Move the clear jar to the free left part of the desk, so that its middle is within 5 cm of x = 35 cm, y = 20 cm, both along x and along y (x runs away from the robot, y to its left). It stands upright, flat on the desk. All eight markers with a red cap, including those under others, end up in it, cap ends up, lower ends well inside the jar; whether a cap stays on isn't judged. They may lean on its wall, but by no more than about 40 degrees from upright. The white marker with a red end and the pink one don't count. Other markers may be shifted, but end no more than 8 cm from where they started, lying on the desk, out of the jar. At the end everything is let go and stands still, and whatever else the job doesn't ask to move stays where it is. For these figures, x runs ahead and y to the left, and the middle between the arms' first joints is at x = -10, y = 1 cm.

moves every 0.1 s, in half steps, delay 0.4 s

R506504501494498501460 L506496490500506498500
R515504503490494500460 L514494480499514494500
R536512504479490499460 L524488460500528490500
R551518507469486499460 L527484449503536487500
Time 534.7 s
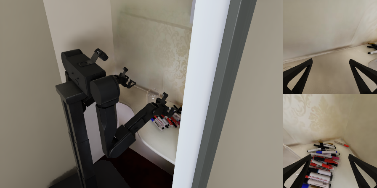C535 R547728546575532558561501421099e462744466 L480734636575537555559502419099e379743576

R557524508465482498472 L529484438503542487500
R557526508463482498488 L530488434501544487500
R559532507461482501500 L531490436501544487500
R560530511461482501500 L535490437501542487500
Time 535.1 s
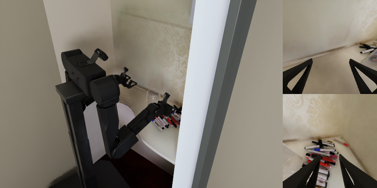C535 R550732545572540557565493424041e467743465 L484731631583533545548499412099e377743579

R561530507462482503500 L538492442502542489500
R561532505462482503500 L542484443501544485500
R561532505461484501500 L539484448503542485500
R561532505459484501500 L539490444501542487500
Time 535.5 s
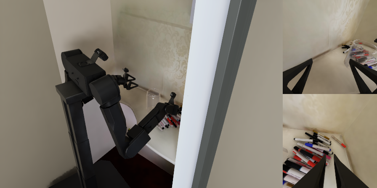C535 R560738547564555553574474437020e485737462 L490727617596522517518496402099e374740586

R559534505459484501500 L539490444500542490500
R564532502461484501500 L538490448499540488500
R562534500460484503500 L529494467500528492500
R563534498460486503500 L522502481500518498500
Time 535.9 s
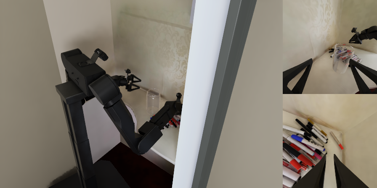C535 R571744548557570544581461457020e501729464 L497722604599510486487497401099e377738595

R564532500460486503500 L510504491500510498500
R561534498460484503500 L506504501
R559532499462486503500 L503506503
R551532501462488505500 L503504503
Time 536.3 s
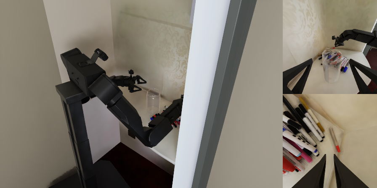C535 R581751549551581529586453479020e515719470 L503720593593503463463500407099e384736602

R532526507473490506500
R519518512482492504500
R510510506492496502500
R503504503
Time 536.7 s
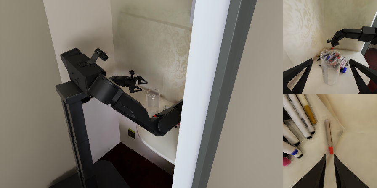C535 R595758547549587508587451505020e526707480 L503720593592501461461500408099e386735604

R498496509
R498494511
R498494511
R498494511
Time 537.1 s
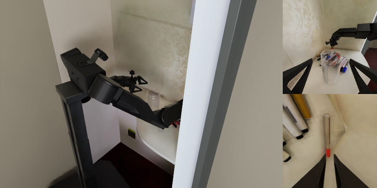C535 R598760547547588503588453511020e530702486 L504720593592502461461500408099e386735604

R498494511
R498496509
R499498504
hold
hold
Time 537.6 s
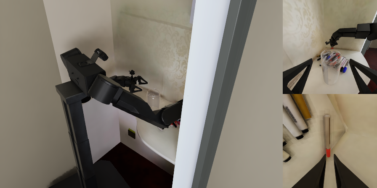C535 R598760548547588503587453511020e530702486 L504720593592502460460500408099e386735604

R502510500 L511500493
R505522497498500502500 L524500488
R508534492 L548500475
R512542489 L566500465
R508532488 L550498468
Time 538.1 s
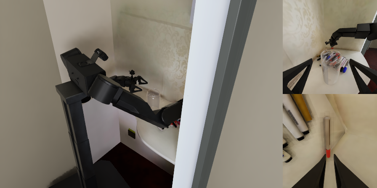C535 R597760549547588504587453512020e530701487 L504720593592502460460500408099e387735604

R508526488 L549506472
R513522493 L556516475
R511518493 L551530472
R505518493 L535542474
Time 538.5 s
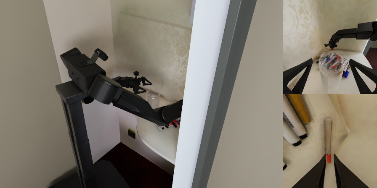C535 R598766549546589504588454512020e531700490 L514719588591501459459500409099e395736602

R504512491 L512572491
R502506491 L504582499
R502504491 L499584496499500506500
R503504493 L499580494499500506500
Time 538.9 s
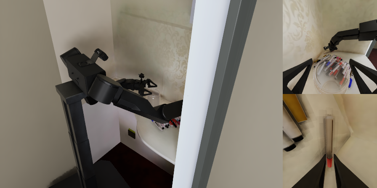C535 R600769550546589505588454512020e531698493 L522724584592500460460501408099e402737600

R503504493 L496562493497500507500
R503504493 L496554493497500507500
R501504494 L496546493
R501504494 L496548491
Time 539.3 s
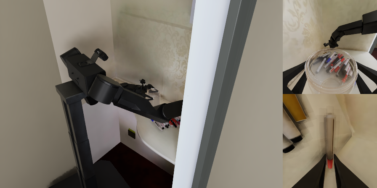C535 R600769549546589504588454512020e531698494 L523736585592500460460502408099e403737600

R501504496 L496538493
R499504496 L496532493
R499504496 L496524493
R499504496 L496524491
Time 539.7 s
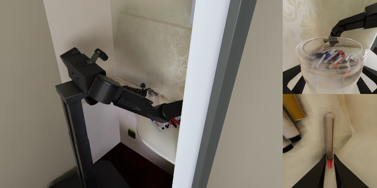C535 R601769549546589504588454512020e531698494 L523743585592501460460501408099e403737600

L496524491
L498526490
L498524492
L498518492
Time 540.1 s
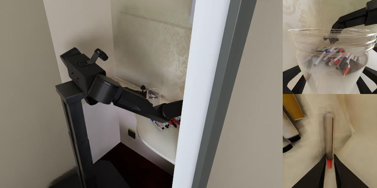C535 R601769549546589504588454512020e531698494 L523747585592501460460500408099e404737600

L496512493
L498508492
L498506492
L498508492
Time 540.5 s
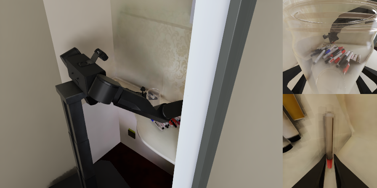C535 R601769549546589504588454512020e531698494 L523750585592502460460500408099e404737600

L498508492
L498506492
L499502494
L499502494
L499502494
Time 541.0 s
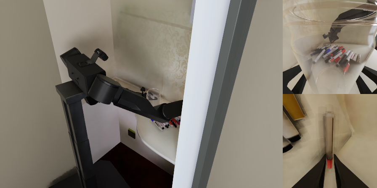C535 R601769549546589504588454512020e531698494 L523750585592502460460500408099e404737600

L499502494
L497502497
hold
hold
hold
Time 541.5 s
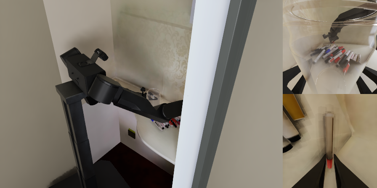C535 R601769549546589504588454512020e531698494 L523750585592502460460500408099e404737600

hold
R500500498500500502480 L500500500500500498486
R500500498500500502480 L500500502500500498486
R500500498500500500486 L500500500500500500488
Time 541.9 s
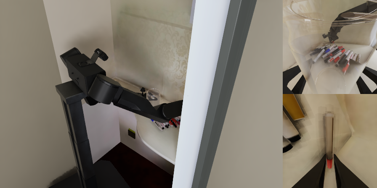C535 R601769549546589504588454512020e531698494 L523751584592502460460500408099e404737599

R500502498500500502486 L500500500500500500488
R500498500500500500486 L500500500500500500488
R500496498 L497490505
R500488500 L495478507
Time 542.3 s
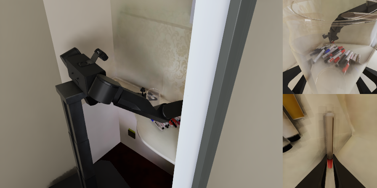C535 R601769549546589504588454512015e531698494 L523751584592502460460500408098e404737599

R495472505 L488460519502500502490
R493458506 L482444531504502501490
R490442502 L475450553512504508490
R485432499506500499490 L473466563518506516490
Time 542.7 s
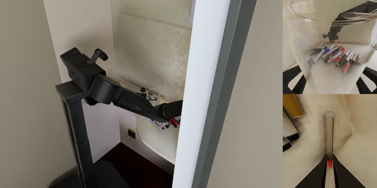C535 R601769548545589502588455512015e531698493 L523750584591503459459499409098e403737600

R487442505507498496490 L477474569523508519490
R490452509507498496490 L484468573525510519490
R493474506 L486468573525510521490
R501486504 L483476569526510523490
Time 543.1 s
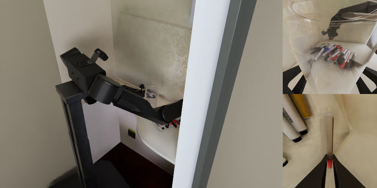C535 R598763547544590500589456513015e531699490 L518747587589513456456498410098e400736603

R503492497 L480478566526512523490
R503492497 L479484562524514523490
R503492497 L481488568524512525490
R503492497 L480496572525510527490
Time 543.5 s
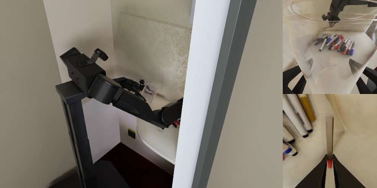C535 R595756549544590503589456512015e530701486 L511747600579539453449501414098e399728615

R502496498 L481494568522508526490
L484492563520508524490
L489492550514506517490
L494492544513502513490
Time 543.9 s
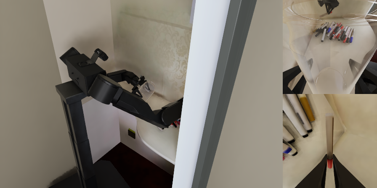C535 R596756549545589503589455512015e530701486 L506746608566558452440503420098e400721625

L492494537511504512490
L493490534510504510490
L498486537510500508490
L497486533508500506490
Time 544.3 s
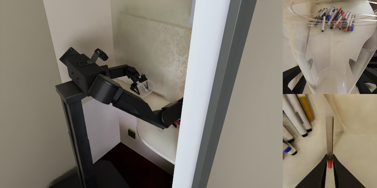C535 R596756548545589504589455512015e530702485 L502747617551574457435501424098e403712632

L498488527505500503490
L498488527505500503490
L496490530508502506490
L499488531508502506490
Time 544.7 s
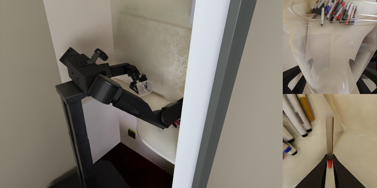C535 R596756548545589504589455512015e530702485 L500748620545580459432500427098e405709635

L504484526
L504486520
L504488516
L504488516
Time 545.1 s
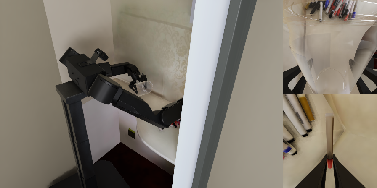C535 R596756548545589504589455512015e530702485 L498748622541582460431499428098e405707636

L504488516
L504486516
L503488512
L502494508
hold
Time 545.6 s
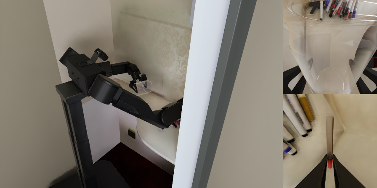C535 R596756548545589504589455512015e530702485 L498748623540583461431499428098e406706636

hold
hold
hold
R492494508499496496490
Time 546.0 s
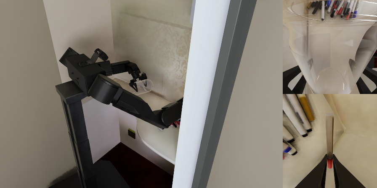C535 R596756548545589504589455512015e530702485 L499747625540583461431500428098e406705637

R481488515499492494490
R459476534499482488490
R443464548500474484490
R420452565501466477490
R411444576500462473490
R402442582500458473490
R400440584501458475490
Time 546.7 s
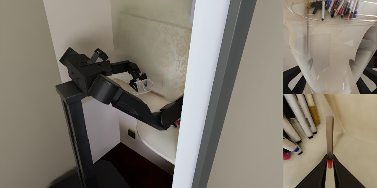C535 R591753552549587506585451518015e528704484 L499747625540583461431500428098e406705637

R396442585501458475490
R391444590501458475490
R389448591499458476490
R391446588501460475490
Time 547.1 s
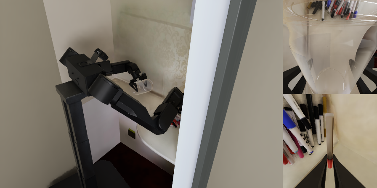C535 R574741565561577520567437539015e525709483 L499747625540583461431500428098e406705637

R394442586501460475490
R397432587502458473490
R406444583502460473490
R409462576502462475490
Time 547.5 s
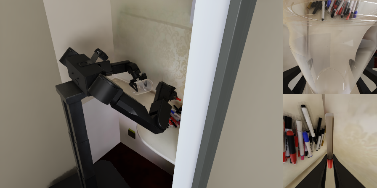C535 R557734578565568533547430554015e525710487 L499747625540583461431500428098e406705637

R420492563502466475490
R428508555504468474490
R435526548502470475490
R438534545502470475490
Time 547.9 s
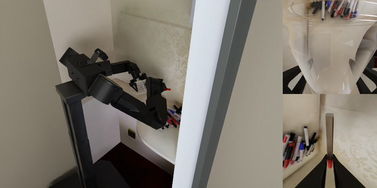C535 R539724593566557550519424562015e525708496 L499747625540583461431500428098e406705637

R448532541501474477490
R455532535499478480490
R473522527501484485490
R482518519500490490490
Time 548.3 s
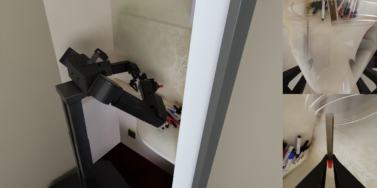C535 R527726602563543565492421560015e525706500 L499747625540583461431500428098e406705637

R494506512498496492490
R498502511
R498496511500498498514
R498496511500498498513
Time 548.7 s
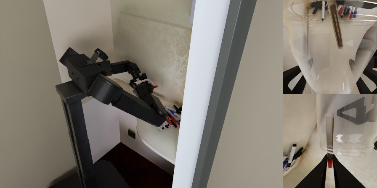C535 R519732607557534575474421556015e525706503 L499747625540583461431500428098e406705637

R498500509500498498512
R498498509
R499500506
hold
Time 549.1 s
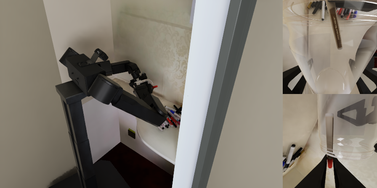C535 R519732608557534575473422556020e525705504 L499747625540583461431500428098e406705637

hold
R500494492
R502486481
R511480459499504506500
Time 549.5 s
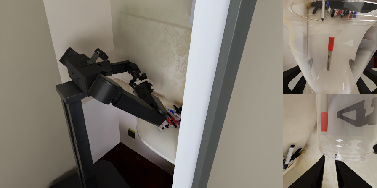C535 R519732609557534575472422556026e525705504 L499747625540583462431500428098e406705637

R523478439499510513500
R543490427498520525500
R542512421496524538500
R543528420496528544500
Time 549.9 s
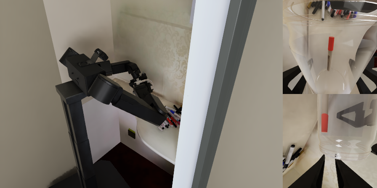C535 R518732606556537575474423558026e525705502 L499747625540583462431500428098e406705637

R551534419492532547500
R560536421492534545500
R562538422492534545500
R565548417488536548500
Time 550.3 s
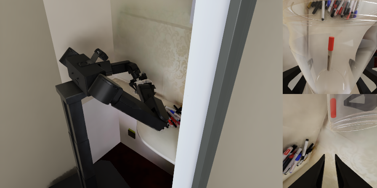C535 R524732595556550566497422562026e526707493 L499747625540583462431500428098e406705637

R569550415488538548500
R567550415488538546500
R566550413486536546500
R566552413486536548500
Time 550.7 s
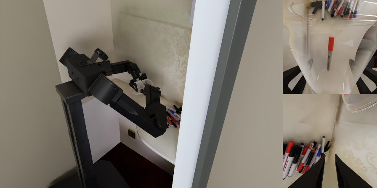C535 R531739581546572552536431564026e523711483 L499747625540583462431500428098e406705637

R568552411486538546500
R563550416485534542500
R556544422486530538500
R544530443490522527500
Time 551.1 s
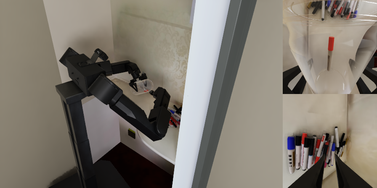C535 R540747568527589538569455556026e522712475 L499747625540583462431500428098e406705637

R540514458493516516500
R524504478497510507500e513478487
R517500484498506500500e511484487
R509498484
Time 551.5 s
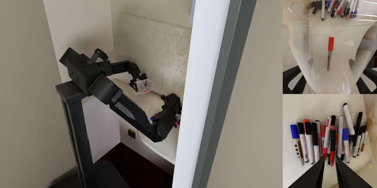C535 R548756555505596527588483544026e523710471 L499747625540583462431500428098e406705637

R504498491
R505500493
R505500493
R505500493
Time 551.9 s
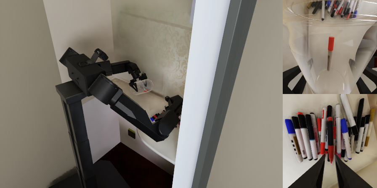C535 R552757552501597525591488539026e525708470 L499747625540583462431500428098e406705637

R505500493
hold
hold
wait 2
R502508500
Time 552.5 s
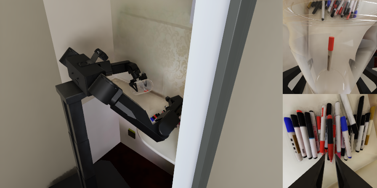C535 R552757551502597524591488539026e525707469 L499747625540583462431500428098e406705637

R504516501500498500500
R508526498498496500500
R504528501
R507524503
R500514508500498500500
R496512511
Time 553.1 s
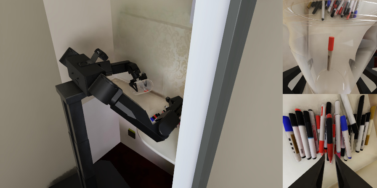C535 R553758551502597525591488540026e525707469 L499747625540583462431500428098e406705637

R496514511
R496518509
R494514510
R494512510
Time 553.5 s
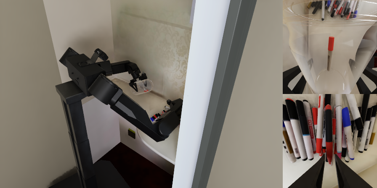C535 R555762549502597524591488540026e525707469 L499747625540583462431500428098e406705637

R494512510
R494510508
R494506508
R494506508
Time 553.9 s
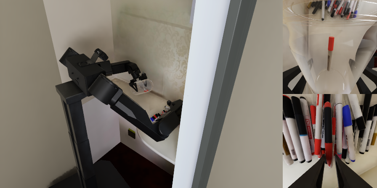C535 R555764550502597525591488540026e525708470 L499747625540583462431500428098e406705637

R494506508
R494506508
R494502508
R497502505
hold
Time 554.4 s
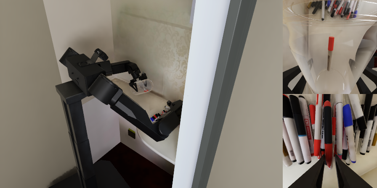C535 R555765550502597525591488540026e525708470 L499747625540583462431500428098e406705637

hold
hold
hold
R500498500500500500474
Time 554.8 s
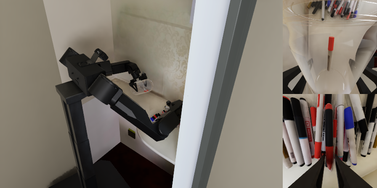C535 R555766551502597525591488541026e525708471 L499747625540583462431500428098e406705637

R500498500500500500474
R500500500500500500485
R500500500500500500485
R500498500500500500485
R500490500
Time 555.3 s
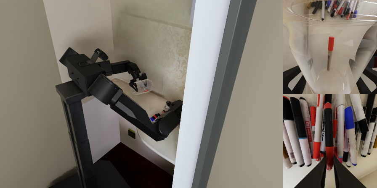C535 R554766551502597524591488541016e525708471 L499747625540583462431500428098e406705637

R498482500
R498454498
R498428498
R502426500505498495490
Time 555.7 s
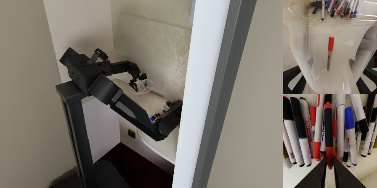C535 R554766551501597524591489541016e525708471 L499747625540583462431500428098e406705637

R511436493505500493490
R510462491
R509480496e511482487
R509488496e510484490
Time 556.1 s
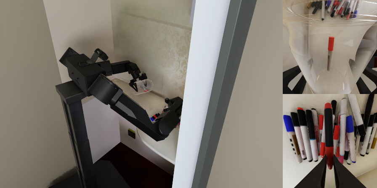C535 R551759551499597523590491542016e526708471 L499747625540583462431500428098e406705637

R510490491
R505492495
R503494495
R503494495
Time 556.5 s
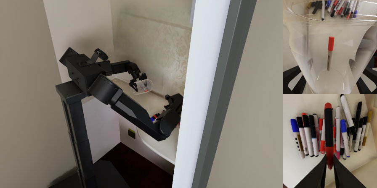C535 R552753551500597525590489542016e527705469 L499747625540583462431500428098e406705637

R503496495
hold
hold
hold
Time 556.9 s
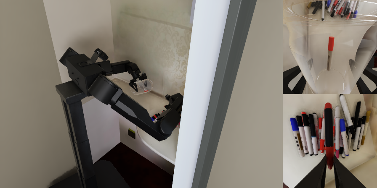C535 R552753551501597525590488542016e527704468 L499747625540583462431500428098e406705637

hold
R498494509501498496490
R494486518502494489490
R483468543507484476490
R470452568511476467490e508494525
R453436593515468460490e509494539
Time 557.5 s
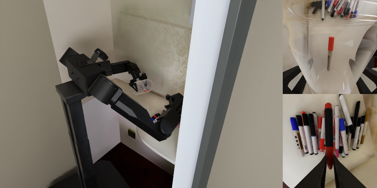C535 R553752551502597525590488542016e528704468 L499747625540583462431500428098e406705637

R448428604516464453490
R440426606518464455490
R442428605516464455490
R443426601516464455490
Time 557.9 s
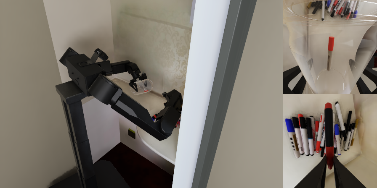C535 R552746557518594528582470549016e528703470 L499747625540583462431500428098e406705637

R445426601516464453490
R441444593513464458490
R439462586510466463490
R439494575507470468490
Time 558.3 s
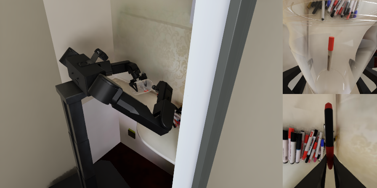C535 R544730578543578546549438560016e530702481 L499747625540583462431500428098e406705637

R437516568504470472490
R434540560501470475490
R440546559501472475490
R446546551499476480490
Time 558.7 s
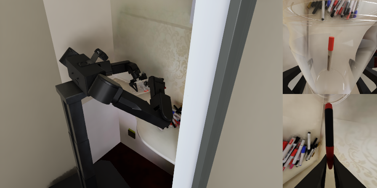C535 R537722593551562560518424562016e531700491 L499747625540583462431500428098e406705637

R457544547498480482490
R473532535499486486490
R483522524498492490490
R493510514499496494490
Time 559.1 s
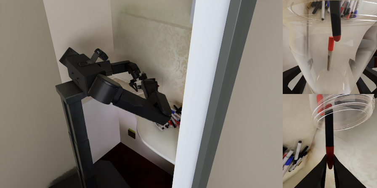C535 R525728604548550572491421561016e530699498 L499747625540583462431500428098e406705637

R496504509
R500500508500500498514
R500500508500500500512
R500500508500500500511
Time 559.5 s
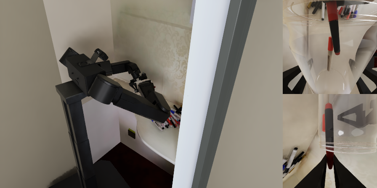C535 R520733609545546576479423560016e529699503 L499747625540583462431500428098e406705637

R497502507
R497500505
hold
R504494491
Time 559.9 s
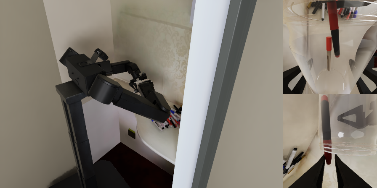C535 R520733609545546576478423560026e529699504 L499747625540583462431500428098e406705637

R506486482
R513480460499506506500
R521476438499510513500
R535488420499518525500
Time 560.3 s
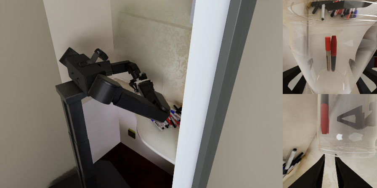C535 R520733610545546576478423560026e529699504 L499747625540583462431500428098e406705637

R533512412498524535500
R533534410493530543500e481548418
R536540414494534544500e477548425
R539538417496536546500
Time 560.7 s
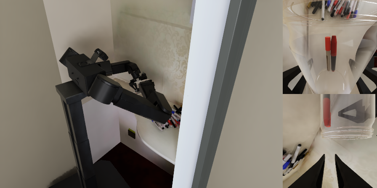C535 R523730603545550573486423562026e530699498 L499747625540583462431500428098e406705637

R546544412492536547500
R553546408492538545500
R555550408490538545500
R551552406488538546500
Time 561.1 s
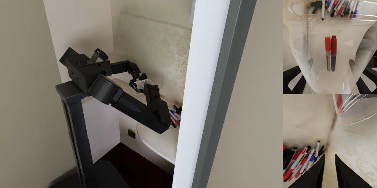C535 R528736587541567562522427564026e528705484 L499747625540583462431500428098e406705637

R555550408490540545500
R553550406490538545496
R552554402488538546500
R549550411489536541500
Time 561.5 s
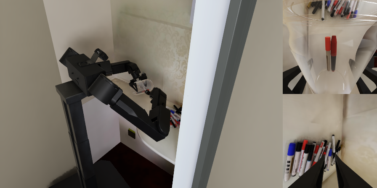C535 R534744572528582550559445559026e525709472 L499747625540583462431500428098e406705637

R545546418488534538500
R531534438492524527500
R526526453493516516500
R512514473496508509500
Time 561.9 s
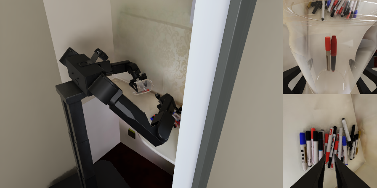C535 R541752557509591540586472544023e524708463 L499747625540583462431500428098e406705637

R508508482
R506502488
R504500489
R504500489e492506492
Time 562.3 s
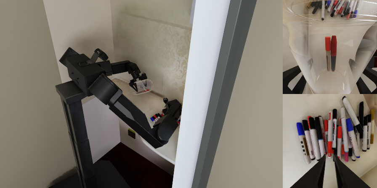C535 R546758548498594535594490532023e523707459 L499747625540583462431500428098e406705637

R504500489
R501502494
R497504497
R497504497
R499502496
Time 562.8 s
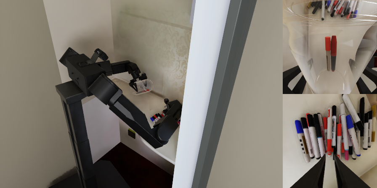C535 R547758547499594535594490531023e523707459 L499747625540583462431500428098e406705637

R500502498
hold
hold
hold
hold
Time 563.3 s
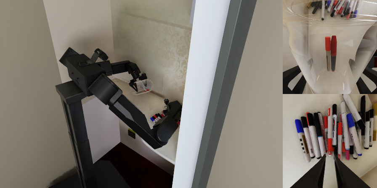C535 R547758546498594535595490531023e522708458 L499747625540583462431500428098e406705637

hold
R500510500500502498500
R498522498
R494534499500502502500
R498538500
R497530505
R494520510
R489512517
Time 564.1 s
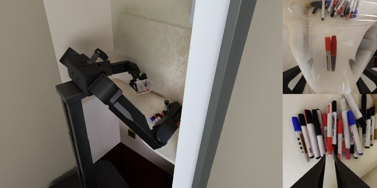C535 R547761545500594534595489530023e522708458 L499747625540583462431500428098e406705637

R487506523
R486502528
R490500527
R491500523
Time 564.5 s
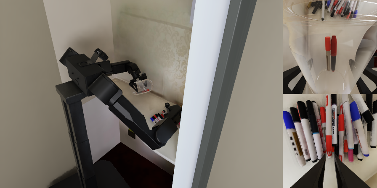C535 R548765545500594534595490529023e521710459 L499747625540583462431500428098e406705637

R493500524
R491498525
R492502520
R495506513
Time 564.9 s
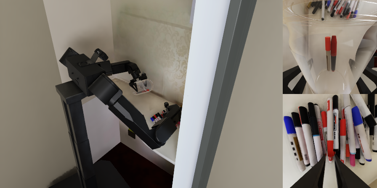C535 R547766547499594535595491529023e521711460 L499747625540583462431500428098e406705637

R496506511
R494506510
R494504510
R494504510
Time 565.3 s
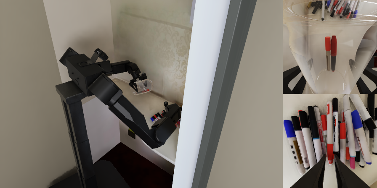C535 R546766549499594535595490529023e521712462 L499747625540583462431500428098e406705637

R494504510
R494504510
R492502508
R493502506
R497502503
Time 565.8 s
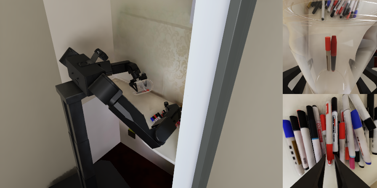C535 R547766549499594535595490528023e521712462 L499747625540583462431500428098e406705637

hold
hold
hold
R498500500500500500478
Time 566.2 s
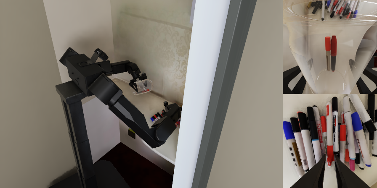C535 R546766550499594535595490529023e521712463 L499747625540583462431500428098e406705637

R500500500500502500478
R502498500500502500488
R502498498500500500488
R500498498500500500488
R502490498
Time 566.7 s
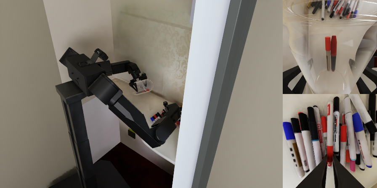C535 R546767551499594535595490529013e521712463 L499747625540583462431500428098e406705637

R500482498
R498454498
R496426501
R502424500505498495490
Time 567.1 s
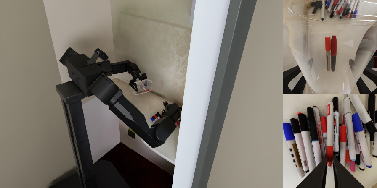C535 R546767551499594534595490529013e521712463 L499747625540583462431500428098e406705637

R514430497505500493490
R514454499505502495490
R511472502505500495490
R510484498
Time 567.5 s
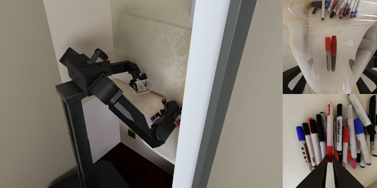C535 R542761551496595532595494530013e521711463 L499747625540583462431500428098e406705637

R512486497
R512486497
R512486497
R510486498
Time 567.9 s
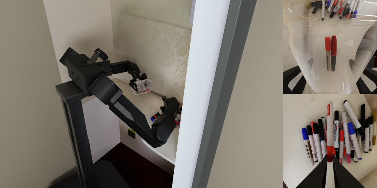C535 R542755551497594533595492530013e522710461 L499747625540583462431500428098e406705637

R508490498
R504496499
hold
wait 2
R500492508501498496490
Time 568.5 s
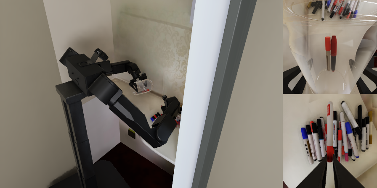C535 R544754550499594534595490530013e522709461 L499747625540583462431500428098e406705637

R497484515502494489490
R488466536505484478490
R479452554508478472490
R469438573510470465490
R458434587511464459490e520488551
R453430591511462459490e521486555
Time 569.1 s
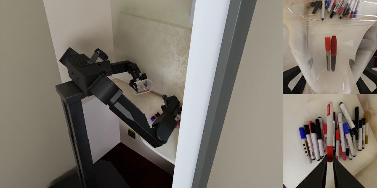C535 R545752551505594534594484531013e523709462 L499747625540583462431500428098e406705637

R457430583511462457490
R458432585511464457490
R455434582509464457490
R451440583510464461490
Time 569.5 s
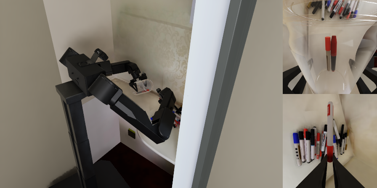C535 R544738565527586543575454547013e526706469 L499747625540583462431500428098e406705637

R453450580508466461490
R447480574503468467490
R440502571500468473490
R439528565497470478490
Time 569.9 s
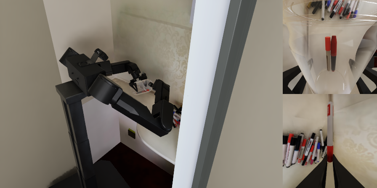C535 R541725578541574554548432556013e529703478 L499747625540583462431500428098e406705637

R438542561498474480490
R438552561496476482490
R440558561494476483490
R451550554495480485490
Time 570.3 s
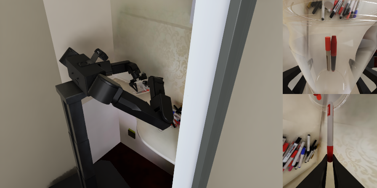C535 R534720591545561565517422560013e531700488 L499747625540583462431500428098e406705637

R457546547493482487490
R469536534495488489490
R477528524496492493490
R484518512495496497490
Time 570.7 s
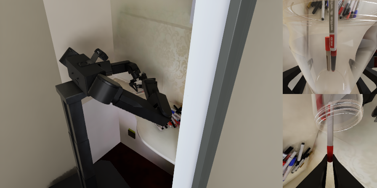C535 R523728604542554573494422562013e530700498 L499747625540583462431500428098e406705637

R489512507
R491508506498498500515
R491508506498498502515
R491510504498498500513
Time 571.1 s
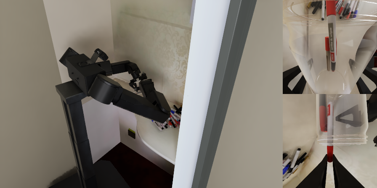C535 R520731608541553575486423562013e529699502 L499747625540583462431500428098e406705637

R493510504
R493510504
R495504503
R496502501
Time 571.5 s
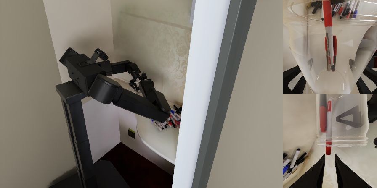C535 R520732608541553575485423562026e529699503 L499747625540583462431500428098e406705637

R500494492
R503488485
R509482469499504504500
R518474455498508509500
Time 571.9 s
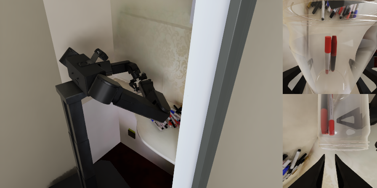C535 R519733609540553574485424563026e529699503 L499747625540583462431500428098e406705637

R529486446498518517500
R529502446495526524500
R518532451489530533500
R518546455488534538500
R528552461486538538500e462558486
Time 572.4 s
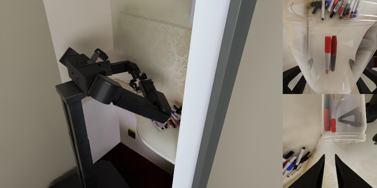C535 R520730604540558571491425566026e529699500 L499747625540583462431500428098e406705637

R525556464484540538500e461556492
R517558467487540542500
R523558464487538540500
R528560459484540538500
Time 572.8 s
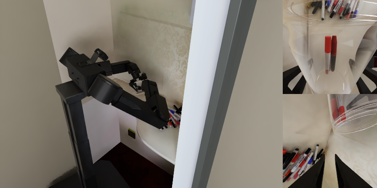C535 R525737593539574555526434571026e526707495 L499747625540583462431500428098e406705637

R524560460484540538500
R518560461485538540494
R519562459485538540494
R522556462485534534500
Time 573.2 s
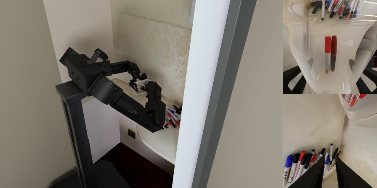C535 R528747586529588537560453565026e520714494 L499747625540583462431500428098e406705637

R517550465486530530500e508494488
R509536475491522523500e516486488
R513528475490512510500
R520512479495508503500
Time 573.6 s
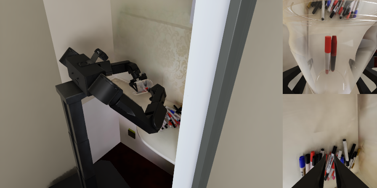C535 R531757579512597523583477551020e518717493 L499747625540583462431500428098e406705637

R514504489
R510498491
R510498491
R510498491
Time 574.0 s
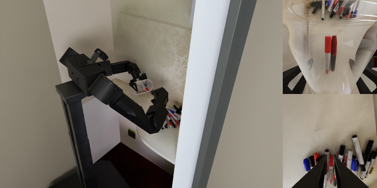C535 R530762578502598519590490543020e519716492 L499747625540583462431500428098e406705637

R509498494
R505500497
R502498500
hold
hold
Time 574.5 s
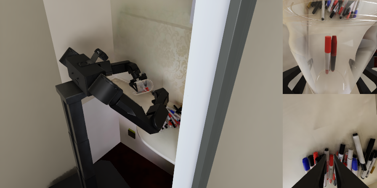C535 R531762577503598518590490542020e519716492 L499747625540583462431500428098e406705637

R502504500500502500487
R504510499500502500487
R506518501500502500495
R510526498498504500500e514484499
R508530498e515484501
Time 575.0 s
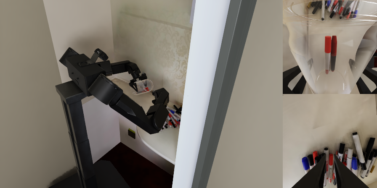C535 R531762576503598518590490541013e519716492 L499747625540583462431500428098e406705637

R509532494496502499500
R505532495
R497530497
R491522498498498500522
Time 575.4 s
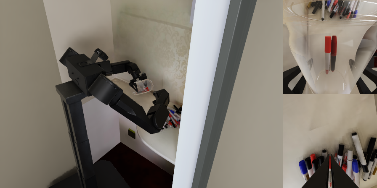C535 R533765577503598519592490539003e520715492 L499747625540583462431500428098e406705637

R489514498498498500522e504494501
R492510492498498500512e507492494
R500506482
R509502475
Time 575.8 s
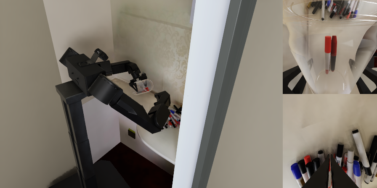C535 R535768577504598519592489537008e521713492 L499747625540583462431500428098e406705637

R505500478
R498500484
R497502488
R495504487
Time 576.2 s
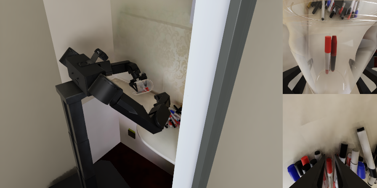C535 R535770575504598517592490537024e522713491 L499747625540583462431500428098e406705637

R495506487e507492486
R493510489e506492490
R494514491
R496508501
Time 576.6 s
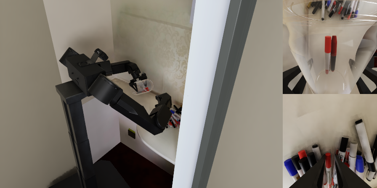C535 R537769572505598517592489537024e523712488 L499747625540583462431500428098e406705637

R496506501
R494504501
R494506499
R494506501
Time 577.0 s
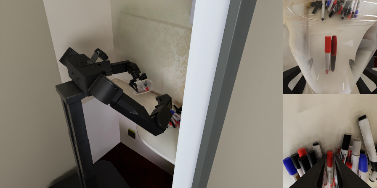C535 R537770570503598518592490538024e524711486 L499747625540583462431500428098e406705637

R494506499
R494506499
R494504499
R494506499
R494504499
R496502501
R496502501500500500476
R496502501500500500476
R496502501500500500487
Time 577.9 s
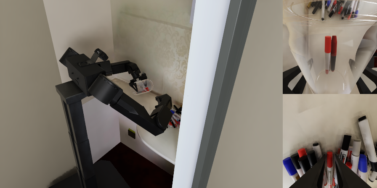C535 R537770570504598518592490538024e524711486 L499747625540583462431500428098e406705637

R498502500500500500487
R498502500500500500487
R498494498
R498486498
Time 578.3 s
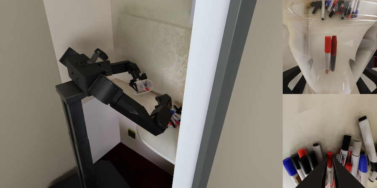C535 R537770570504598518592489538014e524711486 L499747625540583462431500428098e406705637

R494456499
R492430500
R498428502
R505436503e528464488
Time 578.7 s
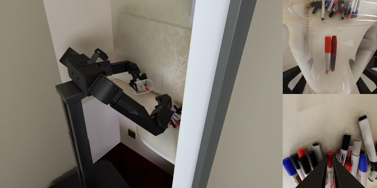C535 R537770570504598517592489538014e524711486 L499747625540583462431500428098e406705637

R510456506e525464494
R516474500501496494490
R505492503
R500496502
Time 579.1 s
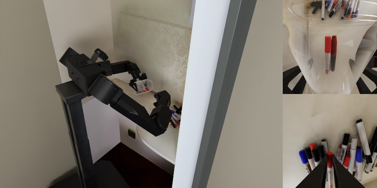C535 R533762569502599516592492538014e525710485 L499747625540583462431500428098e406705637

R500496502
R502494502
R500496502
hold
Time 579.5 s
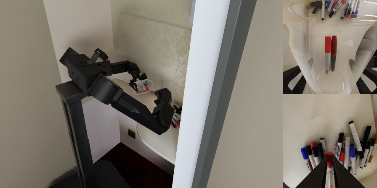C535 R535758570503598517592490538014e527706484 L499747625540583462431500428098e406705637

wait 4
R501492504504506501490
R502488508509510504490
R502480516517520511490
R506472519523532513490e499500480
R503468524530538516490e496508474
R505464521530540514490
R496464528533542519490
R493460532535542521490
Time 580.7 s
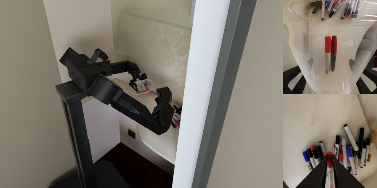C535 R535754573501597526596492527014e527707483 L499747625540583462431500428098e406705637

R494454538537540520490
R489452543537540520490
R491456541537542520490
R490456539537540518490
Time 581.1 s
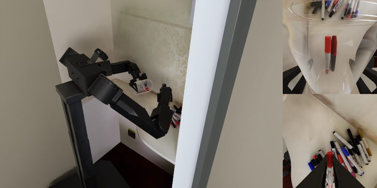C535 R538747578503589545600500494014e524710479 L499747625540583462431500428098e406705637

R492456537535540519490
R496454536537542518490
R496452538537542520490
R494458536535542521490
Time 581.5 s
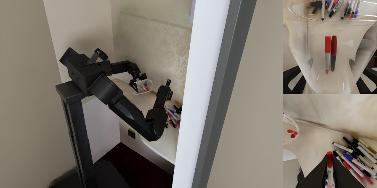C535 R539737586511574567591520463014e515720481 L499747625540583462431500428098e406705637

R496456536537542518490
R493456534537542520490
R497458533535542521490
R498458535535542521490
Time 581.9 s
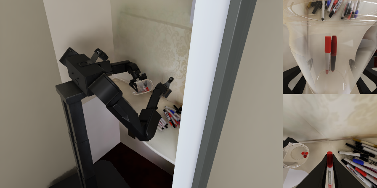C535 R540729593524560576575539446014e506728487 L499747625540583462431500428098e406705637

R493468530535540519490
R484482528533536517490
R470516521523526511490e440514526
R476524512510512506490e487506495 Le500500500
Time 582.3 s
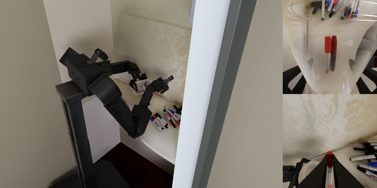C535 R541720600543543579550561439014e493734500 L499747625540583462431500428098e406705637

R471538507504508499490
R487524499506508499490e491508486 Le500500500
R457552510505504503490e469516482
R448554514508508490490
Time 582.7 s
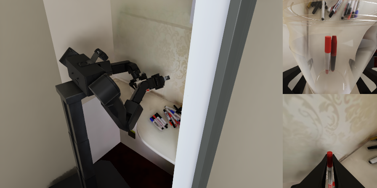C535 R538714606557530576532578446014e480736512 L499747625540583462431500428098e406705637

R439574512505506495490
R434586515503504503490e458516479
R449554520502500502490e492506483 L502496498
R460548515495496497490 L505494493
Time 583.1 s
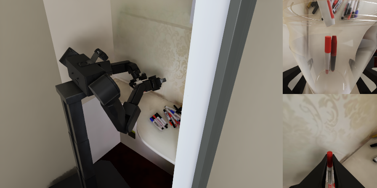C535 R534717606564520574533580450014e477738509 L499747625540583462431500428098e406705637

R493530495 L503496495
R497526495 L503496495
R499520496497502503514
R501518496497502503514e505500493
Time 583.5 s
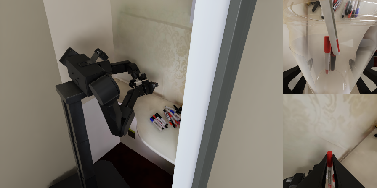C535 R524725610566514573533582454014e471740506 L498748626539584462431499427098e406705637

R499518496497500503513e506500492
R500514498
R502510498
R500506500
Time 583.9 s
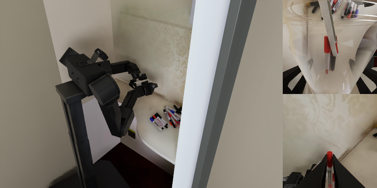C535 R524727610567514573533582453019e470741505 L498747625540584462431500428098e406705637

hold
R500496492
R500492484
R505484466497496497500
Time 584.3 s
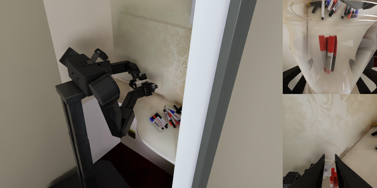C535 R524729609567515573533582453026e471741504 L498747625539584462431500428098e406705637

R507478451495492495500e551498445
R517482439487484489500e578492421
R522482435481474482500
R533482437479470480500
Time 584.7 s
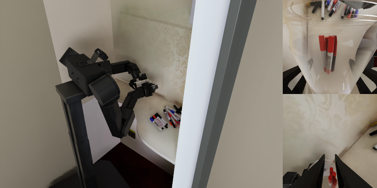C535 R524729608566517573533581451026e473741502 L498747625539584462431500428098e406705637

R528492442475464479500
R530502442471462480481
R530506442471464480481
R526502453475468481491
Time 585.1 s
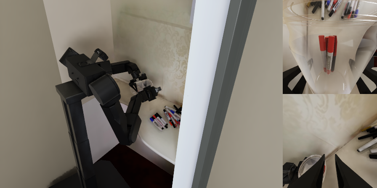C535 R528731594554526580546570446026e488738485 L498747625539584462431500428098e406705637

R520502461478472484500
R513500477486480491500
R511500483490488494500
R501496496497494497500
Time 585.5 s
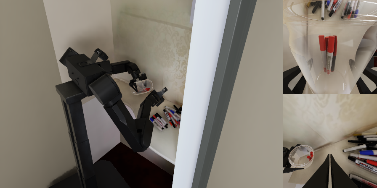C535 R533735582537538585568551447003e503729469 L498747625539584462431500428098e406705637

hold
R500496502
R500496502
R500496502
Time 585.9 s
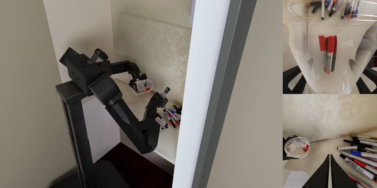C535 R535735578530543585576544451003e510723463 L498747625539584462431500428098e406705637

R500496502
hold
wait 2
Re500500502
R500498502498496498500e502500502
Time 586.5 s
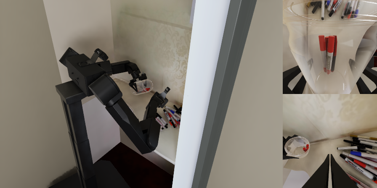C535 R535735579530543585576544452003e510722463 L498747625539584462431500428098e406705637

R501500506497490497500e502498502
R510498506496486491500e502498502
R513506501491484490500e502498502
R518506500491482490500e504498501
R520508498487478487500e505496503
R523514491482476484500e505496503
R524520486482476484500e505496503
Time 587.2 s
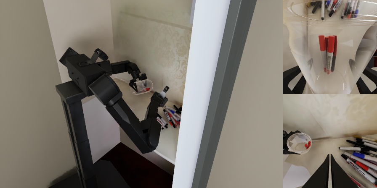C535 R533735580522544587582539459003e511722463 L498747625539584462431500428098e406705637

R524528480478474483500e505496503
R526536471473474481500e505496503
R533538464471474482500e505496503
R533542456469472482500e505496503
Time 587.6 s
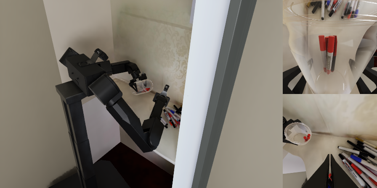C535 R534737580510551585593527473003e512721463 L498747625540584462431500428098e406705637

R536544449467476483500e505496503
R536544443467476483500e505496503
R535542439467476483500e505498503
R540540433466480485500e503498505
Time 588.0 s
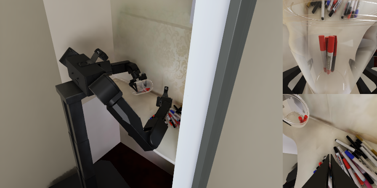C535 R536745573499567574599510493003e513720464 L498747625540584462431500428098e406705637

R536536434468480487500e503498505
R535532439472482486500e503498505
R530528444475484489500e503498505
R526520451477488491500e503498505
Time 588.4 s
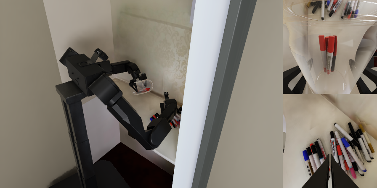C535 R541754561495583555599497514003e514719464 L498747625540584462431500428098e406705637

R526516459482490492500e503498505
R518510471487492495500e501500504
R514506480491498498500e501500504
R507502494e498502502
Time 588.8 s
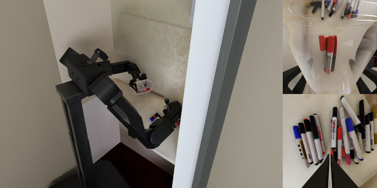C535 R547761547497594534595492531003e515718464 L498747625540584462431500428098e406705637

hold
hold
hold
R504498501
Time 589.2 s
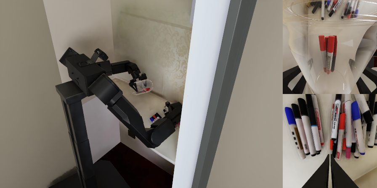C535 R549762543497596528593492536003e516718465 L498747625540584462431500428098e406705637

hold
hold
hold
hold
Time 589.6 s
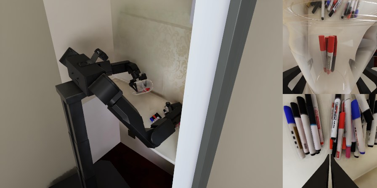C535 R550762543498596528593492535003e516718465 L498747625540584462431500428098e406705637

hold
R498512500500502500500
R500522500500506500500
R496534501502506502500
R493544497e493506497
R488540494499502506500e497502497
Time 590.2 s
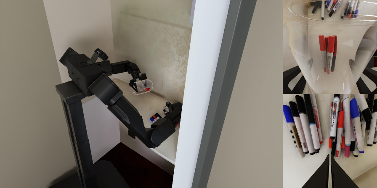C535 R551762542499596527593491535003e516718465 L498747625540584462431500428098e406705637

R492530492
R497520497497500503517
R501518494496500501517
R496514499494500501510
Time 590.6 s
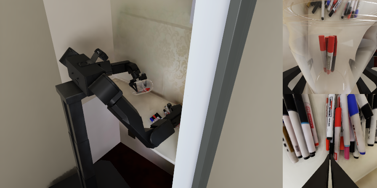C535 R552767543500596530594490532003e515719465 L498747625540584462431500428098e406705637

R489510507
R483510516
R481512523
R478512521
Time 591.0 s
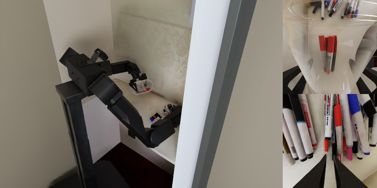C535 R553767543501595530594489531019e515718466 L498747625540584462431500428098e406705637

R479514517
R481514515
R481514515
R482518510
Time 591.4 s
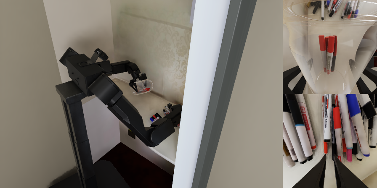C535 R553767545501596528595490531019e516719467 L498747625540584462431500428098e406705637

R487524505
R488524501
R487522499
R485520497
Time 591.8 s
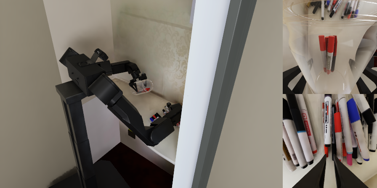C535 R552767548501596529595490531019e515719469 L498747625540584462431500428098e406705637

R485522495
R485520497
R485520495
R485520497
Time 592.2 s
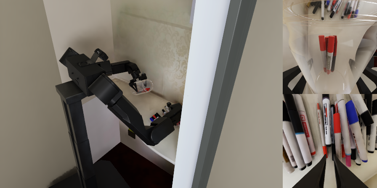C535 R553767549501595530595489531020e516719470 L498747625540584462431500428098e406705637

R485520497
R491506498498500502500
R498492500500500500500
R492496502500494500500
R486504501498488502500
R488508501498490502500
R490510500498490500500
R485512499496488501500
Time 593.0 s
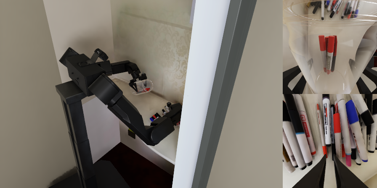C535 R552767549501596529595490531020e516719470 L498747625540584462431500428098e406705637

R485512499497488503500
R489516496497494503500
R495522495
R494522493
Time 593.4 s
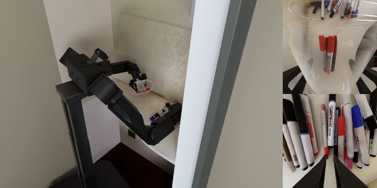C535 R551768549499596529592490537020e516718471 L498747625540584462431500428098e406705637

R490520492
R488518494
R488518492
R488518492
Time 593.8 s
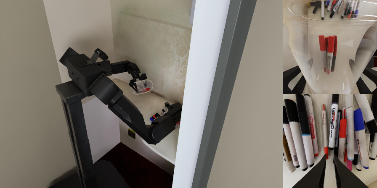C535 R551768550498595530591490540020e517718471 L498747625540584462431500428098e406705637

R488518492
R488518492
R488518492
R490500494
R493480495
R490482500500496500500
R488490503
R486494503502494498500
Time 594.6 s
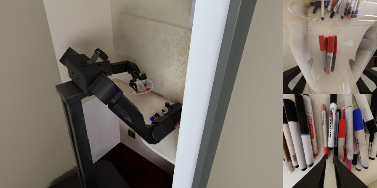C535 R551768550497596529591490540020e517717471 L498747625540584462431500428098e406705637

R488496501e504494491
R489500498e504494491
R497498495
R503494495
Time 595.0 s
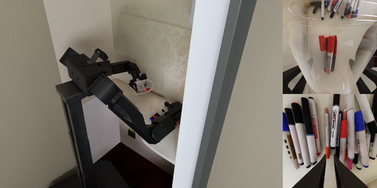C535 R549766550496596528591492541020e517717471 L498747625540584462431500428098e406705637

R502494498
R500496498
hold
hold
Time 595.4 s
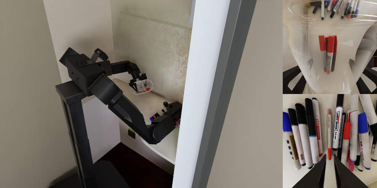C535 R548766550495596527590492543020e518717471 L498747625540584462431500428098e406705637

hold
hold
R500496500
R500490500
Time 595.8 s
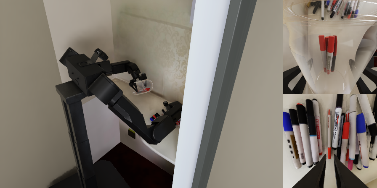C535 R548766550496596528590491543020e518717470 L498747625540584462431500428098e406705637

R502502500
R504512501
R504514499
R500516500
R500520500
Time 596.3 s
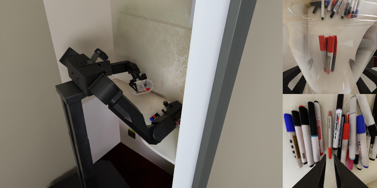C535 R548765550495596528590492543020e518717470 L498747625540584462431500428098e406705637

R498522500
R498518498
R496520499
R494522501e503496503
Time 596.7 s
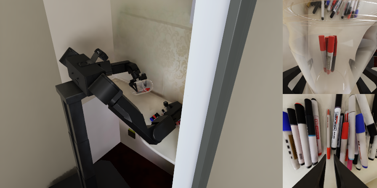C535 R549766550497596529590490543020e518716470 L498747625540584462431500428098e406705637

R492518502e503496503
R498512498
R505504497
R503504497
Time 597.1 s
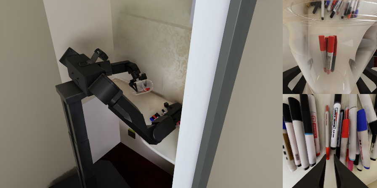C535 R549768550497596529590490543020e518716470 L498747625540584462431500428098e406705637

R503504497
R506502499
R504502499
R503504497
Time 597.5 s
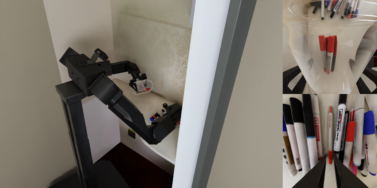C535 R547770550496596529589491544020e518716471 L498747625540584462431500428098e406705637

R502504498498502500480
R503504497498502500480
R502502500500502500492
R500502500500500500492
R498500500500500500492
R498496498
R493492497
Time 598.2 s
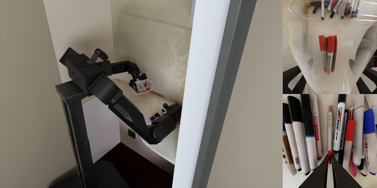C535 R548770550496596528590491543009e518716471 L498747625540584462431500428098e406705637

R487478499
R483462498
R485444497
R493432497505498497492
R498442500505498495492
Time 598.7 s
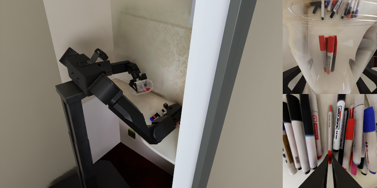C535 R548770549495596526590493543009e519716470 L498747625540584462431500428098e406705637

R498454502505498495492e524466478
R495470505e521470485
R502480498499494494492
R495488507
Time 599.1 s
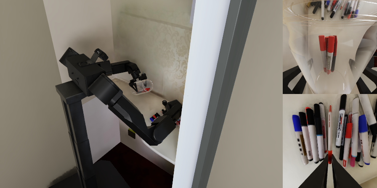C535 R545762548494597526590494542009e519715468 L498747625540584462431500428098e406705637

R496486511
R496488509
R496488509
R496490509
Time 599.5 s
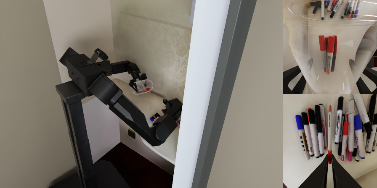C535 R546759547496597526591493541009e521712465 L498747625540584462431500428098e406705637

R497492507
R498496502
hold
hold
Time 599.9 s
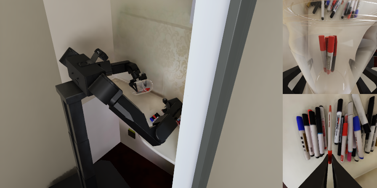C535 R546758547496596526591492542009e521711465 L498747625540584462431500428098e406705637

hold
R498492509501496496492
R496484517504494491492
R492466539507488478492
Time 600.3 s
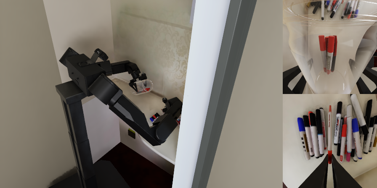C535 R546757548496596527590492542009e522711465 L498747625540584462431500428098e406705637

R485450559509482469492e513488520
R473428582516476462492e518486533
R474418586514472452492
R467416591516470453492
R462418595516468455492
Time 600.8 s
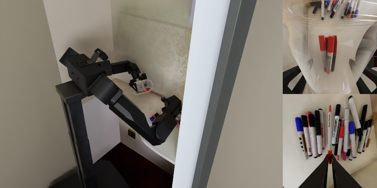C535 R545753553506595530586480547009e522711467 L498747625540584462431500428098e406705637

R465416592516470455492
R470418587514472454492
R464428586513472456492
R462436585513472458492
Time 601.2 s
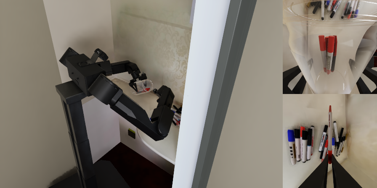C535 R542739567529587539567452557009e525709474 L498747625540584462431500428098e406705637

R457464573510472465492
R453486566506474470492
R450514559501476475492
R446528559501474479492
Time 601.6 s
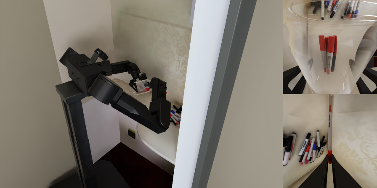C535 R538724584547570553535430562009e527706486 L498747625540584462431500428098e406705637

R449540555499476480492
R454546549497480478492
R461542546498482482492
R465536543496484484492
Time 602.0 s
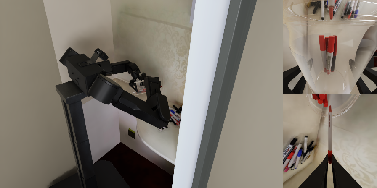C535 R530722597550557566507422562009e528703494 L498747625540584462431500428098e406705637

R482526529497490488492
R490518521498494492492
R502510510
R505504505
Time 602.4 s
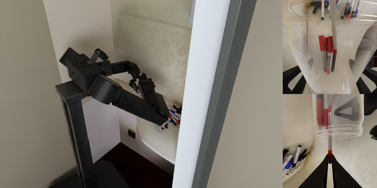C535 R520729607546549573486422561009e527703501 L498747625540584462431500428098e406705637

R505502505500502500519
R505502505500502500519
R505502505500502500516
R505500503
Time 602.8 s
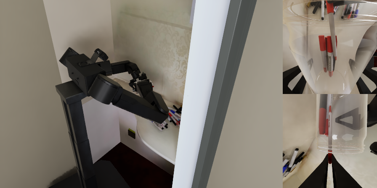C535 R517732609545548575480423561009e527702505 L498747625540584462431500428098e406705637

R503500503
hold
hold
R502492491
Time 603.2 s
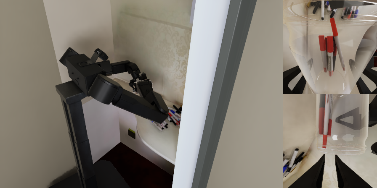C535 R518732610545548575480423561026e527702505 L498747625540584462431500428098e406705637

R504486483
R513480466499504504500
R522474452498508509500
R537488445496518517500
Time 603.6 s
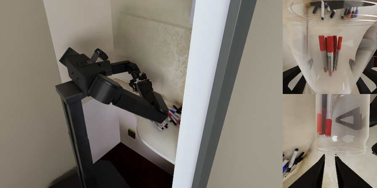C535 R518732610546548575481423561026e527702505 L498747625540584462431500428098e406705637

R535506447494526526500
R534530453490532535500
R537548455488536540500
R548554458487540540500
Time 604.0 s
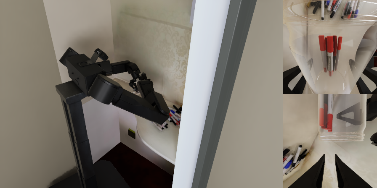C535 R520729605546552572487424564026e527702501 L498747625540584462431500428098e406705637

R539556463485538542500
R537554465487538542500
R541554462487538542500
R542560458485538542500
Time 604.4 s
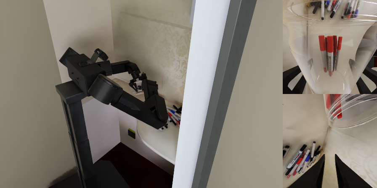C535 R528735594546570554524431569026e524708496 L498747625540584462431500428098e406705637

R542560460483540543500
R538560461483540543494
R536560461485540542494
R534554461486534538500
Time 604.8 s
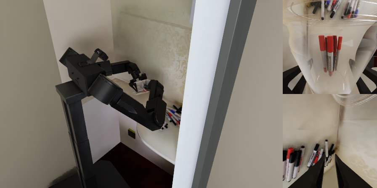C535 R535744587535586537559449563026e521713496 L498747625540584462431500428098e406705637

R533546466487530534500
R524530478491522523500e518480498
R518514488495516513500e522476497
R514506489495504503500
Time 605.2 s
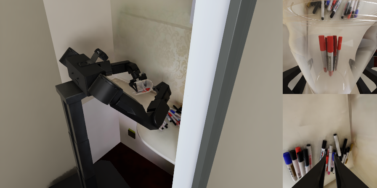C535 R541753581518596522582472551020e519714497 L498747625540584462431500428098e406705637

R513508483
R509508486
R506504490
R506504488
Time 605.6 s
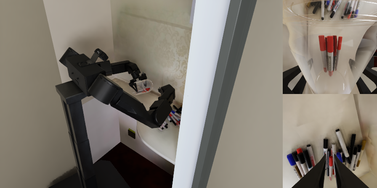C535 R544758579506598516591488540020e521712498 L498747625540584462431500428098e406705637

R506504490
R504502491
R501502496
hold
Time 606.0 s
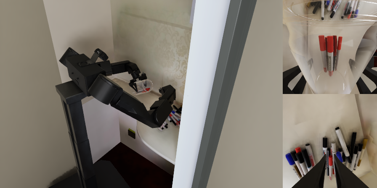C535 R544758578506599515591488539020e522711498 L498747625540584462431500428098e406705637

hold
hold
R502504498500500500487
R501510496500500500487
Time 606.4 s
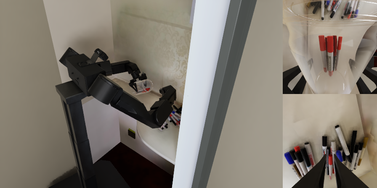C535 R545758577506599515591488539020e522711497 L498747625540584462431500428098e406705637

R502518491500500500495
R505524487500498500504e511490487
R503532487e512488489
R507536484
R507524496
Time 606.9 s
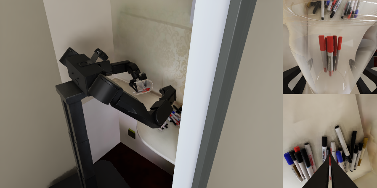C535 R545759578507598517591487539003e522711496 L498747625540584462431500428098e406705637

R504518501
R507510505498500498521
R510504508498500500521
R511496502500500500512
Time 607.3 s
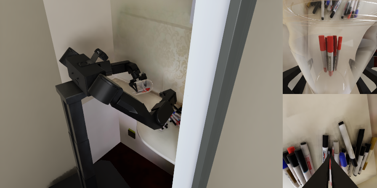C535 R545765575506599516591488541003e523710495 L498747625540584462431500428098e406705637

R509496494
R505498487
R508500482
R509498484
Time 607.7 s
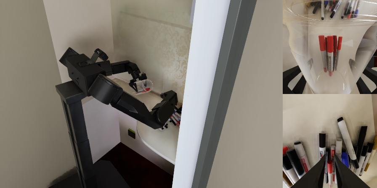C535 R548767575506599515591488540023e524709495 L498747625540584462431500428098e406705637

R503498487
R500500490e507494484
R500500490e507494484
R504504491
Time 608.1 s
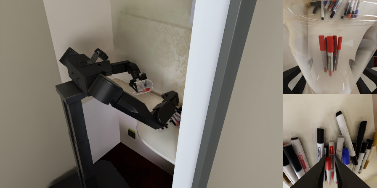C535 R550766572507599514591488540023e525708493 L498747625540584462431500428098e406705637

R498504502
R495504507
R495502505
R495500505
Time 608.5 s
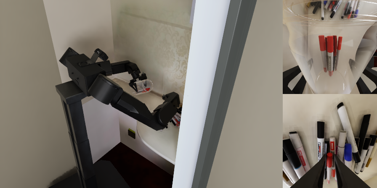C535 R550767569506599514591489540023e526708491 L498747625540584462431500428098e406705637

R495500505
R495502505
R495502505
R497500503
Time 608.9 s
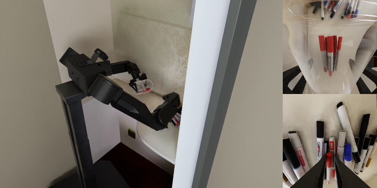C535 R550767569506599515591489540023e526708491 L498747625540584462431500428098e406705637

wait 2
R498500500500500500477
R498500500500500500477
R498500500500500500487
R498500502500500500488
R498500502500500500488
R496492501
R494484499
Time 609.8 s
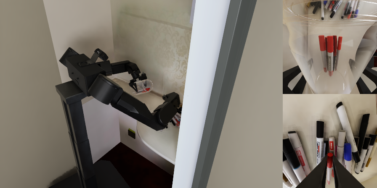C535 R550767570506599515591488540014e526707491 L498747625540584462431500428098e406705637

R488456501
R489434496
R496432499506500499490
R507444494506502499490e523470476
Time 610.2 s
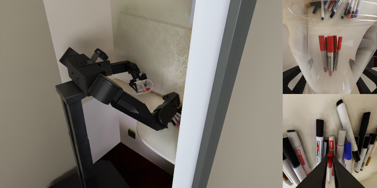C535 R550766569507599514591488540014e526708491 L498747625540584462431500428098e406705637

R509466494e521472483
R516482490499498494490
R508492498
R506492501
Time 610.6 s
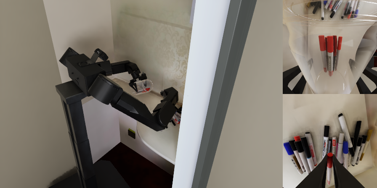C535 R546756570503599515591491540013e526707489 L498747625540584462431500428098e406705637

R506492501
R506492501
R506494501
R506494501
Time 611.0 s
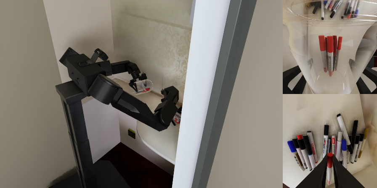C535 R547754569505599515591489541013e528705488 L498747625540584462431500428098e406705637

R504496499
hold
hold
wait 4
R499496504504506501490
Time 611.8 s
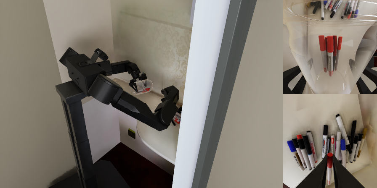C535 R547754569505599515591489541013e528704488 L498747625540584462431500428098e406705637

R497492507507510505490
R495482515516520509490
R490480521522528516490e501500479
R485474526527534519490e498504474
R492470520526538515490
R483462533533538519490
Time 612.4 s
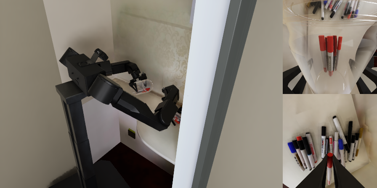C535 R548752571506598518593488535013e528704487 L498747625540584462431500428098e406705637

R475468534534538523490
R476466538536538523490e474536494
R472460547537538520490e472536502
R475460543533536519490
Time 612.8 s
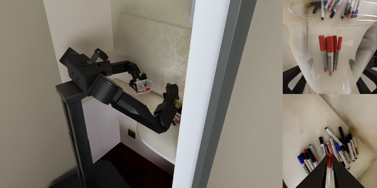C535 R548745576503593536600495505013e527706483 L498747625540584462431500428098e406705637

R473460543535536521490
R473460543535538521490
R474460541535538521490
R475460543535538521490
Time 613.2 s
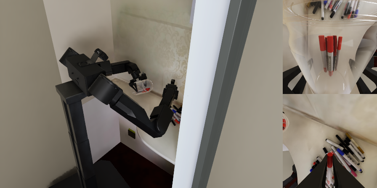C535 R547737582507581558595513471013e521714481 L498747625540584462431500428098e406705637

R477460542535540521490
R475458543536538523490
R474460541536538523490
R478460540535540521490
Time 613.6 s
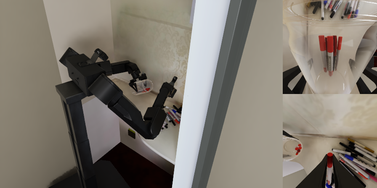C535 R546730589516569571582531452013e513722486 L498747625540584462431500428098e406705637

R478462540536538523490
R474466539534536521490
R475472534533536519490
R460494532528526514490e433516540
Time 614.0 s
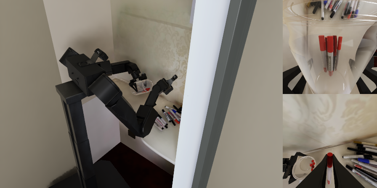C535 R545722596532554578560553440013e501730496 L498747625540584462431500428098e406705637

R451516528523520511490e441516520
R441538520515512501490
R448534516507502503490e465516490 Le500500500
R458522516501494506490e500504490 Le500500500
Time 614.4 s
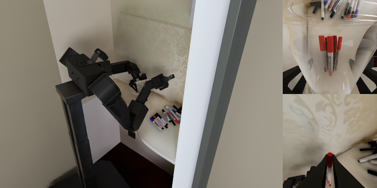C535 R542714602548539578536573442013e487734509 L498747625540584462431500428098e406705637

R468512511505500495490
R479510505505504495490e499506486 Le500500500
R449540512504502499490e475512481
R435544519506502492490
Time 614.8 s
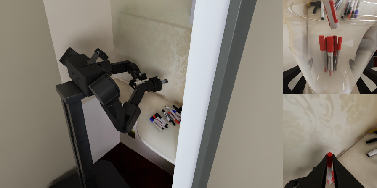C535 R533720606553533578530579446013e477738509 L498747625540584462431500428098e406705637

R431564514506502499490
R430566518504502501490e459514481
R445544521e491506488
R461530517500496498490
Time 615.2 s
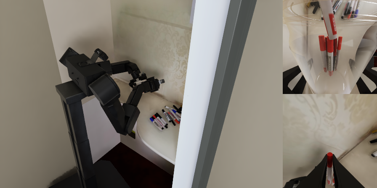C535 R530720606560524577533580449013e477739507 L498747625540584462431500428098e406705637

R486522503
R492524500
R494522499497500505515
R494518499497500503515
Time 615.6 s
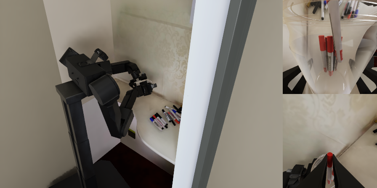C535 R519727609562518577534581453013e470741504 L498747625540584462431500428098e406705637

R492518502497500503513e505500497
R494516501
R495512503
R498504502
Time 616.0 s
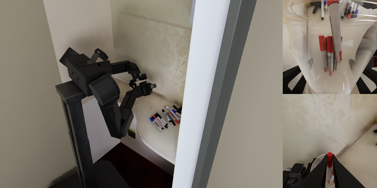C535 R519728609562518576534581453020e470741503 L498747625540584462431500428098e406705637

hold
R499496494
R499488486
R507482468498494498500
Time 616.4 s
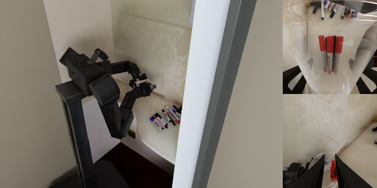C535 R519730609562520576533581452026e470741503 L498747625540584462431500428098e406705637

R514476452497490495500e556496446
R529482436489484486500e585490421
R536484434481476480500
R548482440480470476500
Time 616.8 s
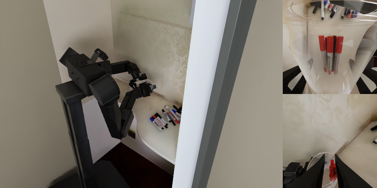C535 R518730608560522577533581451026e472741501 L498747625540584462431500428098e406705637

R545490447476464475500
R547506444472464476481
R549508444472464476481
R541508454475468479491
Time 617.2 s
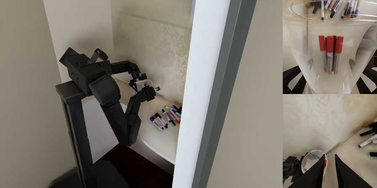C535 R523731596550528582545572447026e486739486 L498747625540584462431500428098e406705637

R538508461478474483505
R527508475485484489500
R521506483490490492500
R507502494495494497500
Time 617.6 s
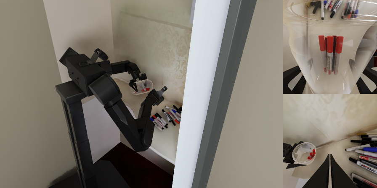C535 R531733585532538587569553451003e504729470 L498747625540584462431500428098e406705637

R506498499
R502496502
R502496502
R502496502
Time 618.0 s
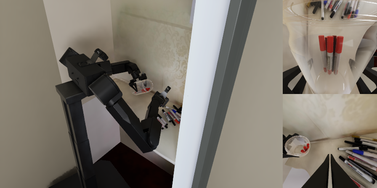C535 R536735580525545586579542455004e512721464 L498747625540584462431500428098e406705637

R502496502
R502496502
hold
hold
hold
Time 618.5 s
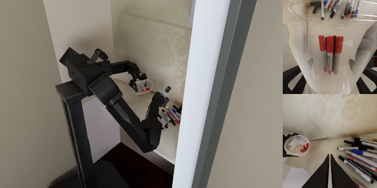C535 R536735580525545586579542455004e512721463 L498747625540584462431500428098e406705637

R502500500e500500500
R505498503501496496500e500500500
R512496506500492490500e502498502
R524494505496492484500e505496505
R530492506496490482500e508494506
R536490506497486478500e510494506
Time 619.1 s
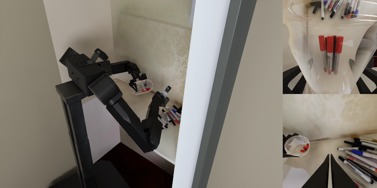C535 R535735581523544587580542457004e513720464 L498747625540584462431500428098e406705637

R540494503492484475500e510492508
R543504500488484476500e510492510
R544508496486482474500e510492510
R545518492482480473500e511492512
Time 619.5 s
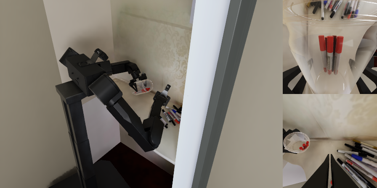C535 R538734583519544588589529466004e514719464 L498747625540584462431500428098e406705637

R546524485478478474500e511492514
R547532479474478475500e511490514
R549536470472480478500e511490514
R543542466469478480500e511492514
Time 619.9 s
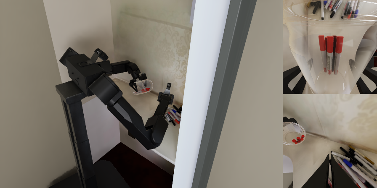C535 R543736582514549586597510478004e516718466 L498747625540584462431500428098e406705637

R542546458467478483500e510492516
R541544454468480487500e510492516
R536544449467480489500e510492516
R531542448467480491500e510492516
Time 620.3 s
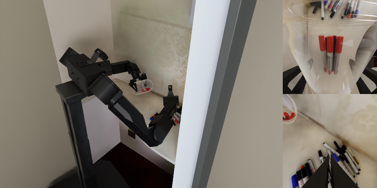C535 R550743576508564576599489499004e519715467 L498747625540584462431500428098e406705637

R527536449470482494500e508494517
R523532450472484496500e505496515
R518528453475486498500e505496513
R513522458477488499500e505496511
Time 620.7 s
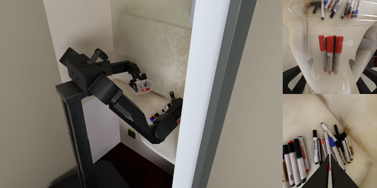C535 R557753564504582557596480522004e521713469 L498747625540584462431500428098e406705637

R509514469484490500500e503498512
R506508480490494500500e500500510
R503504493494496501500e500502510
R499502504e498504509
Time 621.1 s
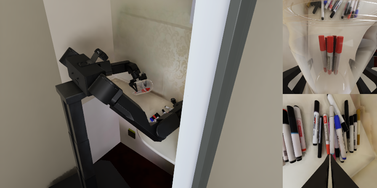C535 R561760551501592538591483538004e523711470 L498747625540584462431500428098e406705637

R499498513
R497498513
R496500511
R496498511
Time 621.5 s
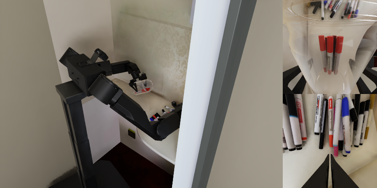C535 R563762545499595530589487544004e524710471 L498747625540584462431500428098e406705637

R496498509
R497500505
hold
hold
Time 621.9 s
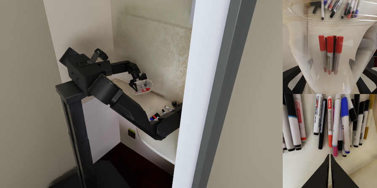C535 R563762546499595530589487544004e524710471 L498747625540584462431500428098e406705637

R502512502498500500500
R503522503494498501500
R501532506493498504500
R501538506493496504500e520474518
R498536502495498503500e518476508
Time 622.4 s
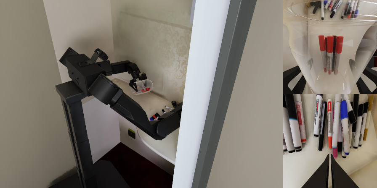C535 R563762547499595531589486544004e524710472 L498747625540584462431500428098e406705637

R504528489492498500500
R506518482
R502516481494502499500
R502514481494502499522
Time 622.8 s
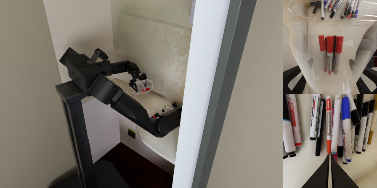C535 R563767550497595530588489545004e526708476 L498747625540584462431500428098e406705637

R500514482496502501522
R500512484496502501513
R500514482
R500514484
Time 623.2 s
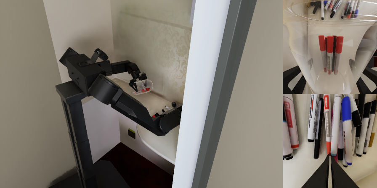C535 R563768550497596529588489546013e527707477 L498747625540584462431500428098e406705637

R498512484
R499512486
R494504499
R493492516
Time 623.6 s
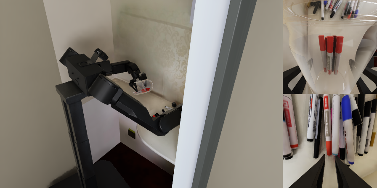C535 R564768550498596529588488546025e527707477 L498747625540584462431500428098e406705637

R488492527
R488492529e505494511
R485494534e505494513
R487496525500494498500
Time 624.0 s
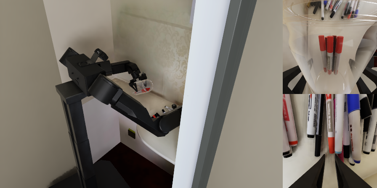C535 R564770547497597526589490545025e527707476 L498747625540584462431500428098e406705637

R488492529
R487492532
R487496532504496499500
R489502531504496501500
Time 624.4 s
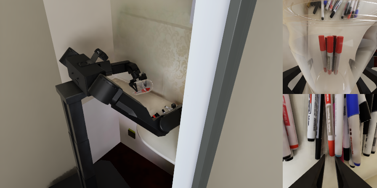C535 R563770549497597526589491544025e527706476 L498747625540584462431500428098e406705637

R487500532504496501500
R486500528
R485500526
R485500526
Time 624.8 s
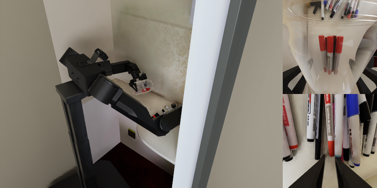C535 R563770549498597525589490544026e527706477 L498747625540584462431500428098e406705637

R485500526
R485500526
R485500526
R485500526
R491494516504492501500
R495488507504488501500
R496488511500492500500
R498492517
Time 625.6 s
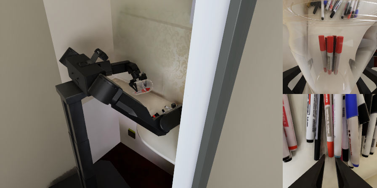C535 R563770550498597525589490545026e528706477 L498747625540584462431500428098e406705637

R496492519
R495492522
R494492526e507490513
R492492527e509488512
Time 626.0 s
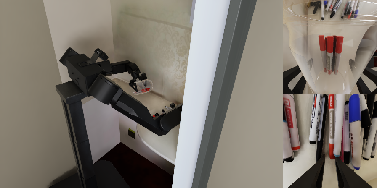C535 R562770550496596526587491548026e528705478 L498747625540584462431500428098e406705637

R496496519
R499500513
R500504510
R500502510
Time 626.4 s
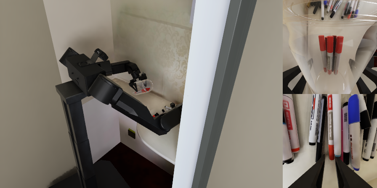C535 R561770552496597526587491548026e528705478 L498747625540584462431500428098e406705637

R500500510
R500500510
R500502510
R500500510
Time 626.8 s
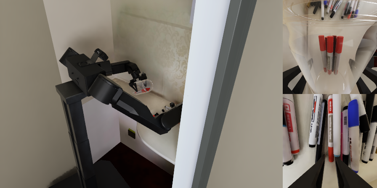C535 R561770553496596527587490549027e529704479 L498747625540584462431500428098e406705637

R500500508
R498500511
R498500511
R498500511502500498474
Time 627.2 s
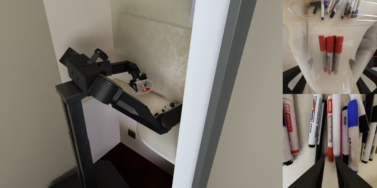C535 R561770553496596527587490549027e529703479 L498747625540584462431500428098e406705637

R498500511502500498474
R494500510500498500487
R494500510500498500488
R496500509500498500488
R493496506
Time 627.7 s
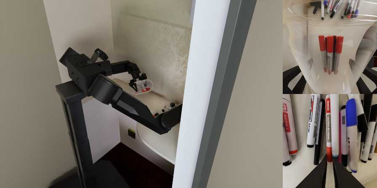C535 R562770553497596527587490548014e529703479 L498747625540584462431500428098e406705637

R493492504
R489476498
R487462495
R489446496
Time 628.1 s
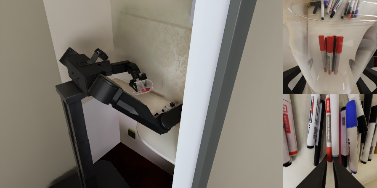C535 R561770553497596526587490548013e529704479 L498747625540584462431500428098e406705637

R501430496505500497490
R509436494507500496490e512480471
R509452494505500497490e513478475
R512472491
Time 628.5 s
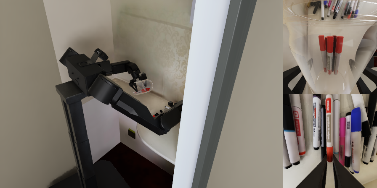C535 R557767553495597524587493549013e528705478 L498747625540584462431500428098e406705637

R511478502
R509480504
R509482502
R509484502
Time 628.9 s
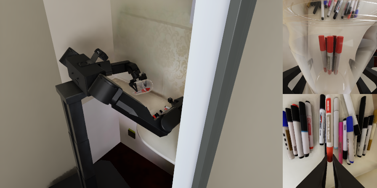C535 R556759552494597525587493549013e529704475 L498747625540584462431500428098e406705637

R509484502
R508486500
R508492498
R504496499
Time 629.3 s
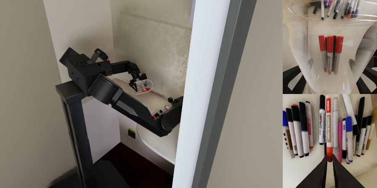C535 R556759552494597526587492549013e529703474 L498747625540584462431500428098e406705637

hold
hold
hold
R495490507503498493490
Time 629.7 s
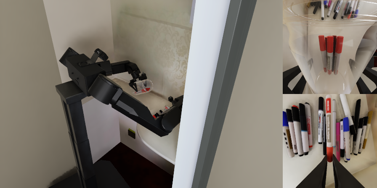C535 R557757552496596526587490549013e529702474 L498747625540584462431500428098e406705637

R493482516504496489490
R477464536507488478490
R466452551509482469490
R447434572516474462490
R442428579516472455490
R429420592518470455490
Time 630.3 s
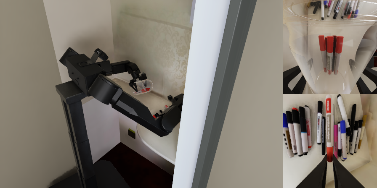C535 R558753555504596528584482551013e529703474 L498747625540584462431500428098e406705637

R425420595518468455490
R429420592518468453490
R434416589518468455490
R434426587517470459490
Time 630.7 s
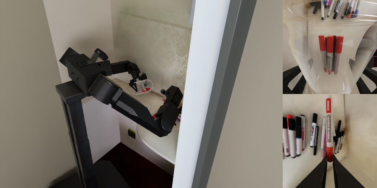C535 R554740565526589536569456558013e529704475 L498747625540584462431500428098e406705637

R435442583514472462490
R429480576507472470490
R430502569504472474490
R432524563501474479490
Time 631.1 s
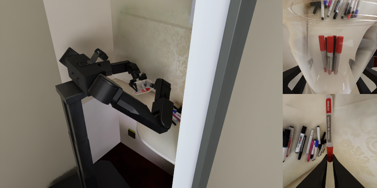C535 R545725581546572551537432563013e529704483 L498747625540584462431500428098e406705637

R434534560502476481490
R436538560500476484490
R435542558498478484490
R450538552498482484490
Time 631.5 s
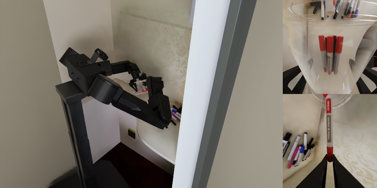C535 R535721594551558563510423563013e529702492 L498747625540584462431500428098e406705637

R453538548497484486490
R469528534498490490490
R479522523497492495490
R491512512
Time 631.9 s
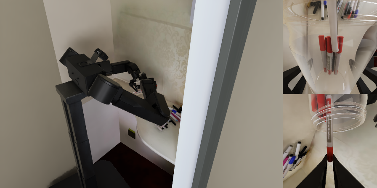C535 R523727605548549572489421561013e528702500 L498747625540584462431500428098e406705637

R495506507
R495504507500500500515
R495504507500500500515
R495506505500500500513
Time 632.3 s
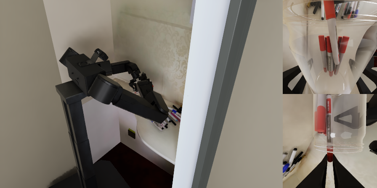C535 R518731610545547576479423561013e527702505 L498747625540584462431500428098e406705637

R495506505
R493504506
R497504503
hold
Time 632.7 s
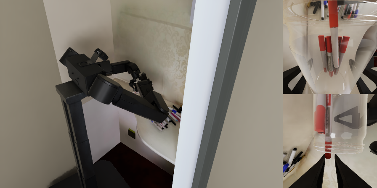C535 R518731610546547576479423560026e527701505 L498747625540584462431500428098e406705637

R502496491
R504488483
R507482468499504504500
R510478453498506509500
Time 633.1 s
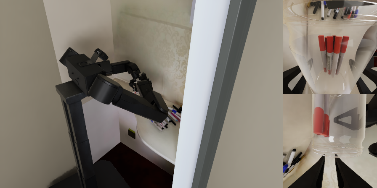C535 R518731611545547576479423560026e526702506 L498747625540584462431500428098e406705637

R514488445498514519500
R509506441496522528500
R500530447494526536500
R500540453493530541500
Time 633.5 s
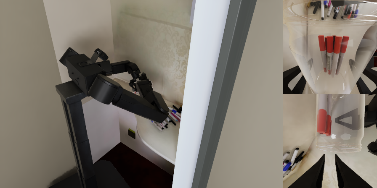C535 R517730608545549574481424562026e527702504 L498747625540584462431500428098e406705637

R502544456491532543500
R499548461491532543500
R501550461489534543500e447558483
R502554456487534544500e449554483
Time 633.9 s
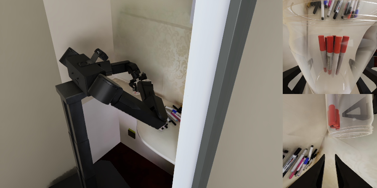C535 R518734597545562564507426567026e524708497 L498747625540584462431500428098e406705637

R501554459489534543500
R502554456489534543500
R504554456489534543508
R502556456489534541508
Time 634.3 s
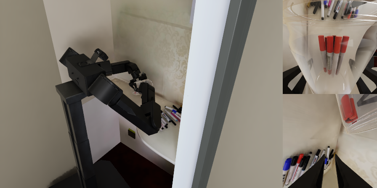C535 R517745587535581547547442567026e515720492 L498747625540584462431500428098e406705637

R501550461488530538505
R500544465491526533500e501502475
R503530477495520524500e516490478
R508524473492510512500
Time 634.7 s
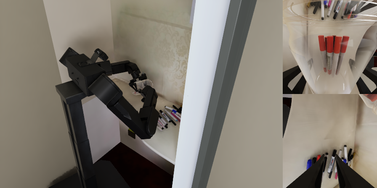C535 R517753580520591535571462559031e509725489 L498747625540584462431500428098e406705637

R512514481495506505500
R507502494
R507500496
R505500495
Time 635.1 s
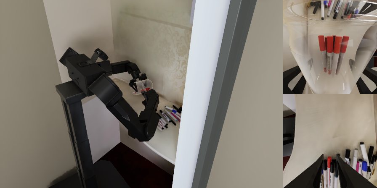C535 R515761575505596529586481547033e507727486 L498747625540584462431500428098e406705637

R505500495
R505498497e509492494
R505498497e509492496
R507498494
R504496499
R502496502
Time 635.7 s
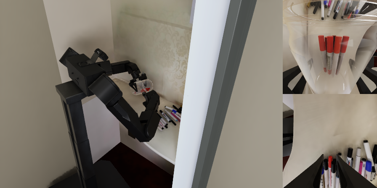C535 R516762574504596527587483546033e508727485 L498747625540584462431500428098e406705637

hold
hold
hold
hold
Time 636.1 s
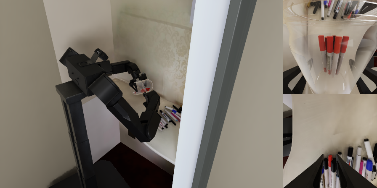C535 R516762574504596527587483546033e509726485 L498747625540584462431500428098e406705637

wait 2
R500504502500498500490
R502510502500498500490
R506516501498500498494
R508526498e520484498
R506530501e522482497
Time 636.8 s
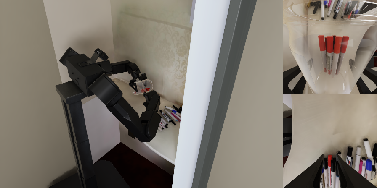C535 R516762574504596528587483546030e509726485 L498747625540584462431500428098e406705637

R511532495
R509530496
R503526497
R506516490
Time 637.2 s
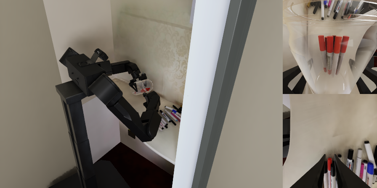C535 R516764575504596528587483546023e510725485 L498747625540584462431500428098e406705637

R508510482
R510508473e515488474
R512506473e516486472
R511504475
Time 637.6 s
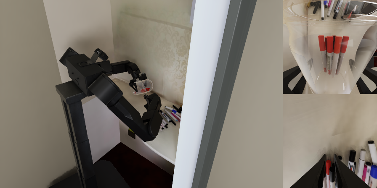C535 R518768575504596528587483546023e512723484 L498747625540584462431500428098e406705637

R507498486
R503498487
R505500487
R502500489
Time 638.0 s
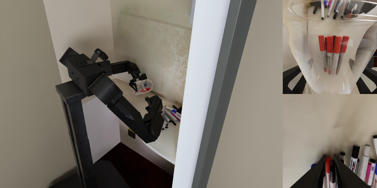C535 R521770570504596527587483546023e514721481 L498747625540584462431500428098e406705637

R501504494
R499508496
R500506498e505494495
R501506496e505494497
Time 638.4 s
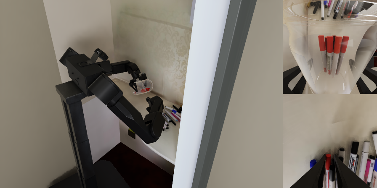C535 R522769568505596526587483546023e515720479 L498747625540584462431500428098e406705637

R501504494
R499504496
R499504496
R499504496
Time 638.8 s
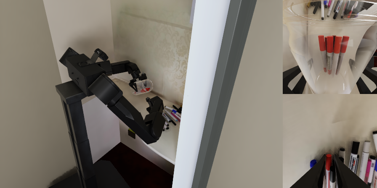C535 R522770568504596527587483546023e516720478 L498747625540584462431500428098e406705637

R499504496
R499504496
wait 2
R500502498500500500477
R500500500500500500477
R500500500500500500488
R498500502500500500488
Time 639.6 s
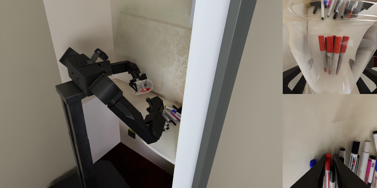C535 R522770568504596527587483546023e516719478 L498747625540584462431500428098e406705637

R498500502502500500488
R496492501
R493484497
R487456495
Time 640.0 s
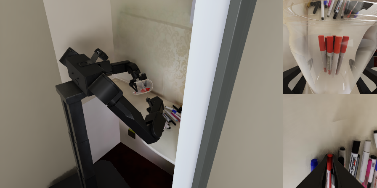C535 R522770568505596527587483546013e516719478 L498747625540584462431500428098e406705637

R483432496
R486430501
R493438506506498499490e529470493
R499462504e526472496
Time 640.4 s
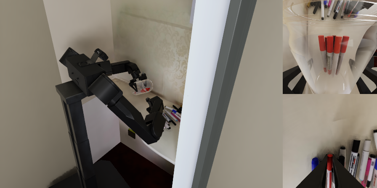C535 R522768567505597525587483547013e516719477 L498747625540584462431500428098e406705637

R511478502501498494490
R501492506
R497494507
R497494507
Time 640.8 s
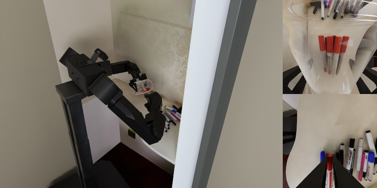C535 R518759566503596526587485546013e518717476 L498747625540584462431500428098e406705637

R497494507
R497494505
R499496504
hold
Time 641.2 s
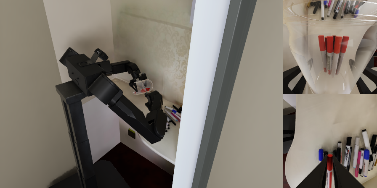C535 R520757565505596526587483546013e520715475 L498747625540584462431500428098e406705637

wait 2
R501494506505504503490
R502490510509508504490
R508480517517520511490
R509474523522528516490e501496485
R513466530529534520490e499500486
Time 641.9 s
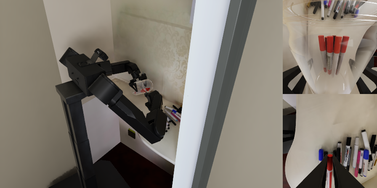C535 R520757566505596527587483546013e520715475 L498747625540584462431500428098e406705637

R518462527528534516490
R524460525529540520490
R519462529532542522490
R510458537534540523490
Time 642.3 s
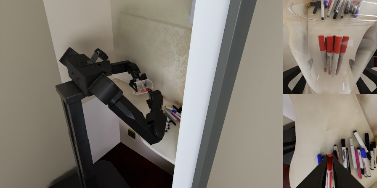C535 R521753571502592539595486528013e519717474 L498747625540584462431500428098e406705637

R509456539536538523490
R514456536535538521490
R515460531534540521490
R514458534534540521490
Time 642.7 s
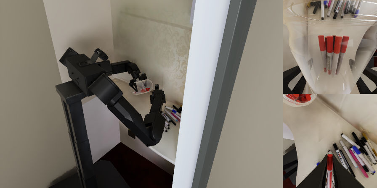C535 R527744578506581558600498493013e513721473 L498747625540584462431500428098e406705637

R514456536534540521490
R516456535534540521490
R516458535534540521490
R516460533534540521490
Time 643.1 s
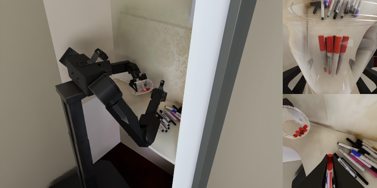C535 R531737584514568572594513469013e506728477 L498747625540584462431500428098e406705637

R514460534534538523490
R516460533534538523490
R518460533534540521490
R518464533532540523490
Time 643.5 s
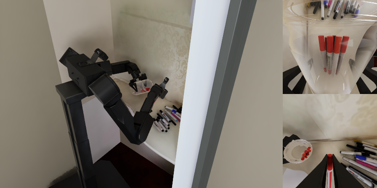C535 R535728591529553580578535448013e495734487 L498747625540584462431500428098e406705637

R516468533532540523490e465494572
R508482533529536518490e472492556
R499492525512514508490e499492523 Le500500500
R488500527512512509490
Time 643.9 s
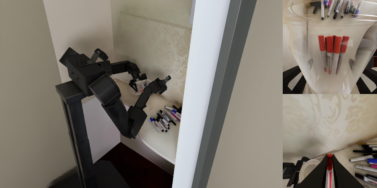C535 R539718598546538580555559441013e485737501 L498747625540584462431500428098e406705637

R496498519509510504490e501496512 Le500500500
R488504519505500505490e515494501 Le500500500
R484516512505504495490
R493516504503506497490e505504487 Le500500500
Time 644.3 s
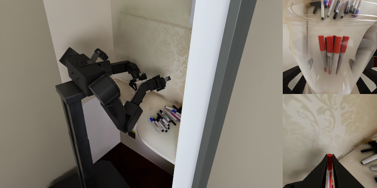C535 R541714601560530574535573442013e479737510 L498747625540584462431500428098e406705637

R483526508e515500486 Le500500500
R491510506e529496485 Le500500500
R488518503503506495490
R489510507505506495490e500502492 Le500500500
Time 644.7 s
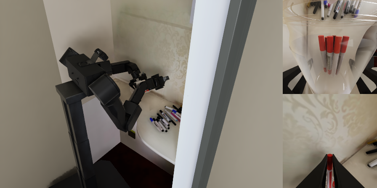C535 R540713604564525573532578446013e479737511 L498747625540584462431500428098e406705637

R457540518506502501490
R443552519508506492490
R436572517505506497490
R432570524504502499490e474512483
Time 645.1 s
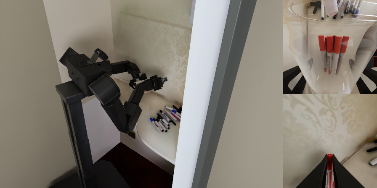C535 R538715605567522571531579447013e479737509 L498747625540584462431500428098e406705637

R458542516e511502483
R476528510497498495490
R498518498
R498516500e509500494
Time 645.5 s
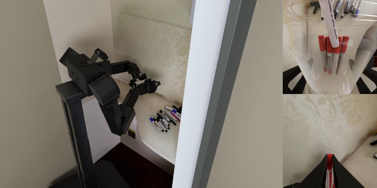C535 R528722607571514569531582452013e470740508 L498747625540584462431500428098e406705637

R500514500498500500515e509500494
R498512500498498498515
R502512498496500501513
R502512500
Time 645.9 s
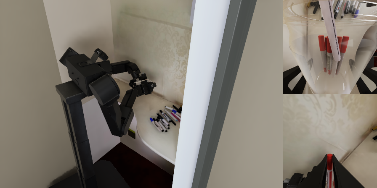C535 R523725609572511569533582453013e471740506 L498747625540584462431500428098e406705637

R502508500
R500506500
hold
R501496494
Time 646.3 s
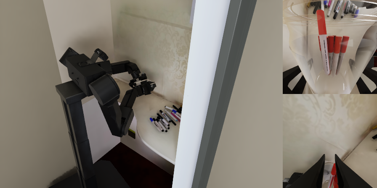C535 R523726609572511569532582452026e471740506 L498747625539584462431500428098e406705637

R501490485
R503480458e526504461
R503470440e530506444
R504466427503500493500
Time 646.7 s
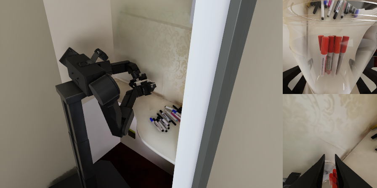C535 R523727609572513569532581451026e472740504 L498747625539584462431500428098e406705637

R500470426
R493480444
R499486457
R499490478e505500478
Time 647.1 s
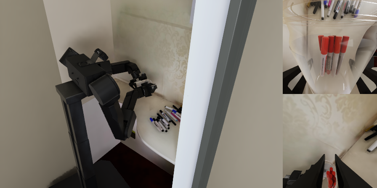C535 R524725601572513569532581450026e476741499 L498747625539584462431500428098e406705637

R499492488e508500488
R501492494
R498490498
R498490498
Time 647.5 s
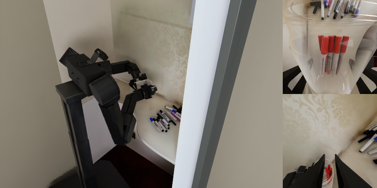C535 R524723592572513569532581451026e476742491 L498747625539584462431500428098e406705637

R498490498
R498492500
R498496500
hold
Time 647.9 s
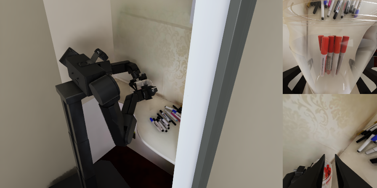C535 R524724591572513569532581451026e477742490 L498747625540584462431500428098e406705637

hold
L500500500499498496490
L500500500499494494490
L497498503497488486490
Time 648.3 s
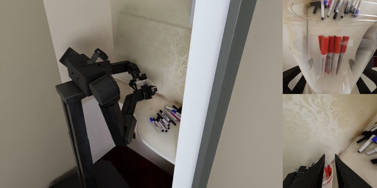C535 R524723591572512569533581451026e477742490 L498747625540584462431500428098e406705637

L495498495493484479490
L487498499490480476490
L486496503491478471490
L488490503491476469490
L489490498491476471490
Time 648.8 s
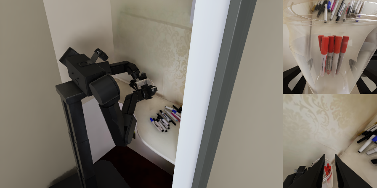C535 R524723591572512569533581451026e477742490 L499747625550578463437503422098e401709635

L489490498491478471490
L493490495491478469490
L493490497491476469490
L495490489489478470490
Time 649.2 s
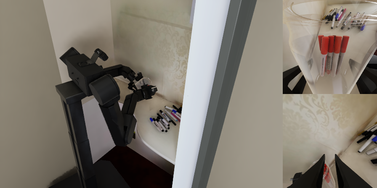C535 R524723591572512569533581451026e477742490 L498747626570564469453508412098e390717628

L495490487489478470490
L494488491491478469490
L494490493491478469490
L494490493489478470490
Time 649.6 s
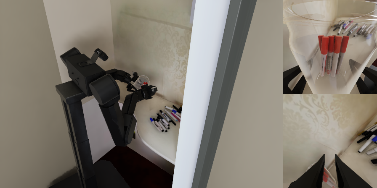C535 R524723591572512569533581451026e477742490 L496746627586546479471510405098e381724620

L494490493489476470490
L492492494491476469490
L494496491490480474490
L494502493491482477490
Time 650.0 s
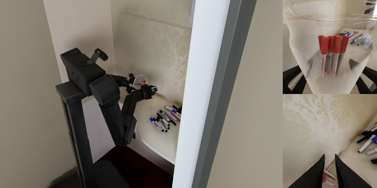C535 R524723591572512569533581451026e477742490 L495746627595528490487509401098e376730610

L496510499496488482490
L496522499496492491490
L497528503
L496528501
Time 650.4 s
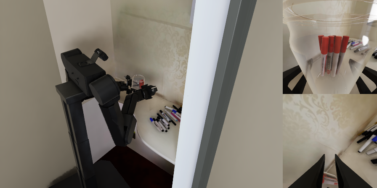C535 R524723591572512569533581451026e477742490 L494745626600509504504503400098e374735600

L498524500
L500522498
L501520496
L501518496
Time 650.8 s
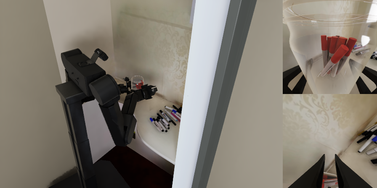C535 R524723591572512569533581451026e477742490 L494747626600502509509500400098e374737596

L501518496
L503514495
L503510493
L503510493
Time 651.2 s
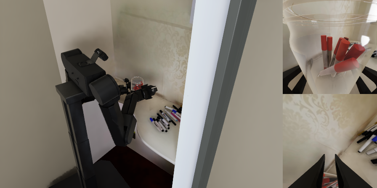C535 R524723591572512569533581451026e477742490 L493750627600502510510500400098e374737595

L503510493
L503508493
L503510493
L503508493
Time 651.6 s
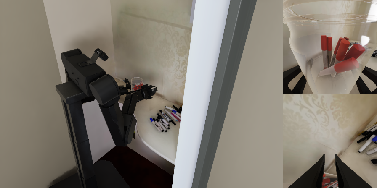C535 R524723591572512569533581451026e477742490 L493751627599502510510500400098e374737595

L503508493
L501508494
L501508496
L502506498
L500506500
L500506500
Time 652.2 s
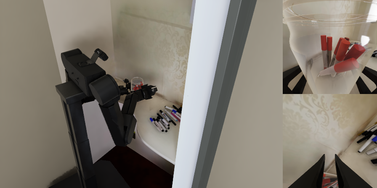C535 R524723591572512569533581451026e477742490 L494751627600501510510500400098e375738595

L500504498500500502514
hold
L496502499
L492496502
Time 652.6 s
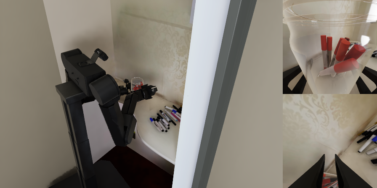C535 R524723591572512569533581451026e477742490 L494751627600501510510500400098e375738595

L480492504
L470492505
L453490502
L442482505502496498500
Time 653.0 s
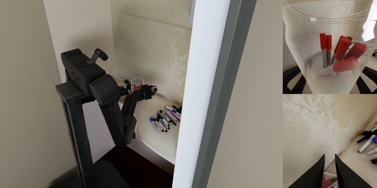C535 R524723591572512569533581451026e477742490 L494752626600502510510500400099e374738595

L443472509503490497500
L450468507503490497500
L462462505505492495500
L469464507505492495500
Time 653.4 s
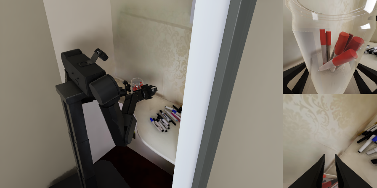C535 R524723591572512569533581451026e477742490 L488754624599504509509499400100e370737593

L473468508505494495500
L479472507503496495500
L479474509503496497500
L477472509503494495500
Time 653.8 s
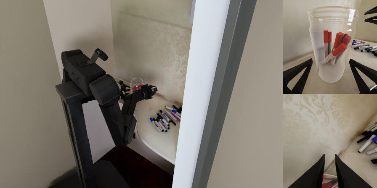C535 R524723591572512569533581451026e477742490 L482752624599504514514499401099e364737589

L477472507503494495500
L477472507503494497500
L483472508503496495500
L489472507503498495500
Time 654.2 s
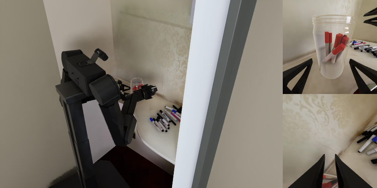C535 R524723591572512569533581451026e477742490 L479751624599504517517499401099e361736587

L492478508
L492476508503498495500
L492478508
L492478508
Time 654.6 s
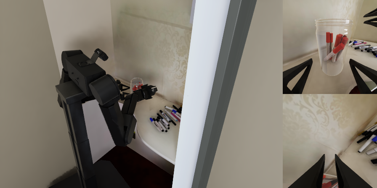C535 R524723591572512569533581451026e477742490 L477751624598504518518500402100e359736586

L493484506
L497490505
L497496503
L497498503
hold
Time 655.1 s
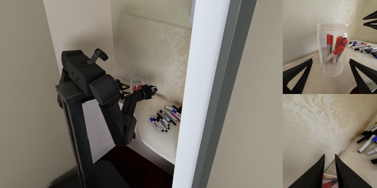C535 R524723591572512569533581451026e477742490 L476748624598503519519500402100e359736586

hold
hold
hold
hold
hold
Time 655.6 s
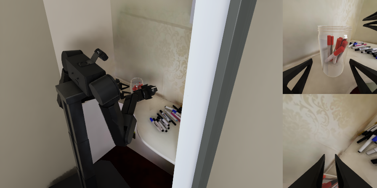C535 R524723591572512569533581451026e477742490 L476748625598502519519500402100e358736586

hold
hold
hold
hold
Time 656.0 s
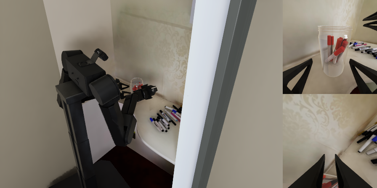C535 R524723591572512569533581451026e477742490 L476748625598502519519500402100e358735586

hold
hold
hold
hold
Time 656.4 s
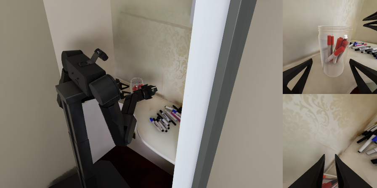C535 R524723591572512569533581451026e477742490 L476748625598502519519500402100e358735586

hold
hold
hold
hold
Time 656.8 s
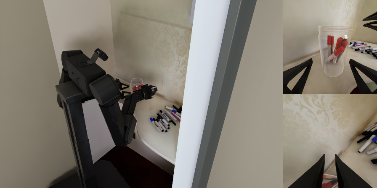C535 R524723591572512569533581451026e477742490 L476748625598502519519500402100e358735586

done
